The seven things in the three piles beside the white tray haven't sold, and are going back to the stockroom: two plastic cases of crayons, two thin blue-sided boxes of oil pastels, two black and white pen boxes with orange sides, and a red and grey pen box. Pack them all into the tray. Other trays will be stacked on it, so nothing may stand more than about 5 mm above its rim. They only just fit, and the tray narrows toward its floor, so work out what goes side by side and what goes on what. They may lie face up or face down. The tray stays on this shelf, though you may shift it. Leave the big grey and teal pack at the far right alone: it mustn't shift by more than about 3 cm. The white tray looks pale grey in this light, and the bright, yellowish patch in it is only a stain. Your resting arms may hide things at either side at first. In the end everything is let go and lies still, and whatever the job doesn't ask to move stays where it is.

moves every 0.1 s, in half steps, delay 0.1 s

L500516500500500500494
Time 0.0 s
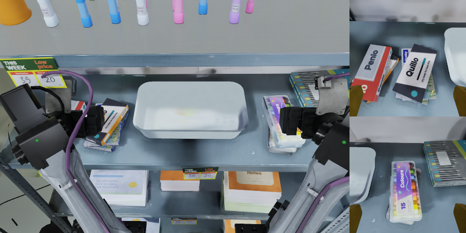C551 R570630361504553585600497497093 L432633366503555584600499497093

L500532502500500500494
L502556504
L500562508
L506558528502510508500
L507552548497518510500
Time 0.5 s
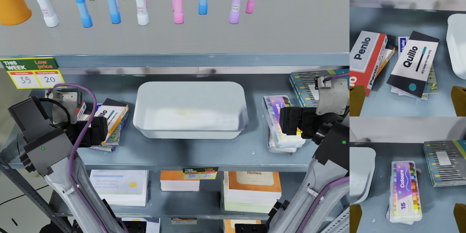C551 R570630361504553585600497497093 L434647366506560580600496496088

L504524546499514510500
L497516554496516508500
L501510562493518510500
L508510571489526509500
L514502573491530512500
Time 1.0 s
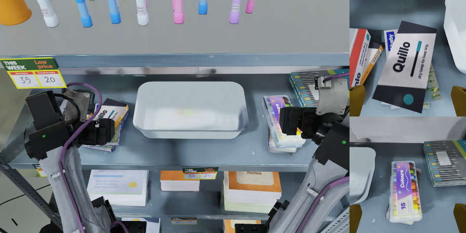C551 R570630361504553585600497497093 L438656375518569570598495481088

L503482554501520514500
L503478548505520514500
L504482542505520512500
L506484546503520510500
L506486540504518508500
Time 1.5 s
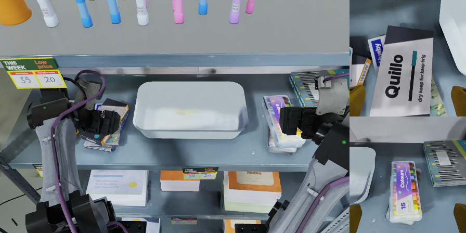C551 R570630361504553585600497497093 L439658383524575562595495469088

L504490532506514508500
L503488524510510509500
L503488524510510507500
L501494524508508506500
L501500524506508504500
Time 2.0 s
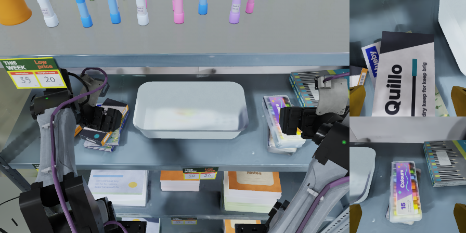C551 R570630361504553585600497497093 L440661386526577559593496464088

L503500522506508504500
L503496518508508504500
L503494516508508504500
L501492512506506504500
L501494512506506502500
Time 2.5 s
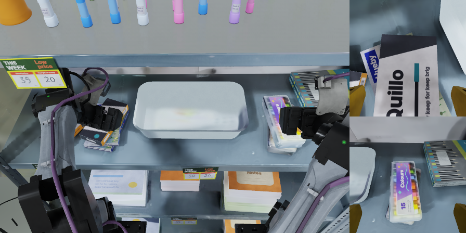C551 R570630361504553585600497497093 L440662388526577559593497463088

L501494510506504502500
L501492510506504502500
L502494508504504502500
L502494506
L502494506
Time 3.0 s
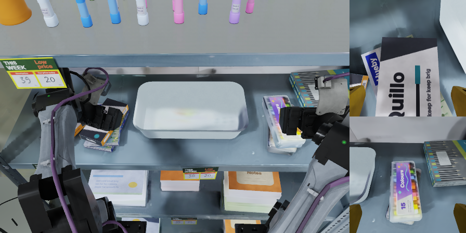C551 R570630361504553585600497497093 L440662388526576559592498461088

L502494504
L500492504
L500492502
L500492502
L500496500
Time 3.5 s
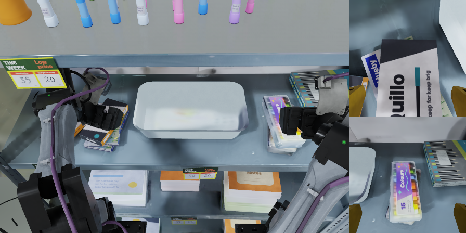C551 R570630361504553585600497497093 L440661389526576559592499460088

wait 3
L502506500
L506512500502500500500
L506518500
L504526498
L502532494
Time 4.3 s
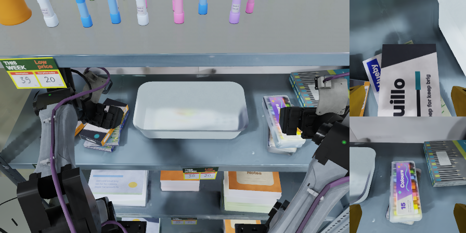C551 R570630361504553585600497497093 L441661390527575560591500459088

L500528492
L500526494
L500526494
L500526492
L500520492
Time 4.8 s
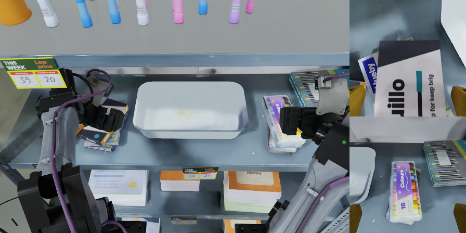C551 R570630361504553585600497497093 L441664390527575560591500459088

L500514492
L500514492
L503514490
L503514490
L500510492
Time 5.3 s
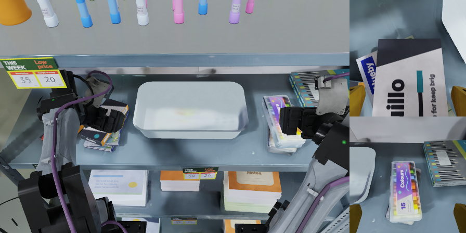C551 R570630361504553585600497497093 L441666390527575560591500459088

L500504496
hold
hold
hold
hold
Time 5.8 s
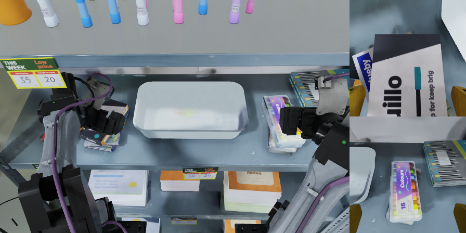C551 R570630361504553585600497497093 L441666389527575560592500460088

hold
L500500498500500502464
L500500498500500502464
L500500500500500502481
L500500500500500500482
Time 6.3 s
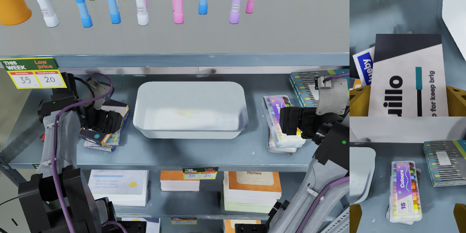C551 R570630361504553585600497497093 L441666389526575560592500460070

L500500500500500500482
L500478500
L500456500
L506432500
L512414503
L532424500496496498490
L546440496492492496490
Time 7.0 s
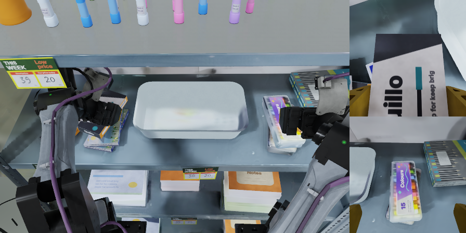C551 R570630361504553585600497497093 L443654391525573564591503460070

L558468495488488495490
L556484497490482497490
L554490503492478498490
L552488507496476498490
L549484513500474498490
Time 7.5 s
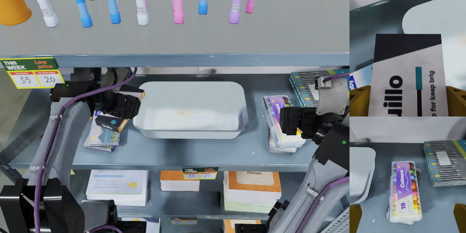C551 R570630361504553585600497497093 L458653390525577559592500461070

L551482521504474500490
L557480529506472500490
L560478537508472498490
L566476544510470499490
L568476544512468497490
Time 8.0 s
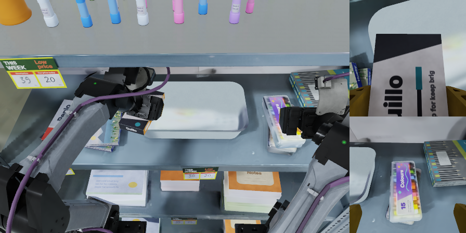C551 R570630361504553585600497497093 L473654389520579558595500467070

L548474541512472497490
L548478541512472497490
L556480541512472497490
L554482541512476497490
L566482538510478497490
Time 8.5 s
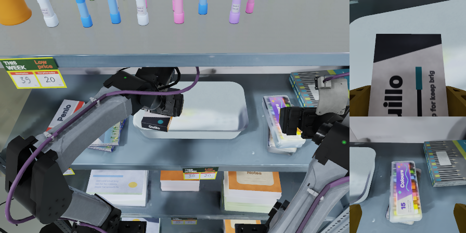C551 R570630361504553585600497497093 L487656392515579560597500476070

L566480538510474497490
L564476540512474499490
L562484531508478498490
L547488527506478500490
L537488526506478502490
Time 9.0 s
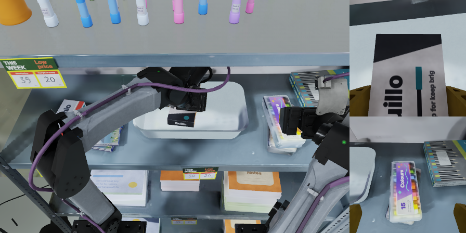C551 R570630361504553585600497497093 L502654396512576564599498484070

L529492520504480504490
L515496515504484508490
L507504512502486508490
L501506512501488510490
L503508512501490510490
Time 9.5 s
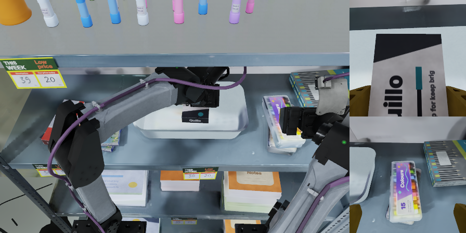C551 R570630361504553585600497497093 L508654397510575565599496490070

L505508512501490510490
L507508512502490508490
L507508512502490508490
L503506512502492508490
L497502512502492508490
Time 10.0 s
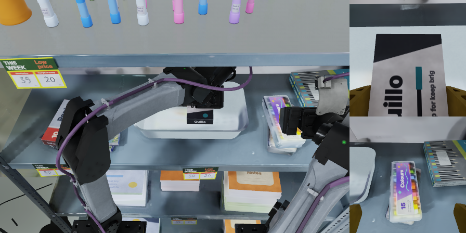C551 R570630361504553585600497497093 L511656397508575565600496492070

L493500512502494508490
L493498512502494508490
L493498512501494510490
L493498512501494510490
L492500508502496508490
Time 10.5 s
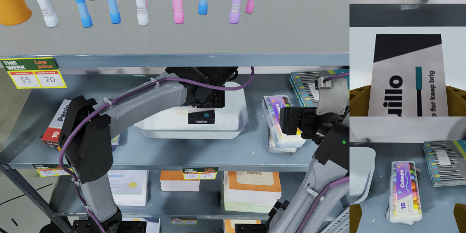C551 R570630361504553585600497497093 L511656398506575566600497494070

L490504501502498508490
L492504500
L496504500
hold
hold
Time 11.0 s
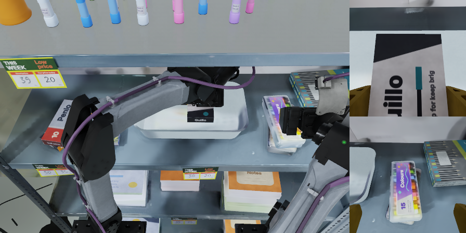C551 R570630361504553585600497497093 L510656399503575566600500495070

hold
L502504498
L502504498
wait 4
L518508501498498500490
L536512502
L556526501
L562528501502496496490
L554522501504494494490
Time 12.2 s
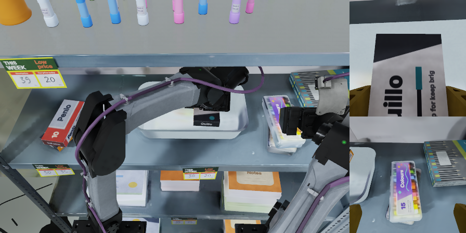C551 R570630361504553585600497497093 L516661398502577564600504493070

L542518506507492490490
L533512512507492488490
L527506515509492486490
L525508515509494486490
L521508513509496488490
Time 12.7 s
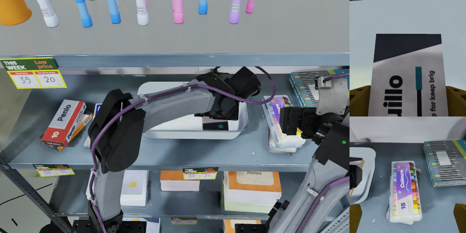C551 R570630361504553585600497497093 L522668397500577564600505494070

L515510511507496488490
L512516509504496492490
L510516509504496492490
L510518509504496492490
L510518509504496492490
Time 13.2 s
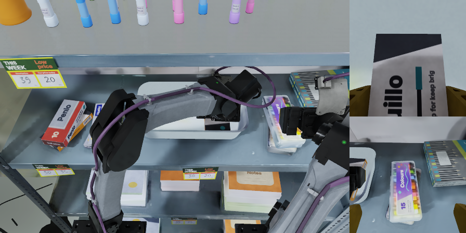C551 R570630361504553585600497497093 L523671397501577564600504494070

L510512509504496492490
L510506509504496492490
L510502509504496492490
L508502506504496492490
L508502506504496492490
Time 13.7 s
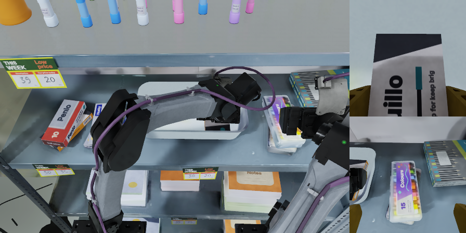C551 R570630361504553585600497497093 L523673398501576565600503495070

L506502506502496494514
L504500504502498496510
L502498502502498498507
hold
hold
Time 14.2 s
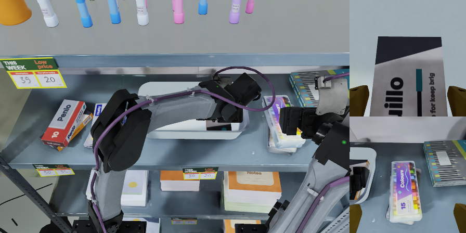C551 R570630361504553585600497497093 L524672399502574567600500497080

hold
L500504498
L500504498
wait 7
L500478498
L500456498
L500428498
L498404500
L490412497
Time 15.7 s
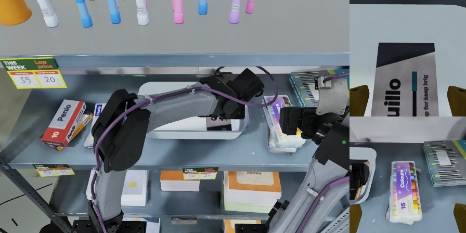C551 R570630361504553585600497497093 L526665399504574568600498496080

L482432493496500506500
L465460488494500508500
L453470487494500508500
L443478489494500506514
L439474487496500504514
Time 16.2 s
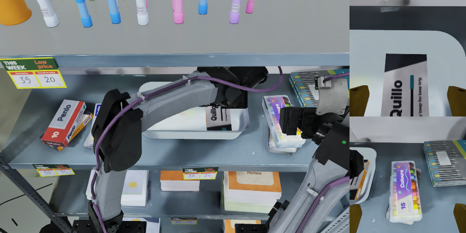C551 R570630361504553585600497497093 L525658398503574567600500496086

L415472487496500502508
L400466489
L391466486
L396464488500502494500
L420466492503504490500
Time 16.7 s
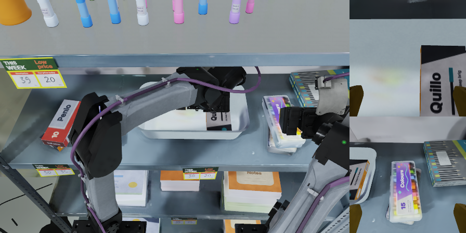C551 R570630361504553585600497497093 L506659396496577564600505499092

L426468496503504490500
L424472496505504490500
L416472493505504490500
L414470491505506490500
L416468493505506488500
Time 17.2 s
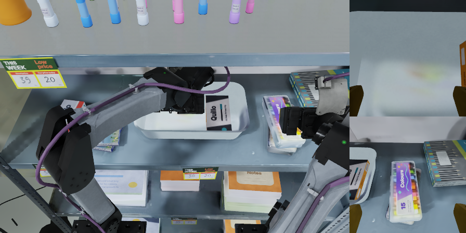C551 R570630361504553585600497497093 L489659394495578563600505502092

L418472494505508490500
L444476495505508490500
L446478493504510492500
L442478493506510492500
L432478492506508492500
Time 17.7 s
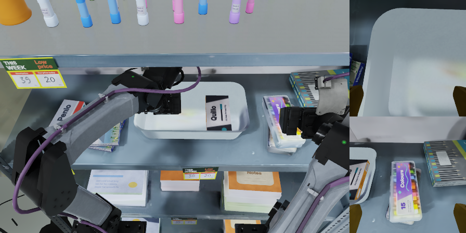C551 R570630361504553585600497497093 L474659393495579561600504503092

L426474490509508490500
L428472492509510490500
L448476493506510492500
L450478493506512492500
L446482491506514494500
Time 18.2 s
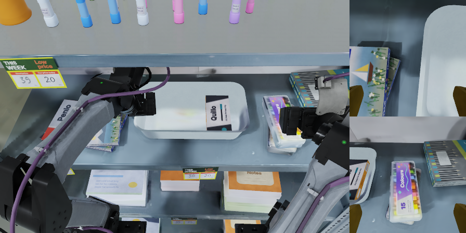C551 R570630361504553585600497497093 L458658392494579560600503506092

L431484488506512494500
L430478490510512495500
L464476494510514495500
L476492495510516495500
L482500497510516495500
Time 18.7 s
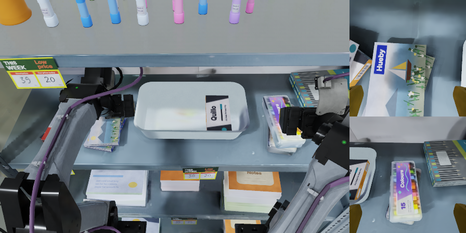C551 R570630361504553585600497497093 L444660390493581558600503508092

L476506497512514495500
L480494503514512495500
L496488508518514495500
L505486510518512495500
L510488509518510495500
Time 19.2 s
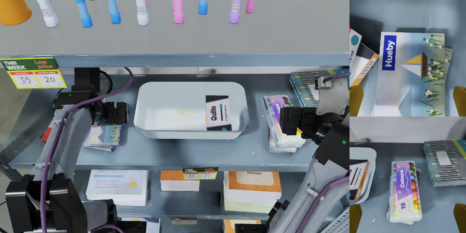C551 R570630361504553585600497497093 L439666388495583556600502506092

L508486508518508495500
L507484510518508495500
L505484510518508497500
L505484510518508497500
L505480510518508497500
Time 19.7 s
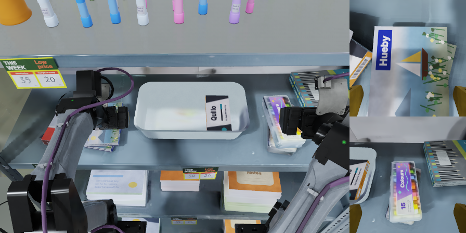C551 R570630361504553585600497497093 L439670388495583556600502505092

L503474510518506495500
L503468510518506495500
L505468510516506495500
L506470508516506497500
L506470508516506497500
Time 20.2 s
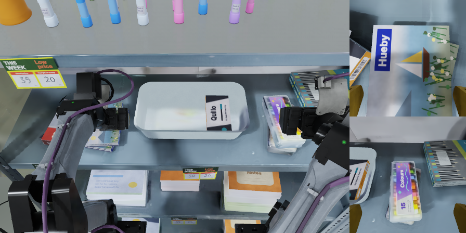C551 R570630361504553585600497497093 L439670389496582558600502505092

L504474506514506497500
L504484504508504496500
L504496502
hold
hold
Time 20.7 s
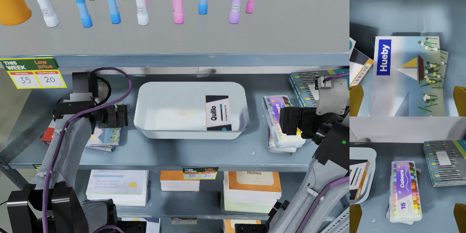C551 R570630361504553585600497497093 L440666390499578563600500502092

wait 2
L498506500
L496512500
L496516500
L496518502
L498516504
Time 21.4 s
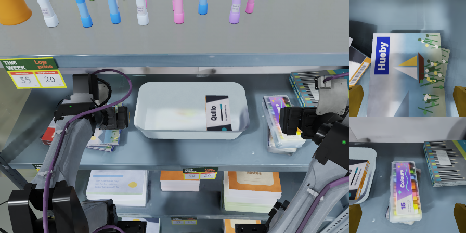C551 R570630361504553585600497497093 L439669389499578562600499502092

L498516504
L498516504
L498510504
L498504504
L498500504
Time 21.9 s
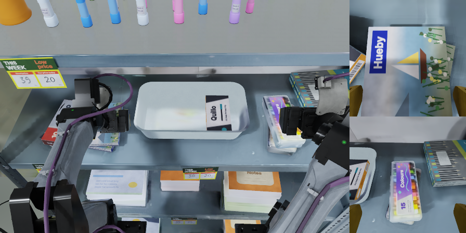C551 R570630361504553585600497497093 L439671389499578562600499502092

hold
hold
hold
L498502500500498500471
L498502500500498500471
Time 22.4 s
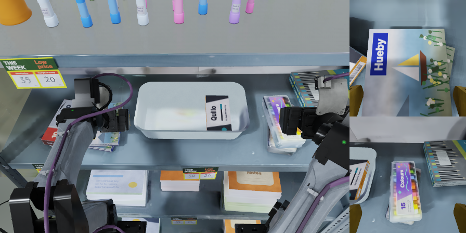C551 R570630361504553585600497497093 L439671390499578563600500502083

L500502500500500500481
L498502500500498500481
L498502500500498500481
L500482500
L500462500
L500448500
L500434500
L504434500
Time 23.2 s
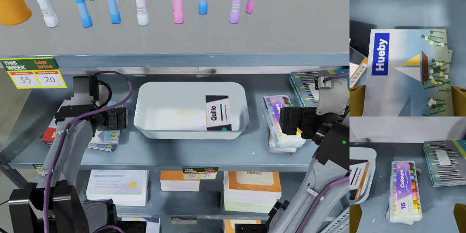C551 R570630361504553585600497497093 L439666390499577564600500502083

L508444496
L514454495494500500490
L518456493492500500490
L534450496494500500490
L544444498
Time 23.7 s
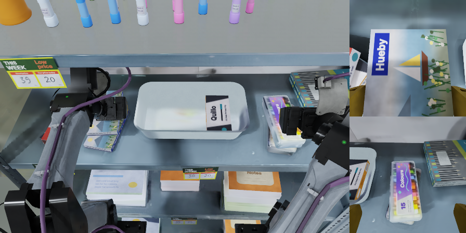C551 R570630361504553585600497497093 L442658392501577564600499500083

L558454501496496500490
L564466503494494502490
L570482506494492502490
L570486508494492502490
L542486506498488502490
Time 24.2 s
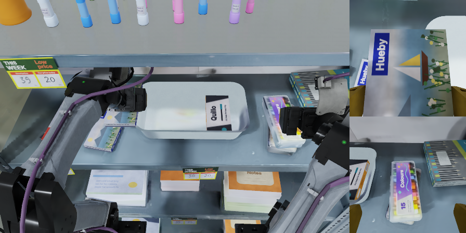C551 R570630361504553585600497497093 L459654394506578562600498493083

L542480508500488502490
L551478511502488502490
L553478513502490504490
L559484513502492502490
L549488515502490504490
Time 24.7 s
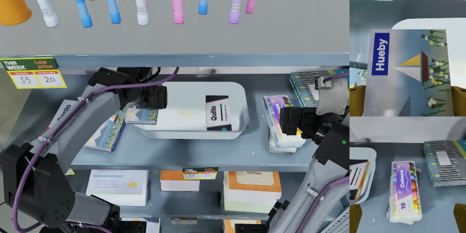C551 R570630361504553585600497497093 L472654396507579561600497492083

L547488515504490504490
L543486514504490502490
L527482513506490502490
L519482513508490500490
L515486513508490502490
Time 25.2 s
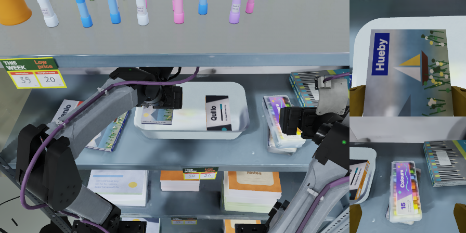C551 R570630361504553585600497497093 L481657397506580559600498492083

L515488513508492502490
L515490515508492500490
L513490517508494500490
L513490515510494501490
L515494515508494502490
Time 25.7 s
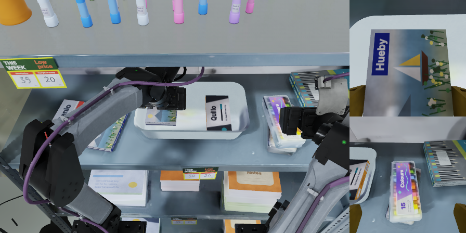C551 R570630361504553585600497497093 L483658397506580559600498493083

L511494513508494502490
L505494510506494502490
L501490510506494502490
L500490508506494502490
L500490508506494502490
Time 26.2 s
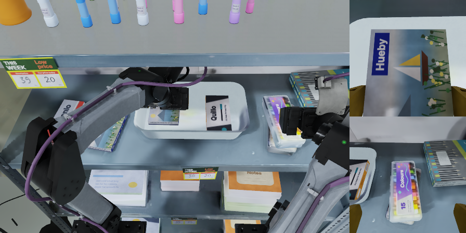C551 R570630361504553585600497497093 L485659398507580560600498492083

L500490508506494502490
L500492506506494502490
L502492506504496502490
L502492506
L500492504
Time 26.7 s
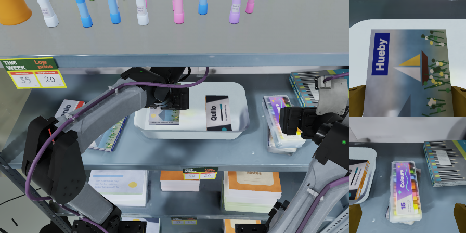C551 R570630361504553585600497497093 L485659398503579561600500495083

L502490502
L502488502
L502492500
hold
hold
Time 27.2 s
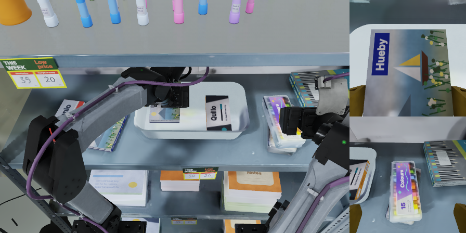C551 R570630361504553585600497497093 L485658399504578562600499495083

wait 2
L498516496
L498528496500500500490
L498546496
L498560496
L498544496
L500534500
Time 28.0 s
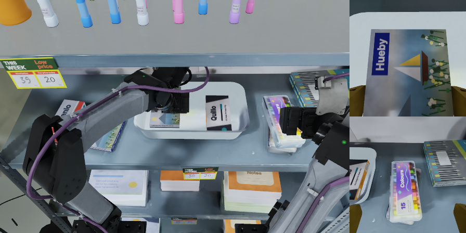C551 R570630361504553585600497497093 L485665398503579561600500495083

L502530502
L500538500
L498532498
L498528498
L498528498
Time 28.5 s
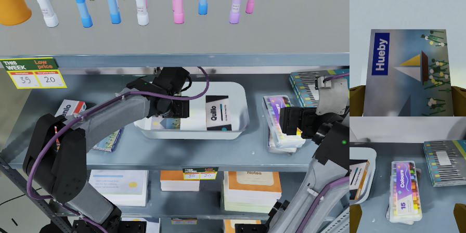C551 R570630361504553585600497497093 L485668399504578562600499495083

L498532498
L496534496
L498532498
L496528498
L496524496
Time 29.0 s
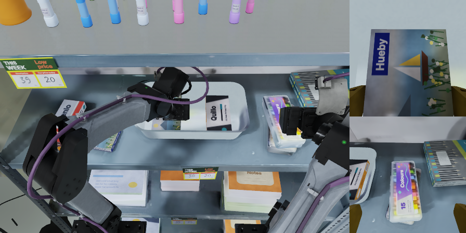C551 R570630361504553585600497497093 L486671399504578563600498495083

L496522496
L496522496
L494522496
L494522494
L494520496
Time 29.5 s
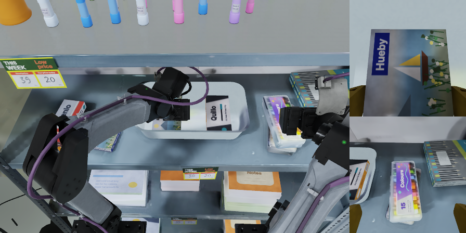C551 R570630361504553585600497497093 L485672399504578563600498495083

L498512498
L500506500
L498504500
hold
hold
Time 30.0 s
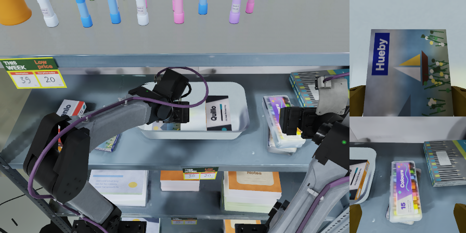C551 R570630361504553585600497497093 L485673399504578562600499495083

hold
L500502498500500502514
L500502498500500502511
L500502498500500502510
hold
hold
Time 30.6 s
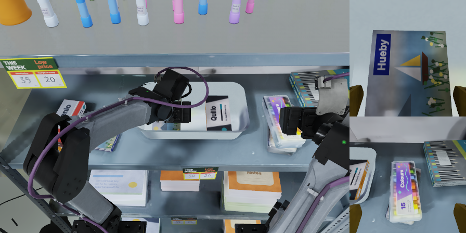C551 R570630361504553585600497497093 L485673399503578563600499496092

hold
L500482498
L498462498
L498432498
L498404500
L496406496
L489424487
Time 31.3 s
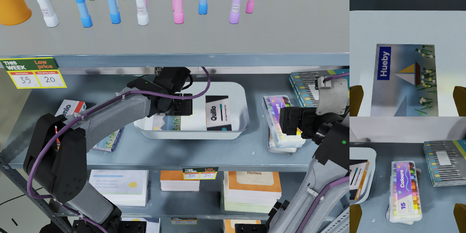C551 R570630361504553585600497497093 L487664400505576565600498495092

L471452480492500506500
L457464478492502506500
L441474479494504504490
L429472478498506502490
L417474475500508500494
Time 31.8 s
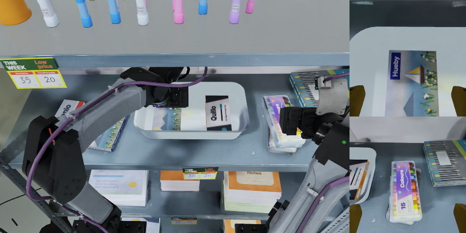C551 R570630361504553585600497497093 L480657400502577564600499498083

L414488469498512500500
L433494472496514500500
L437496475496518500500
L437494477498520498500
L451494477498518498500
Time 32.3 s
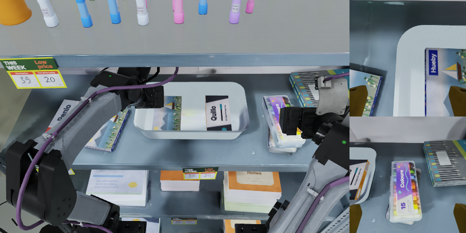C551 R570630361504553585600497497093 L463657398501578563600501498083

L451488479500520496500
L451488479502522496500
L437492479502520496500
L435490478504520496500
L445490479504524496500
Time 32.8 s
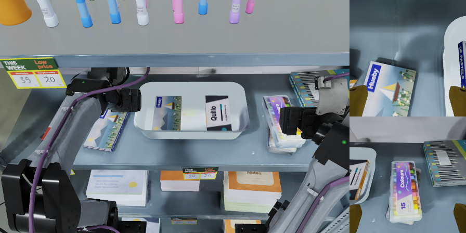C551 R570630361504553585600497497093 L447658396500578562600501498083

L449492479504526496500
L451492481506526496500
L453492481506526496500
L453492481506526494500
L453494481506526494500
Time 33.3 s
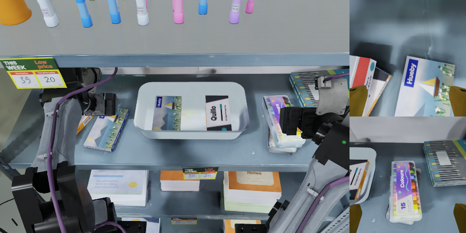C551 R570630361504553585600497497093 L430659394502578563600501496083

L451498483504526494500
L453502485504528494500
L477498489504526494500
L482488491506526494500
L486480493508524494500
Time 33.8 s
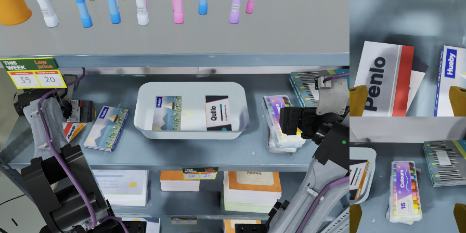C551 R570630361504553585600497497093 L417662392504578562600502491083

L478480493506520492500
L482480493506518492500
L500478496506518492500
L508482496508518492500
L508484496508516492500
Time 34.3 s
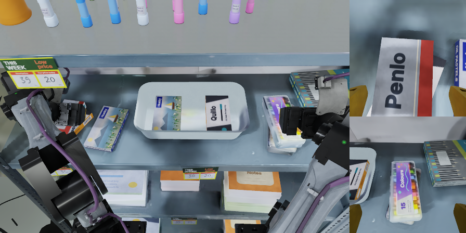C551 R570630361504553585600497497093 L410663391507578562599502487083

L504488496506512492500
L502490498506512492500
L504490498506512492500
L502490498508512492500
L504488500508512492500
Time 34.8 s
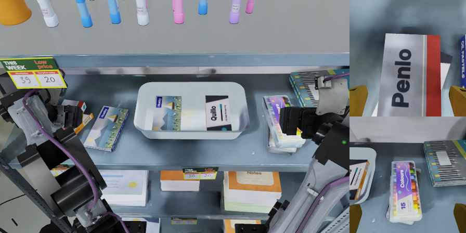C551 R570630361504553585600497497093 L408665390507578562599502486083

L510486501508510492500
L514484503508510492500
L514482503508510492500
L516482503508510492500
L516482503508510492500
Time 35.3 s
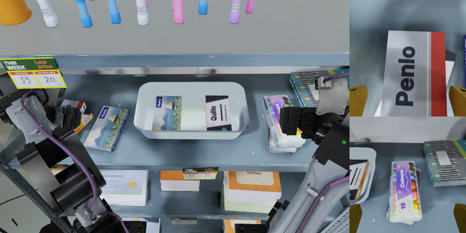C551 R570630361504553585600497497093 L407665390508578562599501485083

L514482503508508492500
L510484501506506492500
L508488500502504494500
L506492498
L506498498
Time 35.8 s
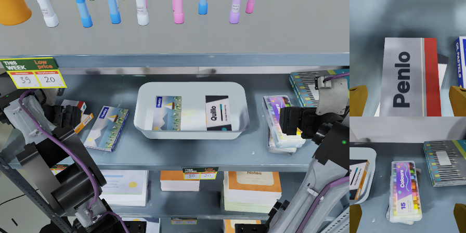C551 R570630361504553585600497497093 L408663391513575565598499481083

L504504496
L502504498
hold
hold
hold
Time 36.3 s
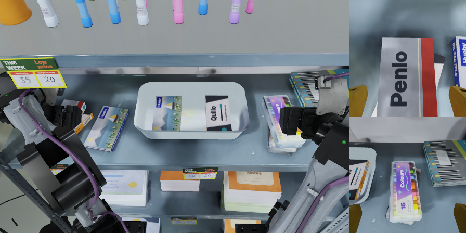C551 R570630361504553585600497497093 L409663390514576564598498481083

L498506500500500502500
L498508498
L498514498
L498520498
L498526498
L498530498
L496528502
L494520504506498506500
L492514506506498506500
L492508506506500506500
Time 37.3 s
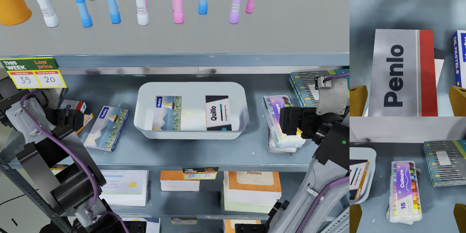C551 R570630361504553585600497497093 L410667389515577562598496481083

L492502506506500506500
L492502506506500506500
L492502506506498506500
L494504504504498504500
L496502502
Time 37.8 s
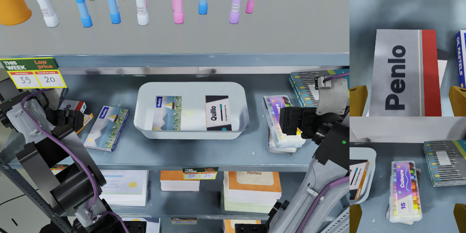C551 R570630361504553585600497497093 L409668390514576564598498481083

L496496500
L498496500
hold
hold
hold
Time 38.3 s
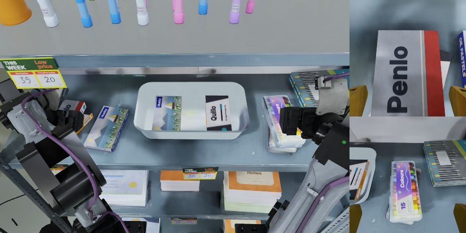C551 R570630361504553585600497497093 L409668390513575564598499481083

hold
hold
hold
hold
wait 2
L500502498500500500463
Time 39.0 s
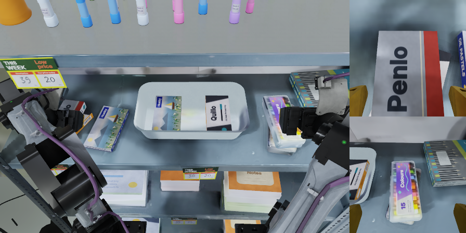C551 R570630361504553585600497497093 L409667390513575565598499481083

L500502498500500500463
L500502498500500500481
L500500498500500500481
L500500498500500500482
L500480500
L500460500
L516446501
L532432504
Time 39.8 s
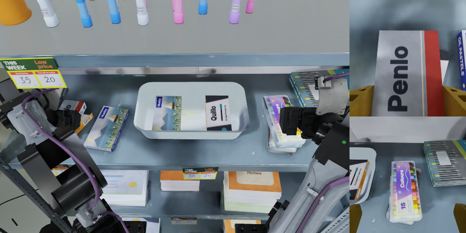C551 R570630361504553585600497497093 L409665390512575564598499482065

L558440505500498498490
L578452506
L586462507498496494490
L586468505496492494490
L558482501496490494490
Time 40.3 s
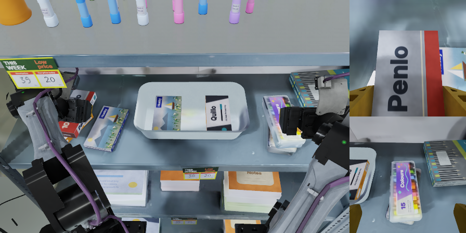C551 R570630361504553585600497497093 L423656392513574566598500480065

L556484499494488494490
L560484501494488494490
L574480502494488494490
L580474504496490494490
L572470504498486496490
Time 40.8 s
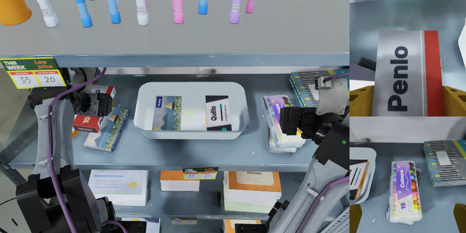C551 R570630361504553585600497497093 L438654392515575564598497481065

L566466508498484496490
L564466509502484498490
L563466513504484498490
L565472516504484498490
L567472520506484498490
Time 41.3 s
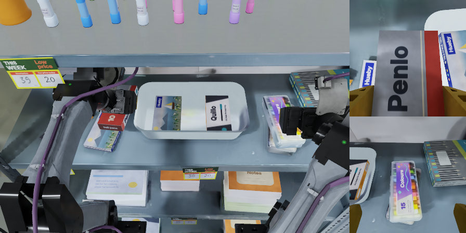C551 R570630361504553585600497497093 L455653391516577562598494483065

L571472524506482498490
L575476528506482498490
L549476529508482498490
L550472531508482496490
L560468533510482497490
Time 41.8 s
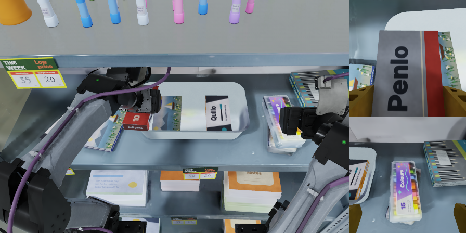C551 R570630361504553585600497497093 L469653391514578561599493486065

L562468533510486497490
L570478530510488497490
L570482532510486497490
L578482534510486497490
L588480535512486495490
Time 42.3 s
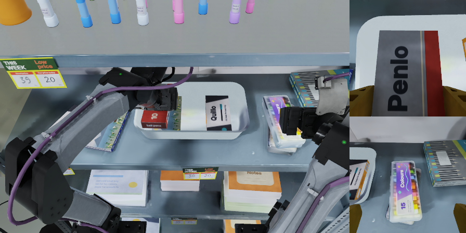C551 R570630361504553585600497497093 L484654393513579560599492489065

L582478534512486495490
L572474534514486495490
L562474533514486495490
L548474531514488495490
L541480528512490495490
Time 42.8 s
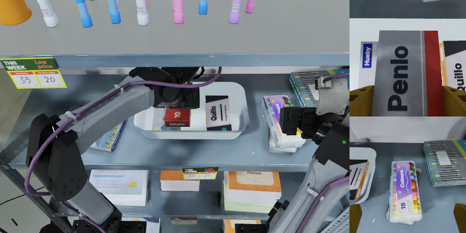C551 R570630361504553585600497497093 L497654394512578561599491492065

L537484526512490497490
L537486526512492497490
L537486526512494497490
L533486526512494497490
L533484528512494497490
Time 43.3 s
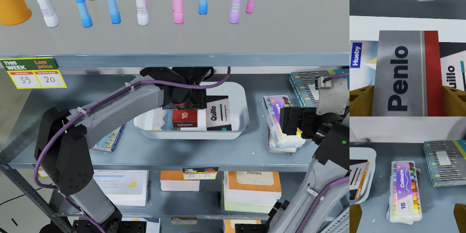C551 R570630361504553585600497497093 L500656395511579561599491494065

L535484526512494497490
L533482526512496497490
L527480525512496497490
L521478525512496497490
L521478525514496499490
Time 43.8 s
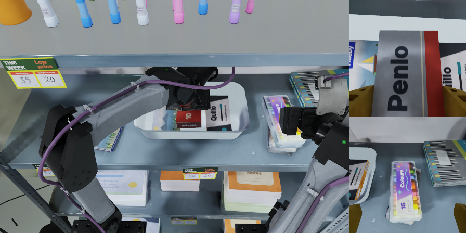C551 R570630361504553585600497497093 L502657395511579561599490495065

L519478523512496499490
L519478523512498499490
L517482519510498499490
L509488513508498498490
L504496506
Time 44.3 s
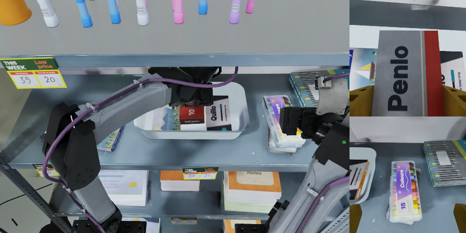C551 R570630361504553585600497497093 L505654398511575565599490496065

hold
hold
hold
L500504498
L500504498
L500504498
L500504498
L500504498
hold
L498504498
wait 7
L502520496
L504536496498498502490
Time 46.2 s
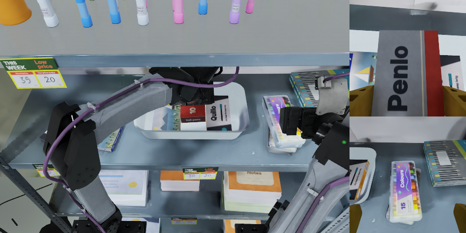C551 R570630361504553585600497497093 L505654398510574566599489496066

L506550496
L506548500
L506532504
L504526508
L506520508
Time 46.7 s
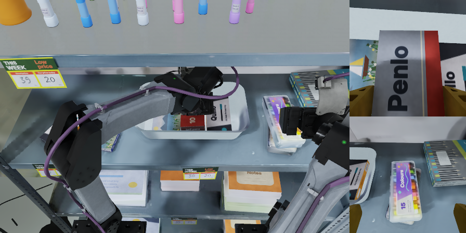C551 R570630361504553585600497497093 L505663397509576564600491496066

L504524506
L504518506
L504514506
L504512506
L502516506
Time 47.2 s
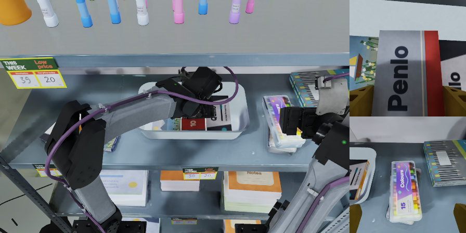C551 R570630361504553585600497497093 L505667397510576565599490496066

L502518504
L502520504
L502516504
L500512502
L500506502
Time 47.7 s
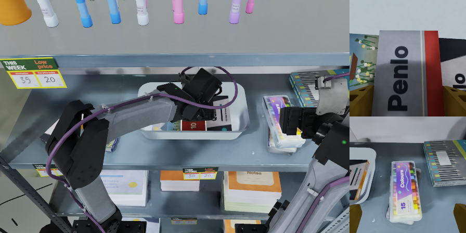C551 R570630361504553585600497497093 L506670398510575565599490497066

L500504502
hold
hold
hold
hold
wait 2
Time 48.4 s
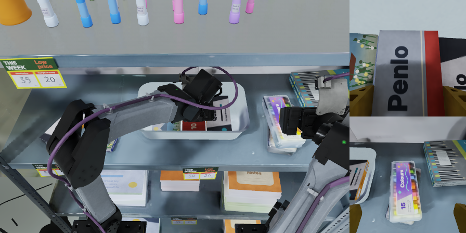C551 R570630361504553585600497497093 L506671398510575565599490497066

hold
L500500500500500500514
L500500500500500500512
L500500500500500500510
hold
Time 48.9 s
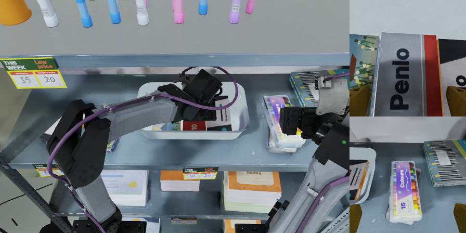C551 R570630361504553585600497497093 L506670398510575566599490497077

L498502496
L498502498
L498482498
L498464498
L498438498
L498414498
L492418494
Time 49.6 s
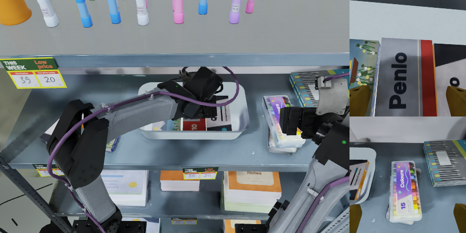C551 R570630361504553585600497497093 L507664399511574567599488497077

L483434489496502506500
L463460482494502508500
L451468481494504508500
L435472478496506508516
L421472478498508506516
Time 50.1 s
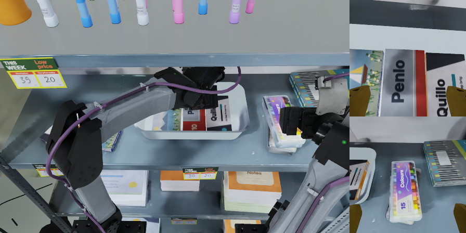C551 R570630361504553585600497497093 L504657399509574567599490497085

L405482473498512506508
L401492471496516506500
L413494473496518506500
L421490476496520504500
L425490476498522504500
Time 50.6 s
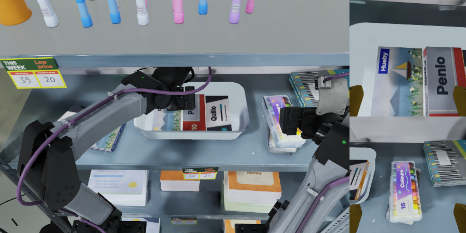C551 R570630361504553585600497497093 L485656396507574566600494496092

L433492474498520502500
L431490474498520502500
L431490474500522502500
L447492475498522502500
L449494473498522502500
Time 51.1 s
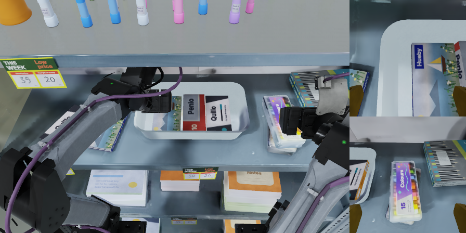C551 R570630361504553585600497497093 L468656395506575566600497494092

L449494473498524500500
L434500470498522502500
L434498468498524502500
L446496467498528500500
L452498465498528500500
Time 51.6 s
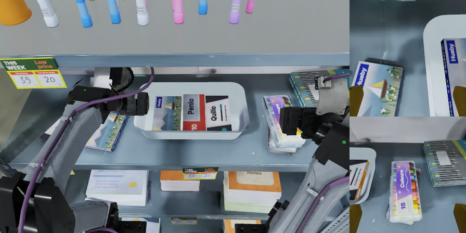C551 R570630361504553585600497497093 L452656393507575566600499491092

L456504466496528500500
L460506466498528500500
L472524468498528498500
L488538471500526498500
L501540476500526496500
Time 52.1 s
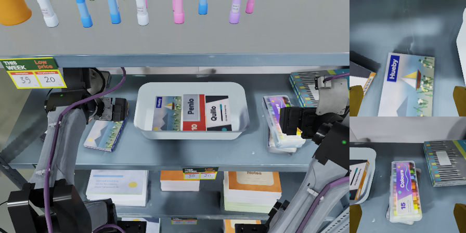C551 R570630361504553585600497497093 L439662389508578562599501487092

L507524488506522496500
L508496500514518497500
L510492505516516495500
L510492505514514495500
L508494502514512495500
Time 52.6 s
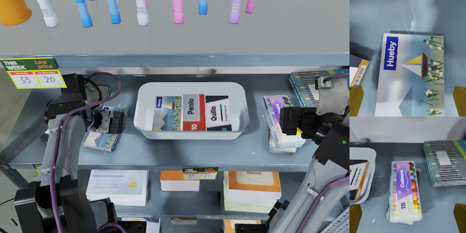C551 R570630361504553585600497497093 L438669387511580559598500482092

L510494503514512495500
L510494505514512495500
L510492505514510497500
L510490505514510497500
L510484505512510497500
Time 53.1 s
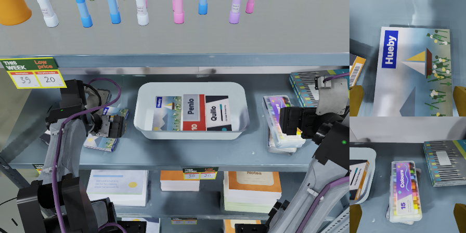C551 R570630361504553585600497497093 L438673387512579560598500481092

L510480505512510497500
L510482503510510495500
L510482503510510495500
L510482503510510495500
L512482501510510495500
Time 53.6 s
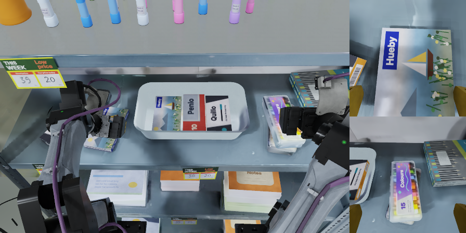C551 R570630361504553585600497497093 L438672388512578561598500480092

L512484501508508496500
L510486501506506496500
L506492500
L504496500
hold
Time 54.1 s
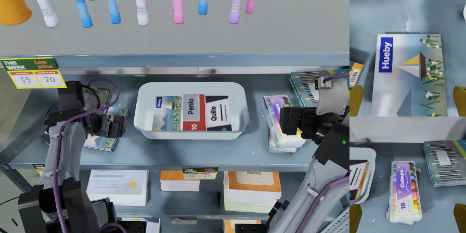C551 R570630361504553585600497497093 L439671388516576563597499476092

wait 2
L500504502
L502508504502498502500
L502514504
L502520502
L500520502
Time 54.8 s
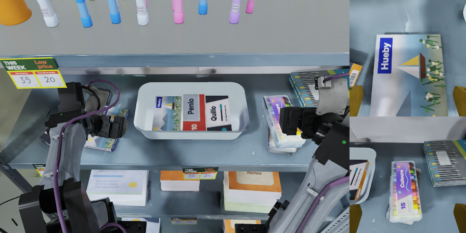C551 R570630361504553585600497497093 L439672388516575564597499476092

L500520502
L500520502
L500514502
L498508504
L498502504
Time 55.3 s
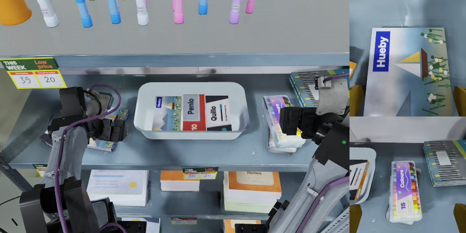C551 R570630361504553585600497497093 L439675388516575564597499476092

L500504502
L500506500
L500506500
L498506500
L496504500
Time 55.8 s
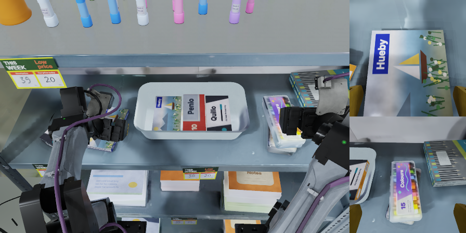C551 R570630361504553585600497497093 L440675388516575564597500476092

L496504500
L498504500
hold
hold
hold
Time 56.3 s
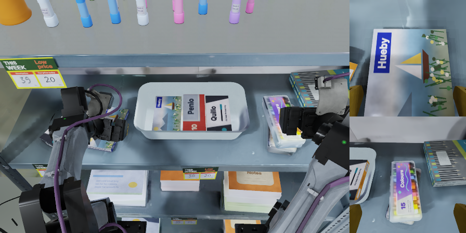C551 R570630361504553585600497497093 L439675388515575564597500478092

hold
L500502500500500500471
L500502500500500500471
L500502500500500500481
L500502500500500500481
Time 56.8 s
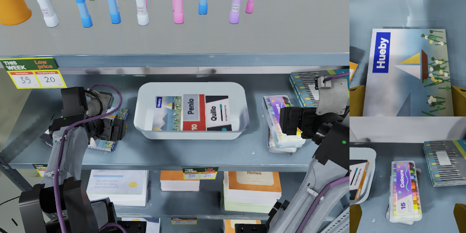C551 R570630361504553585600497497093 L439675388515575564597500478083

L500502500500500500481
L500480500
L500460500
L500434500
L500408500
L502410500
L504430492
L511452487492500498490
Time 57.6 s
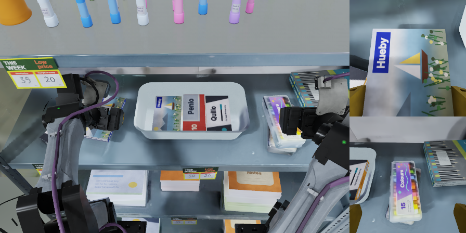C551 R570630361504553585600497497093 L439662390514573567597502478083

L515460487490498497490
L521456491492498500490
L522454495494496500490
L530452498496492502490
L534454500496490502490
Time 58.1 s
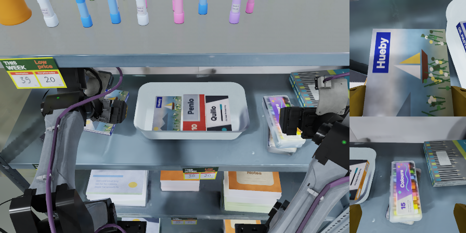C551 R570630361504553585600497497093 L444655390514574566597502477083

L542462502496488504490
L542472506498484504490
L542480506498480506490
L542482510498478506490
L541478514502476508490
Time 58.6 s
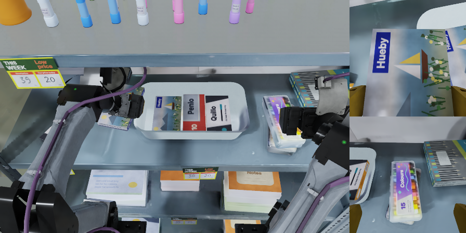C551 R570630361504553585600497497093 L457653391512576564597504477083

L543476518504474508490
L547476519506474508490
L551474523506472508490
L527472517506476506490
L521476517506476506490
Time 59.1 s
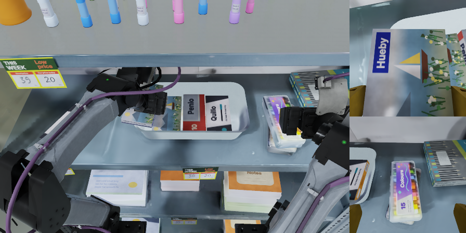C551 R570630361504553585600497497093 L473654394505577564598508483083

L517482513506476506490
L521484515506478508490
L525488511504484508490
L506482508504484506490
L498484508504486506490
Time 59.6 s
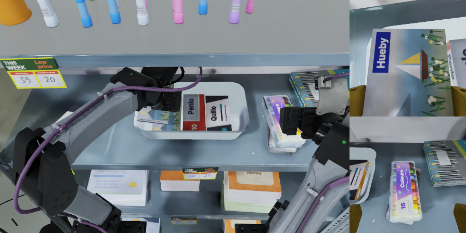C551 R570630361504553585600497497093 L480655397498576565599510490083

L494488506504488506490
L498492506502490506490
L500494506502490506490
L502494506504492506490
L502492506504492506490
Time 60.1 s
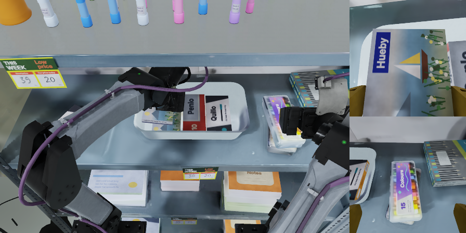C551 R570630361504553585600497497093 L481657397495576565599511494083

L502490508504492506490
L497488510504492506490
L493484510506494504490
L491478510506494504490
L492476508506494502490
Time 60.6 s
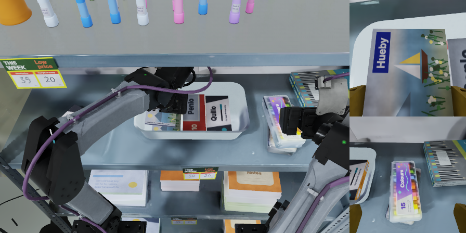C551 R570630361504553585600497497093 L482659397494577564599513495083

L492476508506494502490
L494476508506494502490
L494480506506496504490
L494488502
L494500498
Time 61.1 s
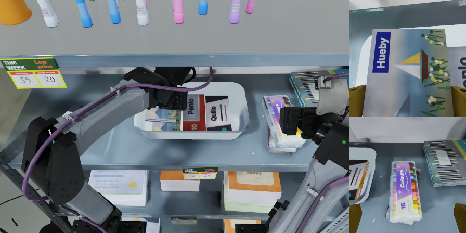C551 R570630361504553585600497497093 L482655398492574567599513497083

L496504496
L498504496
hold
hold
hold
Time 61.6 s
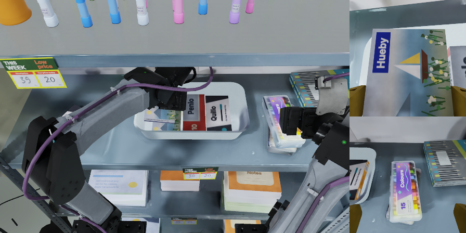C551 R570630361504553585600497497093 L481656398491574566599514498083

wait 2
L502514500500502498490
L504528500
L504542500
L504550500
L506546502502502494490
L508530506504502492490
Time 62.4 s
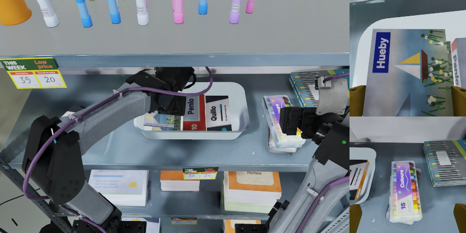C551 R570630361504553585600497497093 L480662397489576564599516497083

L510522509504502492490
L510520509504502492490
L508524506504502492490
L506530504502502494490
L506530502502502494490
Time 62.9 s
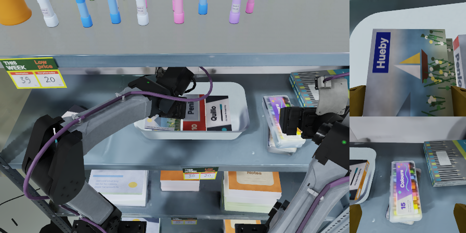C551 R570630361504553585600497497093 L481665397490575565599516497083

L508524504502502494490
L508518504502502494490
L508514504502502494490
L506514504502502494490
L506514502502502494490
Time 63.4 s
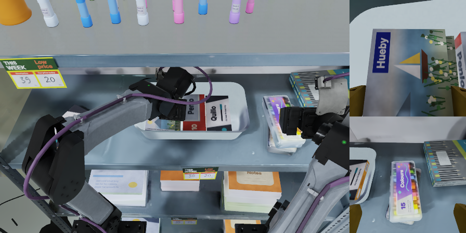C551 R570630361504553585600497497093 L481666397490575566599515497083

L506516502
L504510502
L506502502
L506498502
L504498500
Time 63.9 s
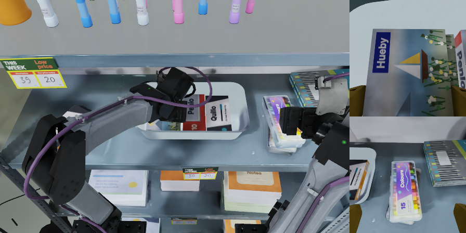C551 R570630361504553585600497497093 L482668398492574566599513497083

hold
hold
hold
hold
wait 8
L498498498500500500514
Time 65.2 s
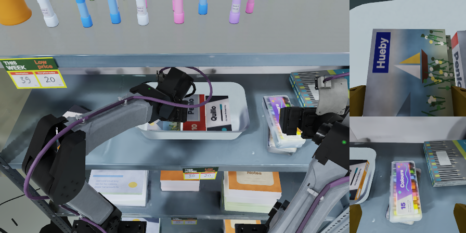C551 R570630361504553585600497497093 L482668398493575566599512496083

L498498498500500500511
L498500498500500500510
hold
L500506498
L500506498
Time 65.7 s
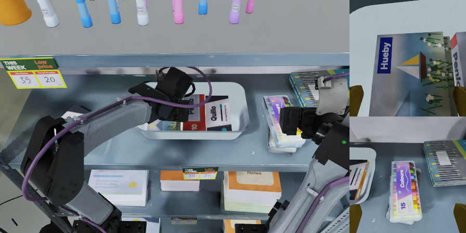C551 R570630361504553585600497497093 L482668398493574567599512497092

L500484500
L498462500
L498440500
L500422500
L490430495
L478448491496504504500
L465472486494506504495
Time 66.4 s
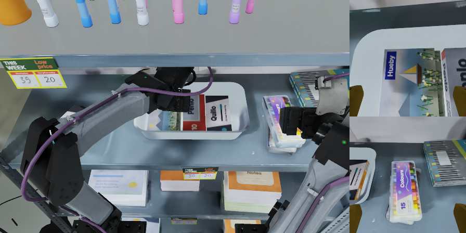C551 R570630361504553585600497497093 L483657398495573568599511496092

L459482488494506504495
L453488489496510500500
L447498487496514500500
L433510484494518500500
L431506488496522496500
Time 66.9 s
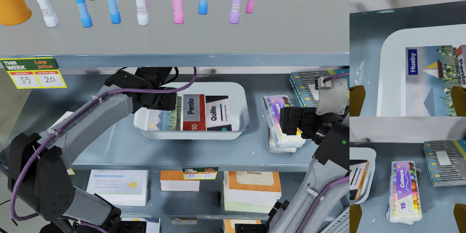C551 R570630361504553585600497497093 L470655396496574567599511493088

L436502493500524494500
L444498497502528492500
L454496500504530492500
L458496502504530492500
L462496502506532492500
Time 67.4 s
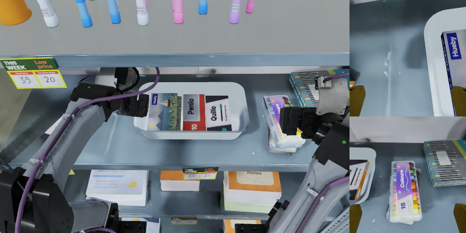C551 R570630361504553585600497497093 L453656393502576565599509487088

L464494502506532492500
L464494502506532492500
L464494502506532492500
L464502498507532490500
L464508496505532490500
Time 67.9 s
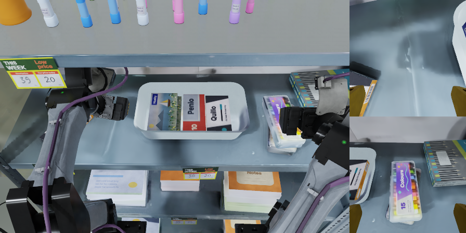C551 R570630361504553585600497497093 L439656393510575566597507478088

L464516494503532490500
L466522496501532490500
L466528494499532488500
L468528492499532488500
L468522490499532488500
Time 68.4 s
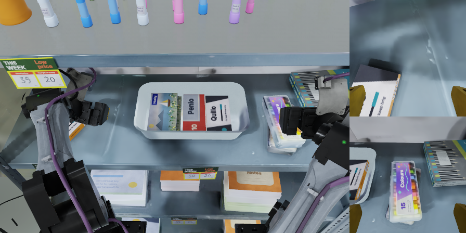C551 R570630361504553585600497497093 L426660391517574566595506469088

L466516492501530488500
L466508496503530486500
L466502496505528486500
L484496499505524488500
L490498497505522486500
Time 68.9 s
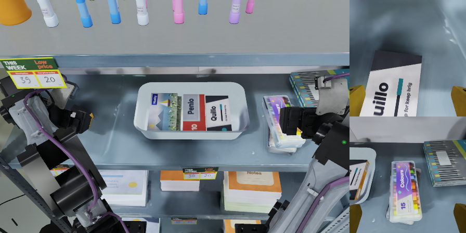C551 R570630361504553585600497497093 L415665390525574562591504459088

L492498498505520486500
L486500497503516484500
L492500498503514484500
L500500498503512484500
L504502498503510484500
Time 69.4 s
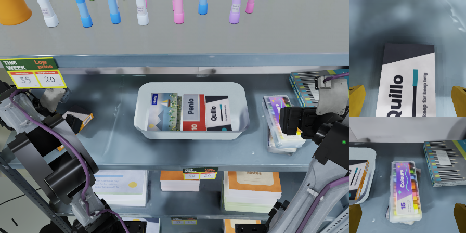C551 R570630361504553585600497497093 L410666389529573562588505453088

L504504500501508484500
L502506500501508484500
L502506500501506482500
L502504500501506482500
L506498502501504482500
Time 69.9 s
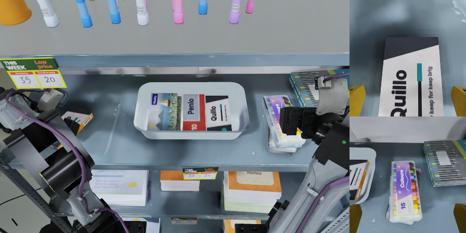C551 R570630361504553585600497497093 L408669389531573561587505450088

L510494503501504484500
L512490503501504484500
L512490503501502484500
L512490503501502482500
L512492503501502482500
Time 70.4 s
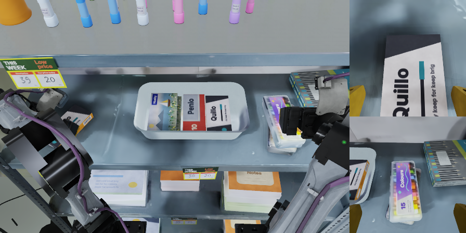C551 R570630361504553585600497497093 L408669389532573561586505449088

L512494501501502484500
L510496499499500488500
L508498498498500494500
hold
hold
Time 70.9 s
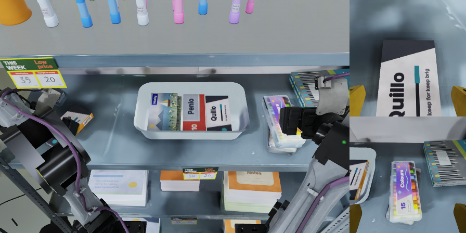C551 R570630361504553585600497497093 L409668389537570560586499449088

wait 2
L498508498
L498514496
L498520496
L498526496
L498532496
L498528498
L496528500
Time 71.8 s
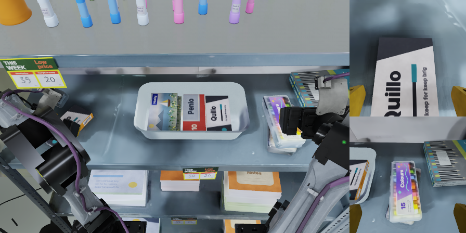C551 R570630361504553585600497497093 L410670388539571559586496449088

L494528502504500506500
L494528502504500506500
L494522502504500506500
L492514504504500506500
L494514502504500506500
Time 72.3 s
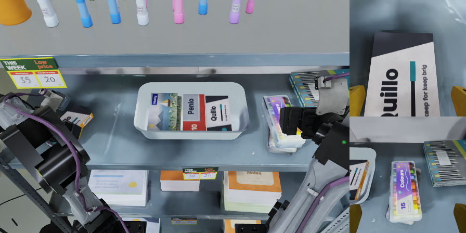C551 R570630361504553585600497497093 L410672388538571559586496449088

L494514502
L494514502
L494510502
L494504502
L496502500
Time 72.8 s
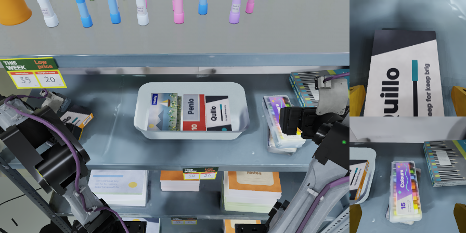C551 R570630361504553585600497497093 L410674388537571560586498449088

hold
hold
hold
hold
L500500498498500500463
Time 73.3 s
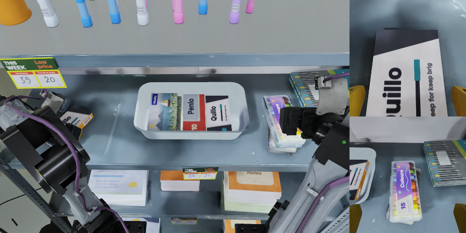C551 R570630361504553585600497497093 L409674388537570561586499449088

L500500498498500500463
L500500498498500500481
L500500498498500500481
L500500500500500500481
L500480500
L500460500
L512446501500496500490
L524436503500494500490
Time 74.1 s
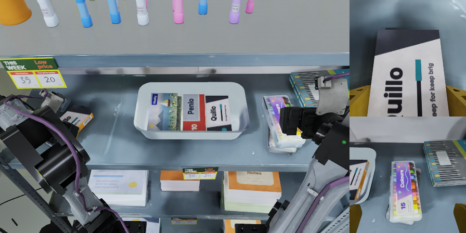C551 R570630361504553585600497497093 L409672389536571561586500449071

L542444502500492498490
L550448505500490498490
L560456507498488496490
L562464505498484496490
L564472505496482494490
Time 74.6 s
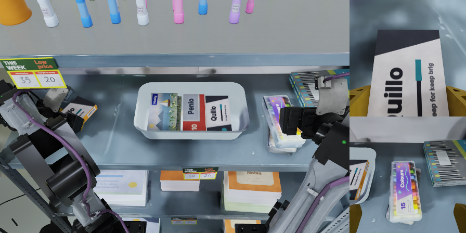C551 R570630361504553585600497497093 L418665389534571561587500451070

L560470509500480496490
L553464515502478498490
L551462519504476500490
L549458521504476500490
L547458521506476500490
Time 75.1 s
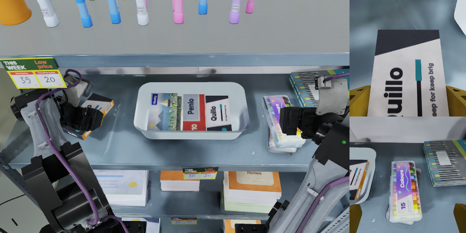C551 R570630361504553585600497497093 L432660389531573561590498457070

L547456521506474500490
L547454521508472500490
L549452523508472500490
L547450525510470501490
L545452526512470501490
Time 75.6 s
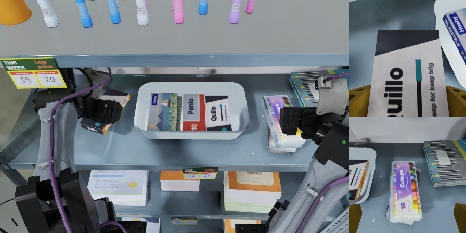C551 R570630361504553585600497497093 L445657390526575560593496464070

L544446530516468501490
L544444534520468501490
L550444535522470497490
L558444537522472495490
L562444539522470493490
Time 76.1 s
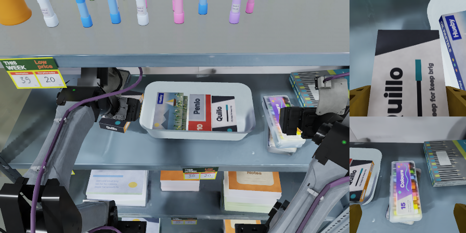C551 R570630361504553585600497497093 L456657390516578561597500475070

L568446542522470493490
L572448546523470491490
L550448543525474491490
L546452541525474489490
L546454539525476489490
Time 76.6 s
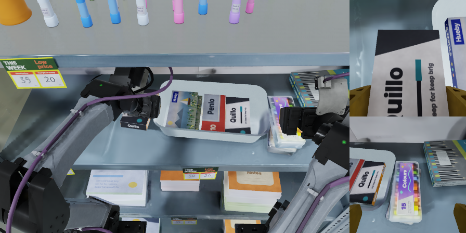C551 R570630361504553585600497497093 L468657392508578562599502484070

L554456541523478489490
L552458539523482487490
L546464535521486487490
L538470530521488487490
L536474530519490487490
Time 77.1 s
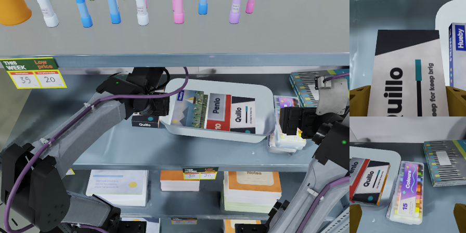C551 R570630361504553585600497497093 L473657393502576565600504492070

L537478528517494487490
L537484526517494489490
L535488524515494491490
L529490522515494491490
L519488521512492493490
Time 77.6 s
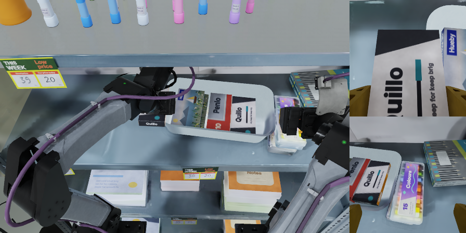C551 R570630361504553585600497497093 L478657395504574567600501493070

L513488519512492495490
L509486519512492495490
L509486517512494497490
L509486517512494497490
L509486517512494497490
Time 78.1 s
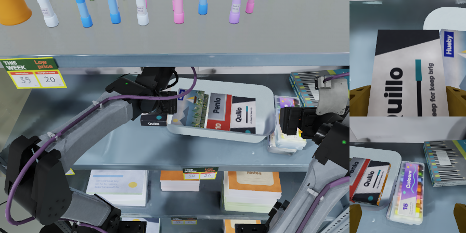C551 R570630361504553585600497497093 L478658395504574567600500494070

L505486516510494497490
L501488514508494496490
L499490510506496498490
L500492506
L500496502
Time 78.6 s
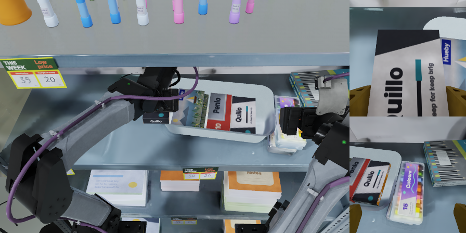C551 R570630361504553585600497497093 L479656397503571571600499496070

hold
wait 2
L506486500
L510472501
L518464503500504500490
L522460501
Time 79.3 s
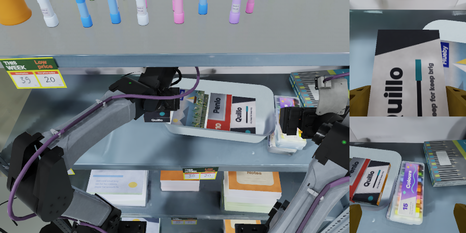C551 R570630361504553585600497497093 L480655398504570571600499496070

L538476500498508502490
L552492499494512504490
L568502502494516504490
L574502506494516504490
L550498503496512502490
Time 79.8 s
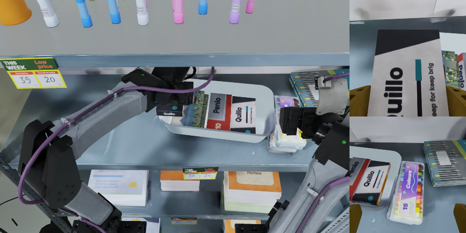C551 R570630361504553585600497497093 L493653400510570571599499487070

L538500504498508500490
L530508502498506500490
L526518503
L522524503
L510514505
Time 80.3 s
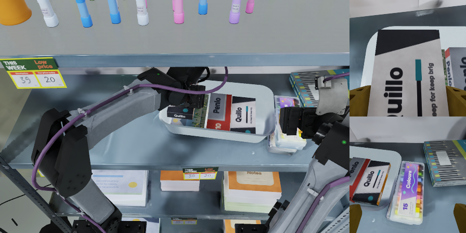C551 R570630361504553585600497497093 L499656401512571569599500483070

L504522502
L504526500
L502528500
L502520498
L504516500
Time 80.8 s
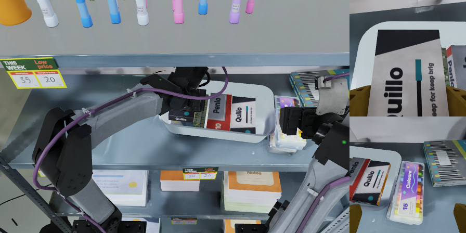C551 R570630361504553585600497497093 L499661401512571569599500483070

L504516500
L502520500
L502524498
L502522498
L502516500
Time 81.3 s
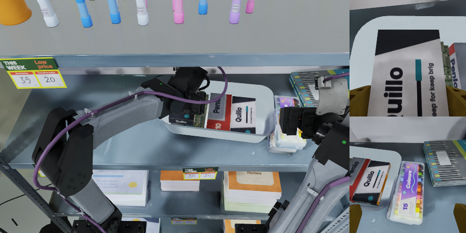C551 R570630361504553585600497497093 L499663401512571570599499483070

L502512498
L500510498
L500510498
L500510496
L500510496
L500510498
L500508498
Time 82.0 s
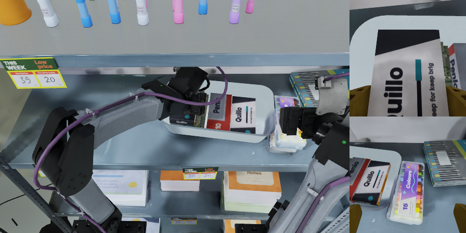C551 R570630361504553585600497497093 L500664401513570570599499483070

L498506498
L498504498
L498504498
L498504496
L498504496
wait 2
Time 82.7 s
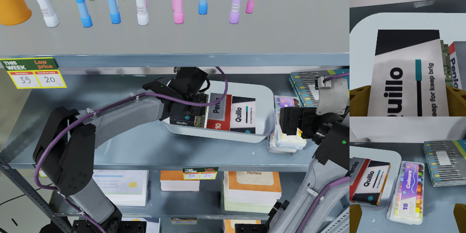C551 R570630361504553585600497497093 L500665401513571569599499483070

hold
hold
L498500498500500500524
L498498500500500500524
L498500500500500500518
L494500500
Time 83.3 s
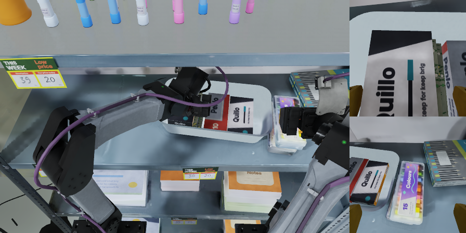C551 R570630361504553585600497497093 L501664401514571569598498482092

L494500500
L496500500
L488502499
L480506501
L466504500
L454496504
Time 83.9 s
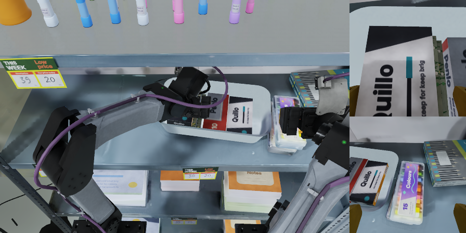C551 R570630361504553585600497497093 L499667400513572568598499482092

L448488505
L448486507
L454486506504504500500
L458486506504506500500
L472486504504506500500
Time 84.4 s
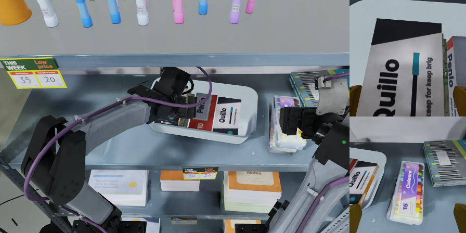C551 R570630361504553585600497497093 L489667401512572568599498485092

L476486505506506500500
L480486505506506500500
L478486505506506500500
L480486505504504500500
L482486505
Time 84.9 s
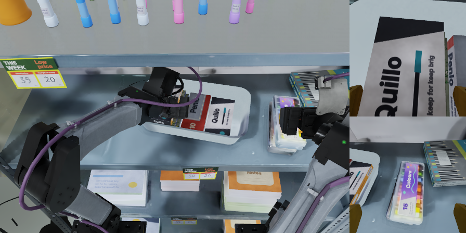C551 R570630361504553585600497497093 L484667401513572568599498484092

L484486505
L482488503
L480488503
L482488503
L488488503
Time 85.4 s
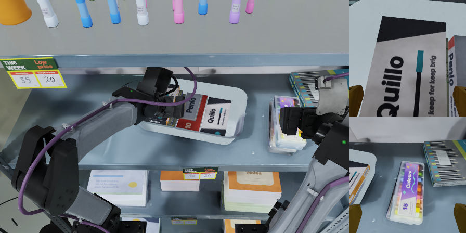C551 R570630361504553585600497497093 L481667401513572568599498483092

L494488504506504500500
L496488502
L496488504
L498486504
L498486506
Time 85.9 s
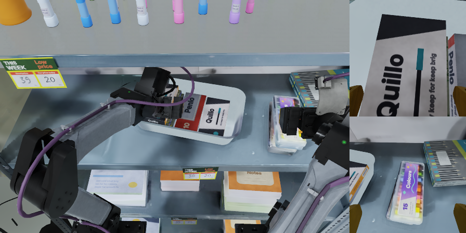C551 R570630361504553585600497497093 L480667401514572568598498482092

L500486506
L502488506
L502490504
L502492504
L502492504
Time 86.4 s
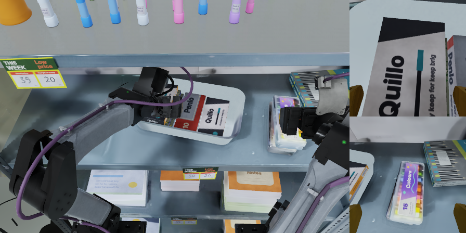C551 R570630361504553585600497497093 L480666401514571569598499482092

L502496502
L502498502
hold
hold
hold
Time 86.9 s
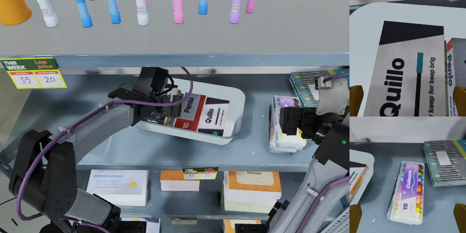C551 R570630361504553585600497497093 L480665402514571569598498482092

L504496498501502514500
L506492498505504526500
L508490500506508536500
L508492502506510542500
L506502502504510544500
L502516500500510546500
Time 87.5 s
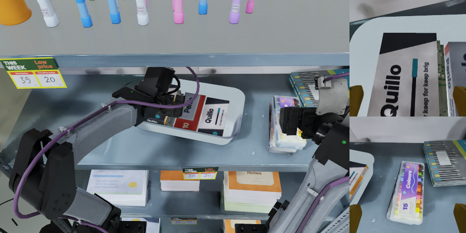C551 R570630361504553585600497497093 L481662403507567574597515478092

L500524498498506538500
L498524498496504528500
L498520498495502520500
L500520498495502514500
L500522498493502510500
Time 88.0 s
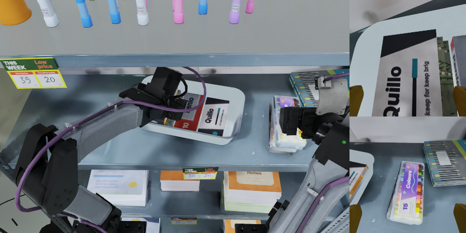C551 R570630361504553585600497497093 L481663403500565576593528477092

L498522498493502510500
L494522500492502508500
L492522500492500508500
L490522499492502506500
L488522501492500506500
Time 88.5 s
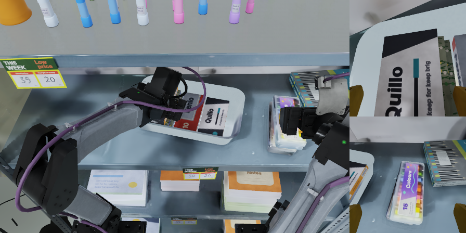C551 R570630361504553585600497497093 L480663403499565576592530476092

L488524499492502506500
L494524498492502504500
L498524496492504504500
L502520496494504502500
L502520494494502502500
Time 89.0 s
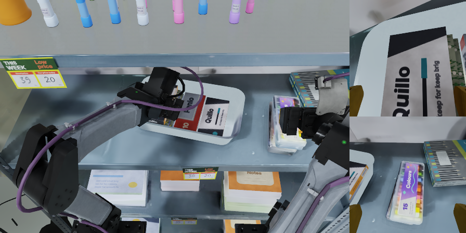C551 R570630361504553585600497497093 L478663404497565576592531476092

L502520494492502502500
L502518496494502500500
L502516496494502500500
L502516496494502500500
L502514496494502502500
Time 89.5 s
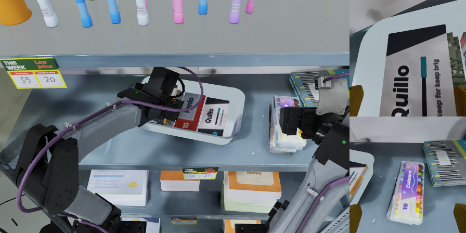C551 R570630361504553585600497497093 L478664403498566575592531476092

L502514496
L502514496
L502512496
L500512496
L500512496
L500512496
L500510496
L502500498494500502500
L504488498492500502500
L510486499488498505500
L512486493483496509500
L513486489481494511500
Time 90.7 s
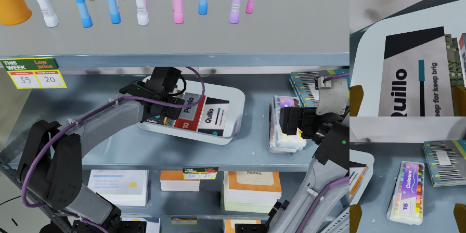C551 R570630361504553585600497497093 L479664405496570572591531474092

L513486487483492511500
L505486486483490511500
L497484490487486513500
L492480494495488510500
L490484493500490506500
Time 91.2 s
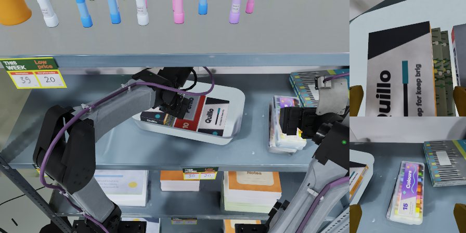C551 R570630361504553585600497497093 L483666404491578562590533472092

L490490493504492504500
L490494495504494504500
L490496495504494504500
L490498495504494504500
L490498495504494504500
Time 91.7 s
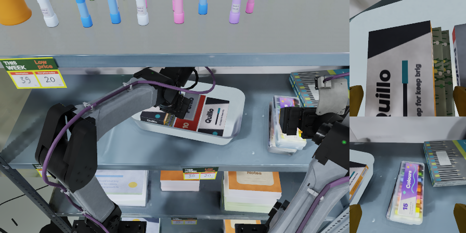C551 R570630361504553585600497497093 L482666403490578562590533473092

L490496495504494506500
L490496495504494506500
L490496495504494506500
L490496495504494506500
L490496497504496504500
L490498497
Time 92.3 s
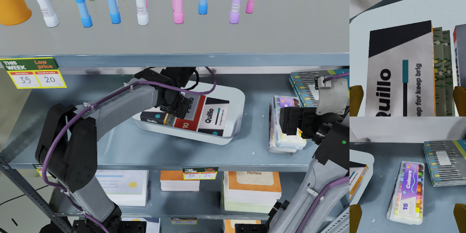C551 R570630361504553585600497497093 L482666403489577562590534474092

L490498497
L492498498
L490496497
L488496497
L484494499
L482494499
L482494499
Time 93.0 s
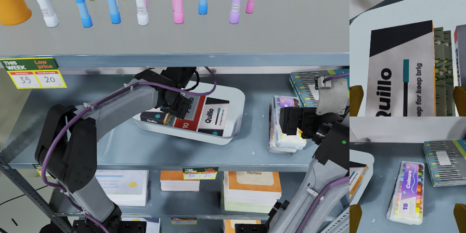C551 R570630361504553585600497497093 L482666403489577563591534475092

L480494501
L478494501
L478494501
L482494501
L488494499
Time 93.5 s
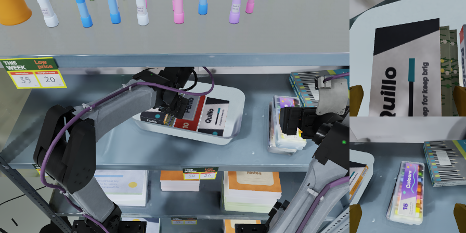C551 R570630361504553585600497497093 L481666403488577563591534476092

L488492499
L488492499
L488492499
L490494499
L494494500
L498494498
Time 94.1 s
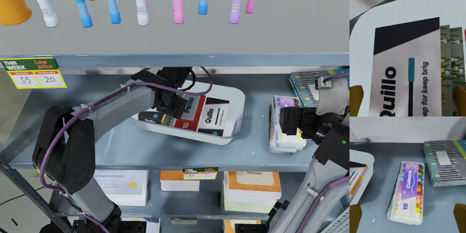C551 R570630361504553585600497497093 L479666404487577563590536475092

L500494498
L500494498
L500494498
L500494500
L500494500
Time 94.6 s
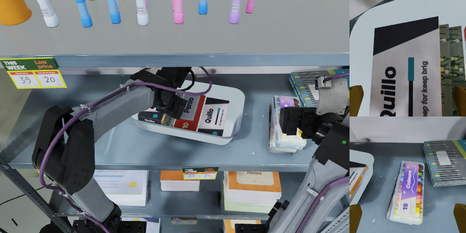C551 R570630361504553585600497497093 L479666403487577563590536474092

L500494500
L502494502
L502494502
L502496502
L502496504
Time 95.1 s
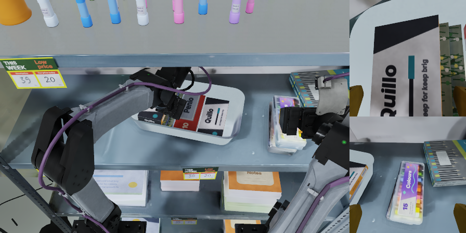C551 R570630361504553585600497497093 L479666403488577562590535474092

L502496504
L502496504
L502496504
L502496504
L502496502
L502496502
L502496502
R500516500 L504486502502500492500
R500532502 L504476502505500484500
R500558502 L506464502505500476500
R502570504 L508456502508502472500
R505572514502502498500 L510454505512502467500
R509566525502504496500 L518454505514506461500
R514550541500508496500 L524460505514508457500
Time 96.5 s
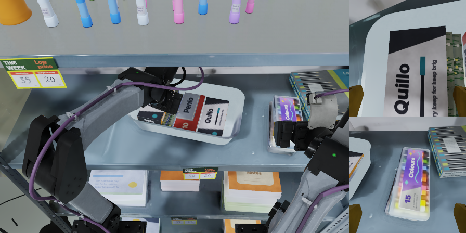C551 R568646362501556583600500499093 L476658403496575566594525477092

R521534549498514496500 L528470508514508457500
R529518564496520496500 L528482506512508463500
R536518574492526500500 L528486506512508467500
R538524584490530501500 L520486501514508469500
R539526586490532499500 L512484499514506471500
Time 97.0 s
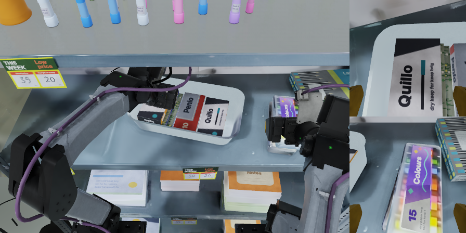C551 R568653373501563578600501498093 L476654401509571570597509478092

R536524574494528498500 L502484492513504477500
R535522562500526496500 L501486490513502481500
R528506540504520496500 L487492479511500485500
R521496523508514494500 L474498471511498487500
R515496513506510496500 L460498462511496489500
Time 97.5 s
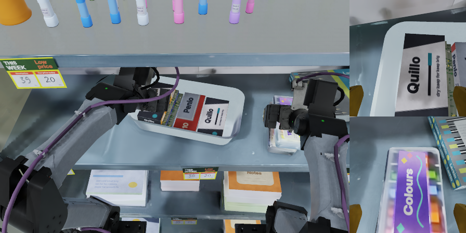C551 R572658382508567574599501488093 L469652396511566574598504482092

R512500509504508496500 L454500455511496491500
R510502507502506496500 L470502464506500492500
R508504504502506496500 L468510462502502494500
R506504504 L464520456500502498500
R504504502 L470526460
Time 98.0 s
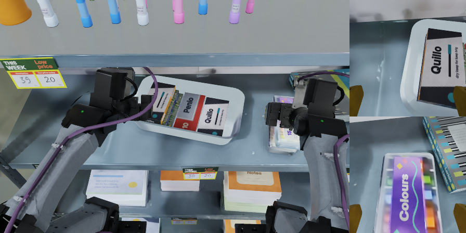C551 R573658383511566574599500485093 L457650388506560580600501491092

R504500502 L468522454498504500500
L468520456498506500500
L474524463496506500500
L480522465498508500500
L490522471496512498500
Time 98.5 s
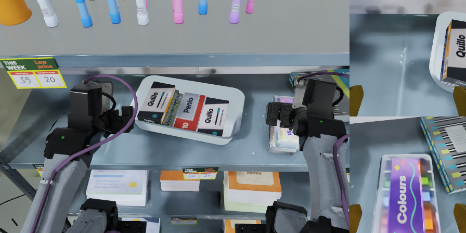C551 R573658384512565575599499484093 L446649378501556583600501499092

L491524475496512498500
L497522480496512498500
L505520484496514498500
L507518488496514498500
L509516490498514498500
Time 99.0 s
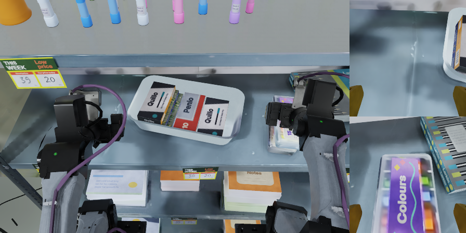C551 R573658384512565575599499484093 L440650373498556583600500503092

L512516495498516498500
L512516497498516498500
L510514497498514498500
L508514496498514498500
L512512499500514498500
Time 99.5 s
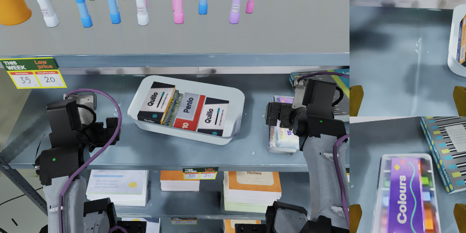C551 R573658384512565575599499484093 L437650370497556583600501504092

L516512503500516498500
L522512505500516498500
L520512507498514498500
L518512507498514498500
L518510507498514498500
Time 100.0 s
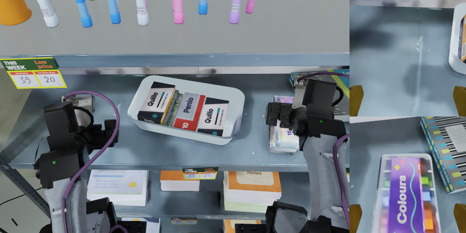C551 R573658384512565575599499484093 L437651370497556583600501503092

L516508507500512498500
L510506507500508498500
L506502506
L502498506
L500496506
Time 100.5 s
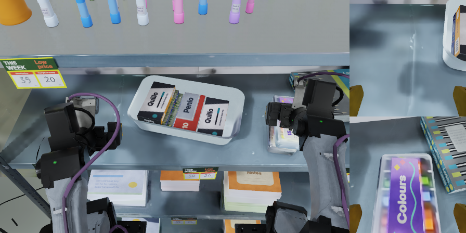C551 R573658384512565575599499484093 L440653370503557582600499497092

L498496506
L498496506
L498494506
L498494504
L498494504
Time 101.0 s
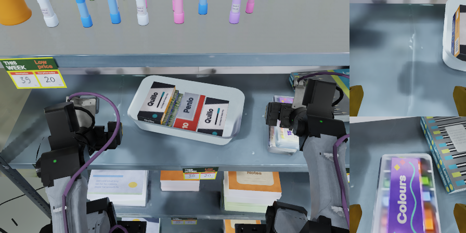C551 R573658384512565575599499484093 L439653370503557582600499497092

L498496502
hold
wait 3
R498504498
R496508498
R496514498
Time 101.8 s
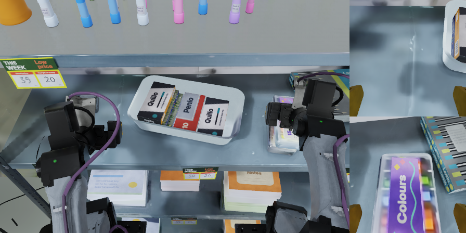C551 R573659383512566574599499484093 L439652371503557582600499496092

R498514500
R498510502
R500500506506500498500
R500496508508500498500
R499496510508500496500
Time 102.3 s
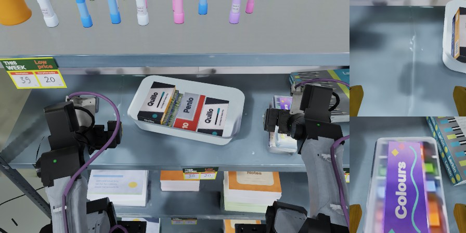C551 R573664382512569572599500484093 L439652371503557582600500497092

R500498508508500498500
R500492508508500498500
R502486508510500497500
R501482510510500497500
R502484508510500497500
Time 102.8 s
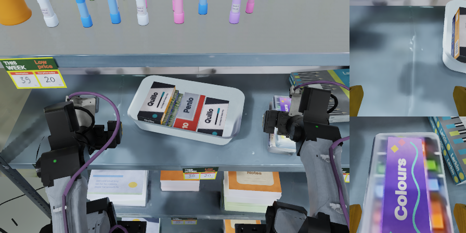C551 R573666382512569572599500484093 L439652371503557582600500497092

R502482508508500498500
R500482508508500498500
R500484506508500498500
R500484504506500498500
R500488502
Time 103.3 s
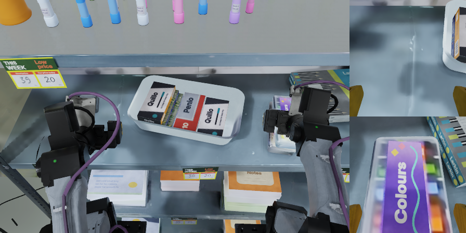C551 R573665383512567574599500484093 L439652371503557582600499497092

R500494502
R500496502
hold
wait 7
R502498500500502500461
R500498500500502500461
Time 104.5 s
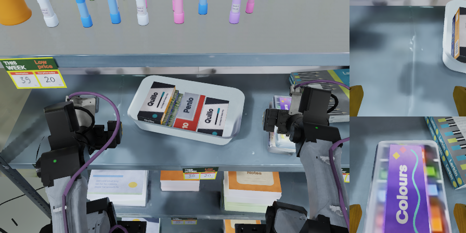C551 R573664383512566574599499484075 L439652371503557582600499497092

R500498500502500500480
R500498500500500500481
R500498500500500500481
R500498500500500500481
R500476500
R500456500
R500430502
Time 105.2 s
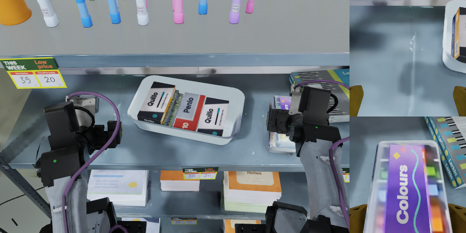C551 R573662383512566574599499484074 L439652371503557582600499497092

R502416502
R498434500
R494456496
R488484493492500502490
R482496495492500502490
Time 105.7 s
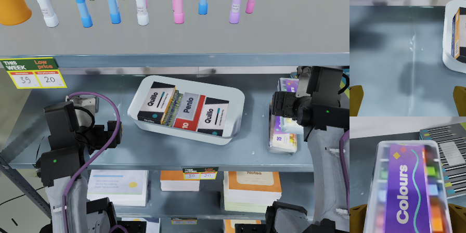C551 R572648384513564576599499484074 L439652371503557582600499497092

R480498499
R482496503
R484494505
R486494505500506500490
R484494507500508500490
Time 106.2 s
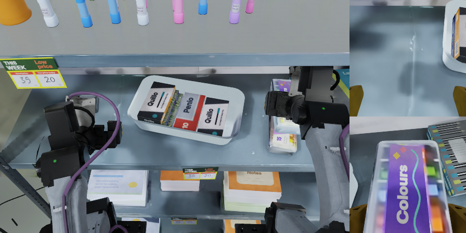C551 R567648384511566574599499486074 L439652371503557582600499497093

R482494507500508500490
R471494510500508500490
R465494510500508500490
R459494512500510500490
R459494514502512498490
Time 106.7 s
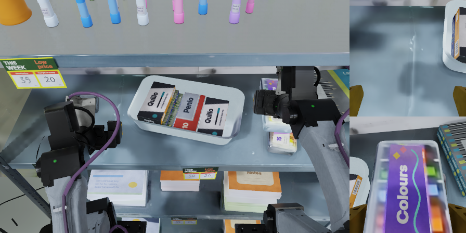C551 R558648386510567574599500487074 L439652371503557582600499497093

R457494514502514498490
R457494514502516498490
R455492516502518498490
R453492517502518498490
R447494517502520498490
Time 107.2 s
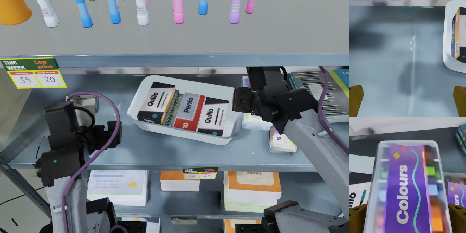C551 R544648388510567574599500486074 L439652371503557582600499497093

R443496517502520498490
R439496517502520498490
R439496517502520496490
R463496512502520496490
R469500510502518494490
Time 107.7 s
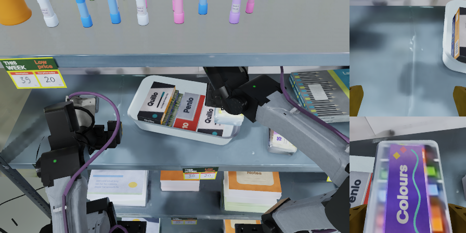C551 R527647392512567573599501483074 L439652371503557582600499497093

R477504509500518492490
R472506508500514492490
R477508509500512492490
R494516504500512492490
R506518502501510490490
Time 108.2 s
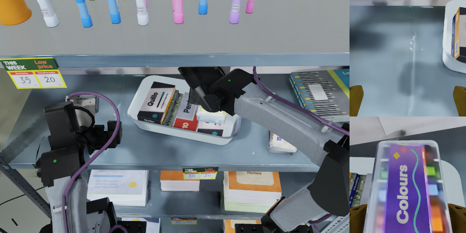C551 R519648394514567573598503479074 L439652371503557582600499497093

R510520501501510490490
R510524501501508490490
R508530502501506488490
R508534502499506488490
R508540502499506488490
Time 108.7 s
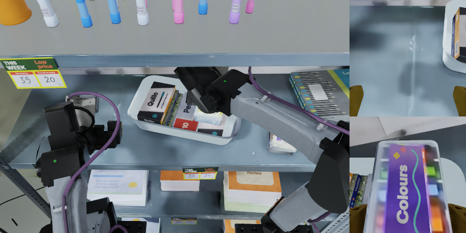C551 R518649394515567573597503477074 L439652371503557582600499497093

R510538503499506488490
R512532501499506488490
R512524501501506488490
R512522501501506488490
R512522501501504488490
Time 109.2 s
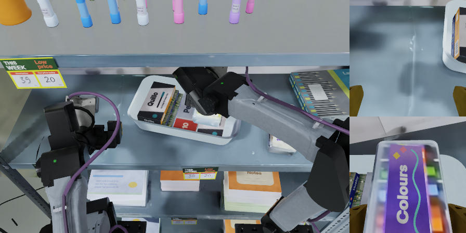C551 R517651394515567573597503477074 L439652371503557582600499497093

R514524501499504488490
R512520501499504490490
R508512500498502492490
R506504500
hold
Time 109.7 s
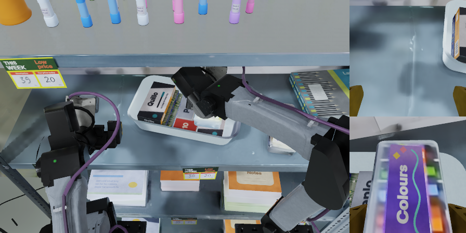C551 R519654394520566572597499475074 L439652371503557582600499497093

hold
hold
hold
R496514500500502502490
R492528498500502504490
R492538500
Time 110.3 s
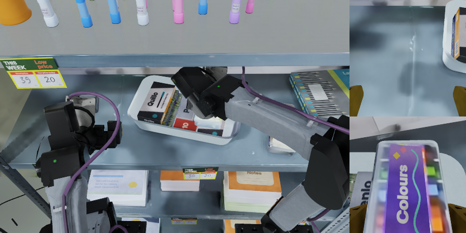C551 R519656394521566572597498474074 L439652371503557582600499497093

R492536502
R492526504502502506490
R492516506504502506490
R492512506504502506490
R492514504502502506490
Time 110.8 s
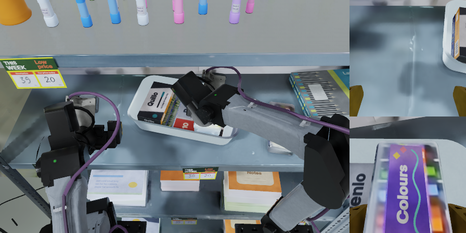C551 R519662394521567572597498474074 L439652371503557582600499497093

R494516502
R494518502
R494516502
R494510502
R494508502
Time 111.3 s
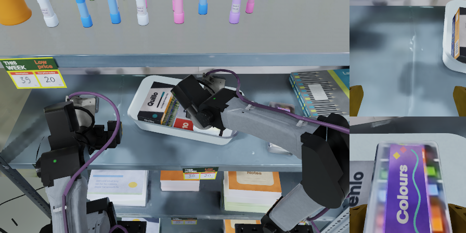C551 R519664394521566572596499474074 L439652371503557582600499497093

R496506500
R496508500
R496506500
R496506500
R496506500
R496506500
R496506500
R496506500
R496506500
R496506500
R496506500
R496506500
R496506500
R496504500
R496504500498498502514
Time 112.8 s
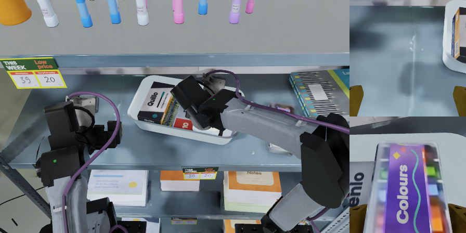C551 R519664394521566572596499473074 L439652371503557582600499497093

R498504500498498502512
R498504500498498502510
R502500494
R506496494
R506496494
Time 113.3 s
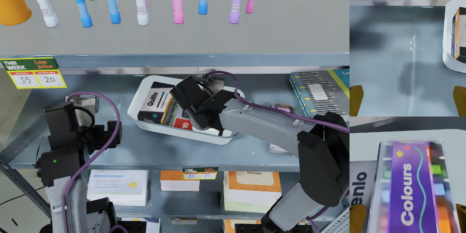C551 R517665395519566572596502473085 L439652371503557582600499497093

R506476496
R506456496
R508438496
R506422498
R520432495
R535444488
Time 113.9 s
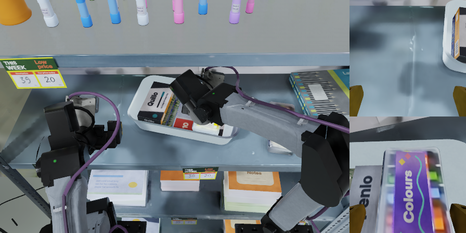C551 R517659395519567572596501473085 L439652371503557582600499497093

R549458485500496496505
R559464485502496496505
R573478480502494496500
R585494477498494494500
R571494482500492496500
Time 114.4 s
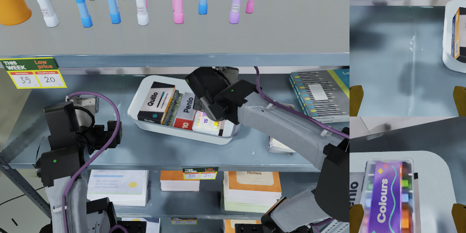C551 R530656392521567571596499472089 L439652371503557582600499497093

R567488488504490498500
R565488487506488500500
R559488489506490500500
R561484491506488500500
R560486493506486500500
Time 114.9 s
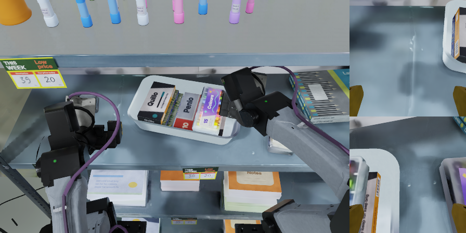C551 R545657388521568570596499473089 L439652371503557582600499497093

R567490492506488498500
R563490489506486498500
R552496493508482498500
R550502495508482498500
R526498501508482498500
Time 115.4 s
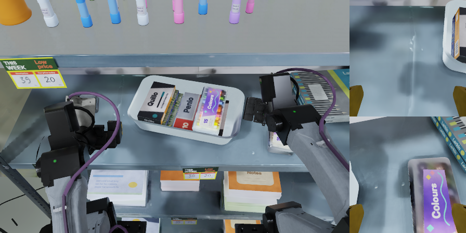C551 R562660385522569569596498472089 L439652371503557582600499497093

R516498505510482499500
R512496509512484501500
R518500505512486501500
R518492507512490499500
R507490510514488499500
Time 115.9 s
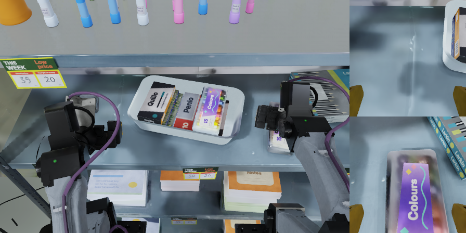C551 R569665383520570568597498474089 L439652371503557582600499497093

R501488512514488499500
R501490510514490499500
R503488510514492499500
R503488510514492499500
R505488510514492497500
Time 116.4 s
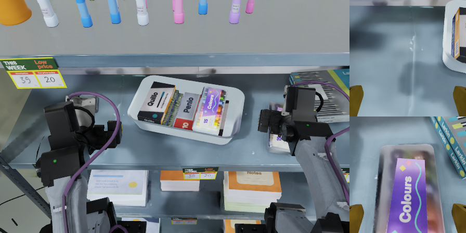C551 R570668383518570569597499476089 L439652371503557582600499497093

R501484510514492497500
R497480512514492497500
R497474512514494499500
R497474512514494499500
R497476512512496499500
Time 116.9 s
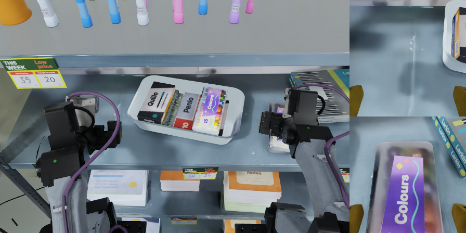C551 R571669383517570569597499477089 L439652371503557582600499497093

R497476510512496497500
R497478510510496499500
R498484506508496498500
R498492504
hold
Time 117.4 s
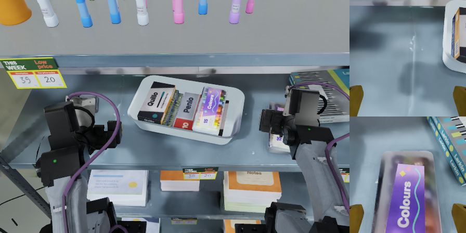C551 R570666384516566574598499480089 L439652371503557582600499497093

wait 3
R502506500498504500500
R502510500498506498500
R502514500
R504520500498506500500
R504520500498506500500
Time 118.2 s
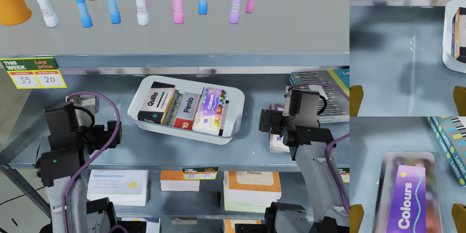C551 R570667384516566574598499480089 L439652371503557582600499497093

R504520500500506498500
R506518500500506498500
R506512502500506498500
R506504502500506498500
R506500502500506498500
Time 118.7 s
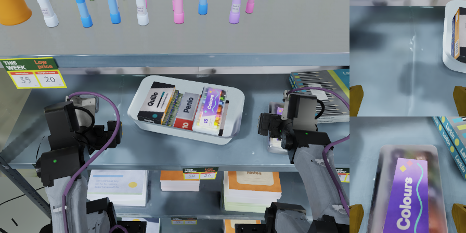C551 R570670384516566574598499480089 L439652371503557582600499497093

R506502500498506500500
R506504500498506500500
R504504500498506500500
R504504500498506498500
R504504500
R504504500
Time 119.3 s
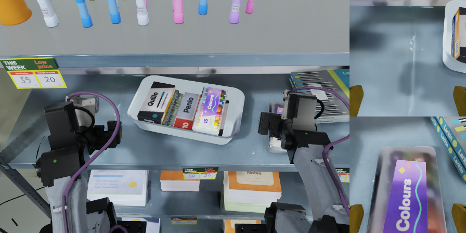C551 R570670384517566574598499478089 L439652371503557582600499497093

R504502500
hold
hold
hold
hold
R498500500500500500465
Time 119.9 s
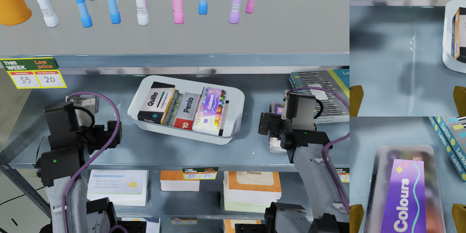C551 R571670384518566573597498477089 L439652371503557582600499497093

R498500500500500500465
R500500500500500500481
R500500500500500500481
R498500500500500500481
R498478500
R500458500
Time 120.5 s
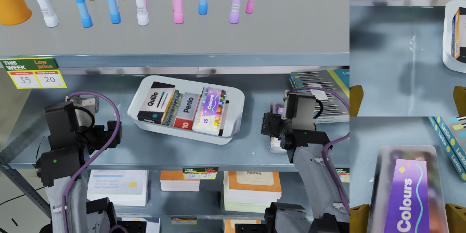C551 R571670384519566573597498477074 L439652371503557582600499497093

R500428500
R500398502
R500388504
R500394500
R496424496
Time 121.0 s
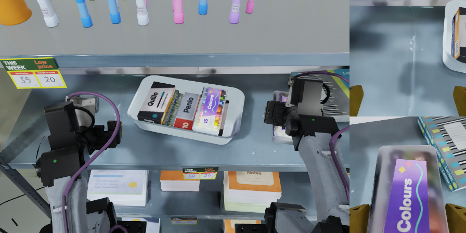C551 R571655385519565574597498477074 L439652371503557582600499497093

R492446492
R486464493
R484468495
R482470501
R484468503
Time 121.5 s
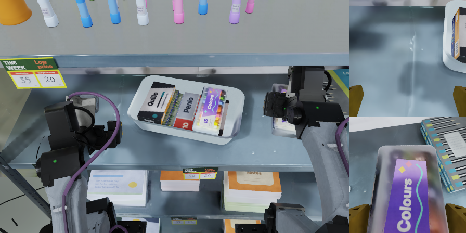C551 R568651385517568572598498478074 L439652371503557582600499497093

R486468505506504500490
R486468505506504500490
R482466507508506500490
R473466509508506500490
R463466510508506500490
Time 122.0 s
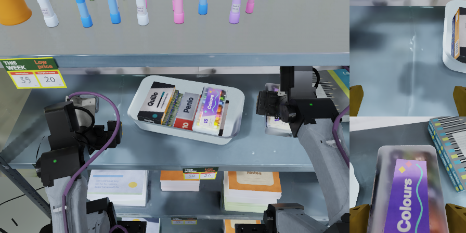C551 R563651386516568571598498479074 L439652371503557582600499497093

R459466512508508500490
R455466514508510500490
R453466513508512500490
R451466515508512500490
R449466515508514500490
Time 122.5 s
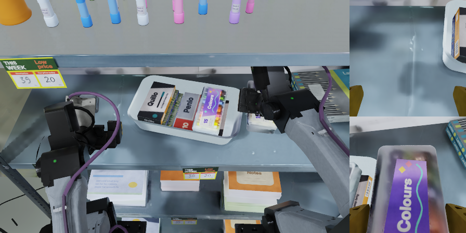C551 R550650388515568571598498482074 L439652371503557582600499497093

R445466517508514500490
R439466519508516500490
R437468519506516500490
R437470519506516500490
R459474512506516500490
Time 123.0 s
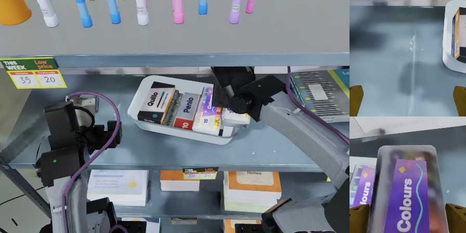C551 R531648393515568572598498481074 L439652371503557582600499497093

R459476512506516498490
R455478512506514498490
R463478512506512498490
R457480512506512498490
R455480514504512496490
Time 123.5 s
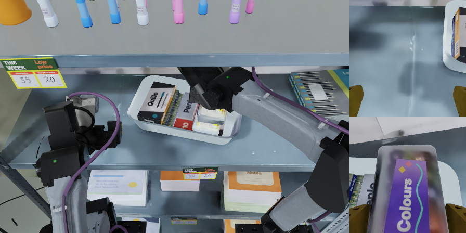C551 R519648395516568571598500478074 L439652371503557582600499497093

R463478512504510496490
R459482512504510496490
R463482510502512494490
R473480511504510494490
R473486509504508492490
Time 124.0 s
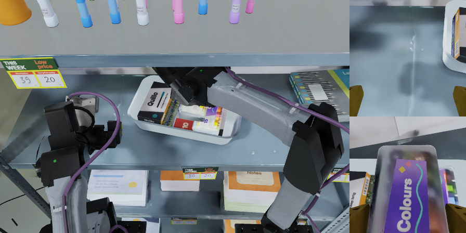C551 R505648399516568572597502477074 L439652371503557582600499497093

R484490505502510492490
R479486509504508492490
R484488507502508492490
R498496504503508490490
R508500502503508490490
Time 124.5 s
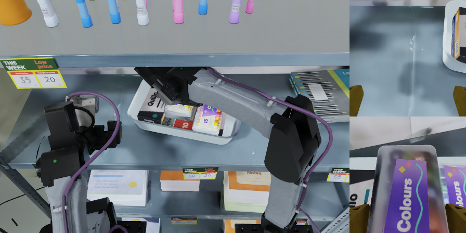C551 R497649400517568571597502475074 L439652371503557582600499497093

R512502501503506490490
R512504501503506490490
R512508501503504490490
R510514503503504490490
R510518503503504490490
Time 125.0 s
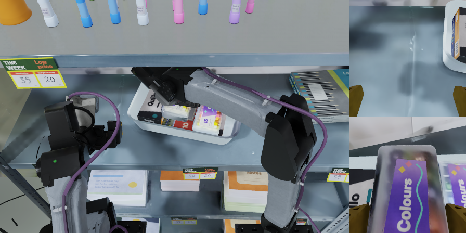C551 R497650400517568571597502475074 L439652371503557582600499497093

R510514503503504490490
R510508503503504490490
R512504505505506490490
R514502503505506490490
R514502503505504490490
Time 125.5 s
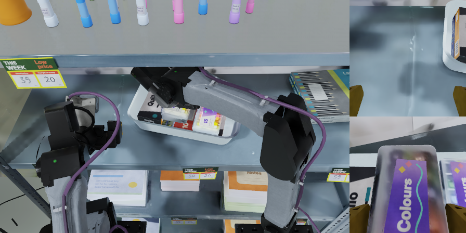C551 R497652400518568571597502474074 L439652371503557582600499497093

R514502503502504492490
R512502503502504492490
R510502503500502494490
R508502500
R506502498
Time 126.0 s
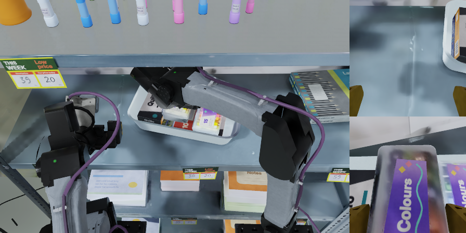C551 R498652400520566572596500473074 L439652371503557582600499497093

R504502498
R504502498
R504502498
R504502498
R504502498
R504502498
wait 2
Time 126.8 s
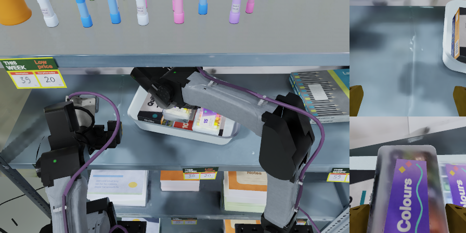C551 R498652400521566572596499473074 L439652371503557582600499497093

hold
hold
R500516498
R500528498502500498490
R498524500
R494514506506500504490
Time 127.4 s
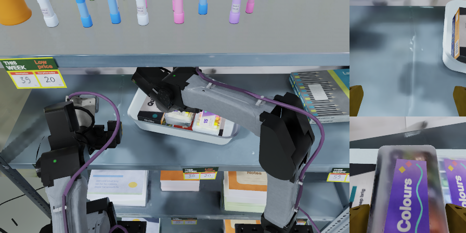C551 R500657399524568569596493473074 L439652371503557582600499497093

R487504511510500509490
R489508509510500509490
R489506509508500506490
R490500507508500508490
R492494508508500508490
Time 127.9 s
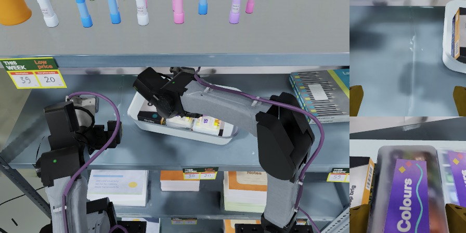C551 R500661399524567570596494473074 L439652371503557582600499497093

R492492506506500506490
R494492504506500506490
R494492504504500506490
R498492502504500506490
R500492502504500506490
R504492500504500506490
R506492498504498508490
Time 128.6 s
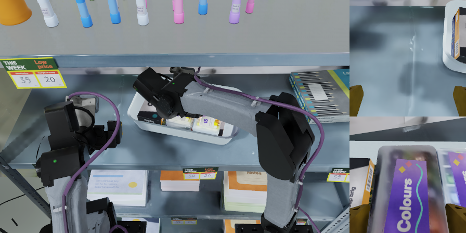C551 R500661400525566571596494472074 L439652371503557582600499497093

R504492496504498508490
R500492494502498508490
R498492496500498508490
R498492496500498508490
R498492496500498508490
R500492496500498508490
R498492496500498508490
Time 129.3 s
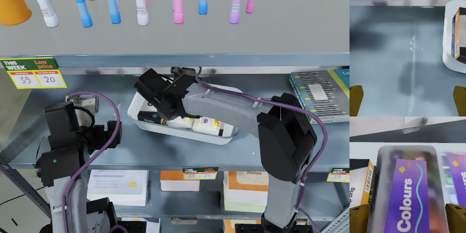C551 R500661399524565572596495473074 L439652371503557582600499497093

R498494496500498506490
R496494498
R498494500
R498494500
R498494500
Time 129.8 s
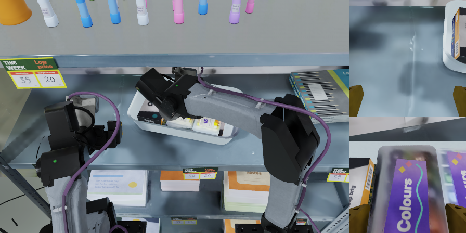C551 R500660399522566572596497473074 L439652371503557582600499497093

R498496502
R498496502
R500496502
R498496502
R498496502
R498496502
R498496502
R498496500
R500496502
R500496502
R500496502
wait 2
R500496502
R500494504502502502490
R500494502
R500494502
R500494502
R500494502
R500494502
R500494502
R500494502
R500496502
R500496502
R500496502
R500496502
R500496502
R500496502
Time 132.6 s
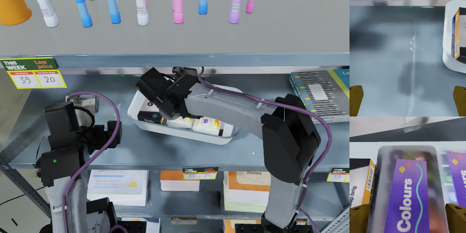C551 R500660399521566572596498473074 L439652371503557582600499497093

R500496502
hold
hold
hold
hold
R502500500500500498514
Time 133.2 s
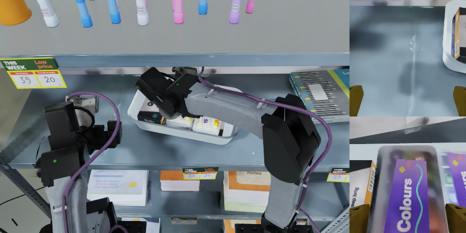C551 R500659399521566572596499473074 L439652371503557582600499497093

R502500500500500498512
R502500500500500498510
R502506498
R502510498
R500512498
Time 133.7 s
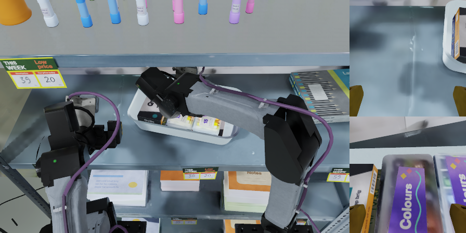C551 R500658399521565573596500473085 L439652371503557582600499497093

R500494498
R500478496
R497464480494500498500
R498462460490500497500
R501482452488500493508
R503502452488498493508
R504510456488498491505
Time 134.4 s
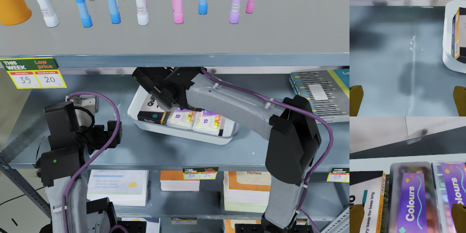C551 R498650397520565573596502472092 L439652371503557582600499497093

R506508462490500493500
R506508464490500495500
R504504466492500496500
R504502470494498498500
R501500476494498498500
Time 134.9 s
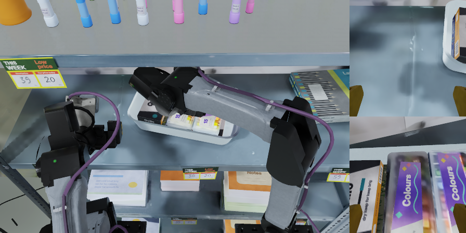C551 R498650393520567572596501472093 L439652371503557582600499497093

R503502480494498496500
R503506482494498496500
R503506484494498496500
R501506484494498496500
R501506484494498496500
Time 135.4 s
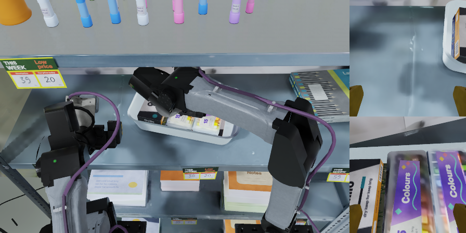C551 R499650392520567571596501471093 L439652371503557582600499497093

R501506486496498496500
R500504492
R502502496
hold
hold
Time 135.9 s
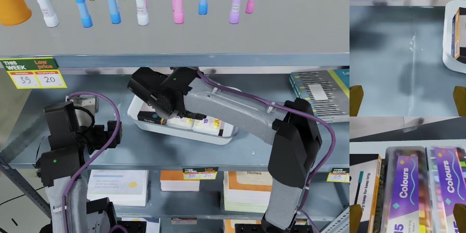C551 R499650390521568570596499472093 L439652371503557582600499497093

hold
hold
hold
hold
hold
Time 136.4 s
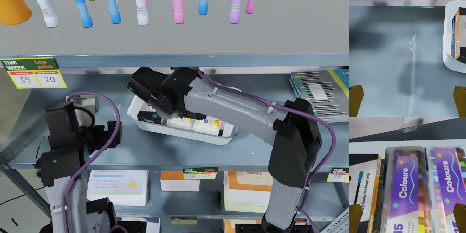C551 R499650390521568571596499472093 L439652371503557582600499497093

hold
hold
hold
hold
hold
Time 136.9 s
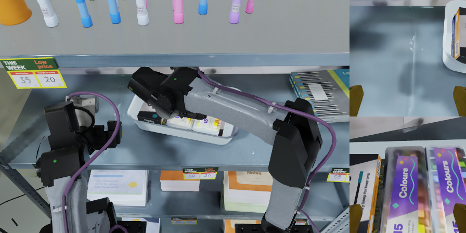C551 R499650390521568571596499472093 L439652371503557582600499497093

hold
hold
hold
hold
hold
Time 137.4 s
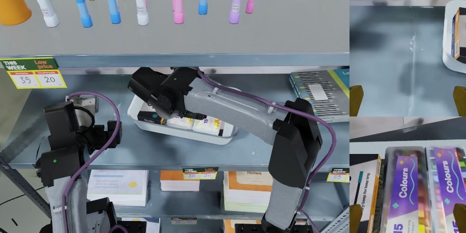C551 R499650390521568571596499472093 L439652371503557582600499497093

done
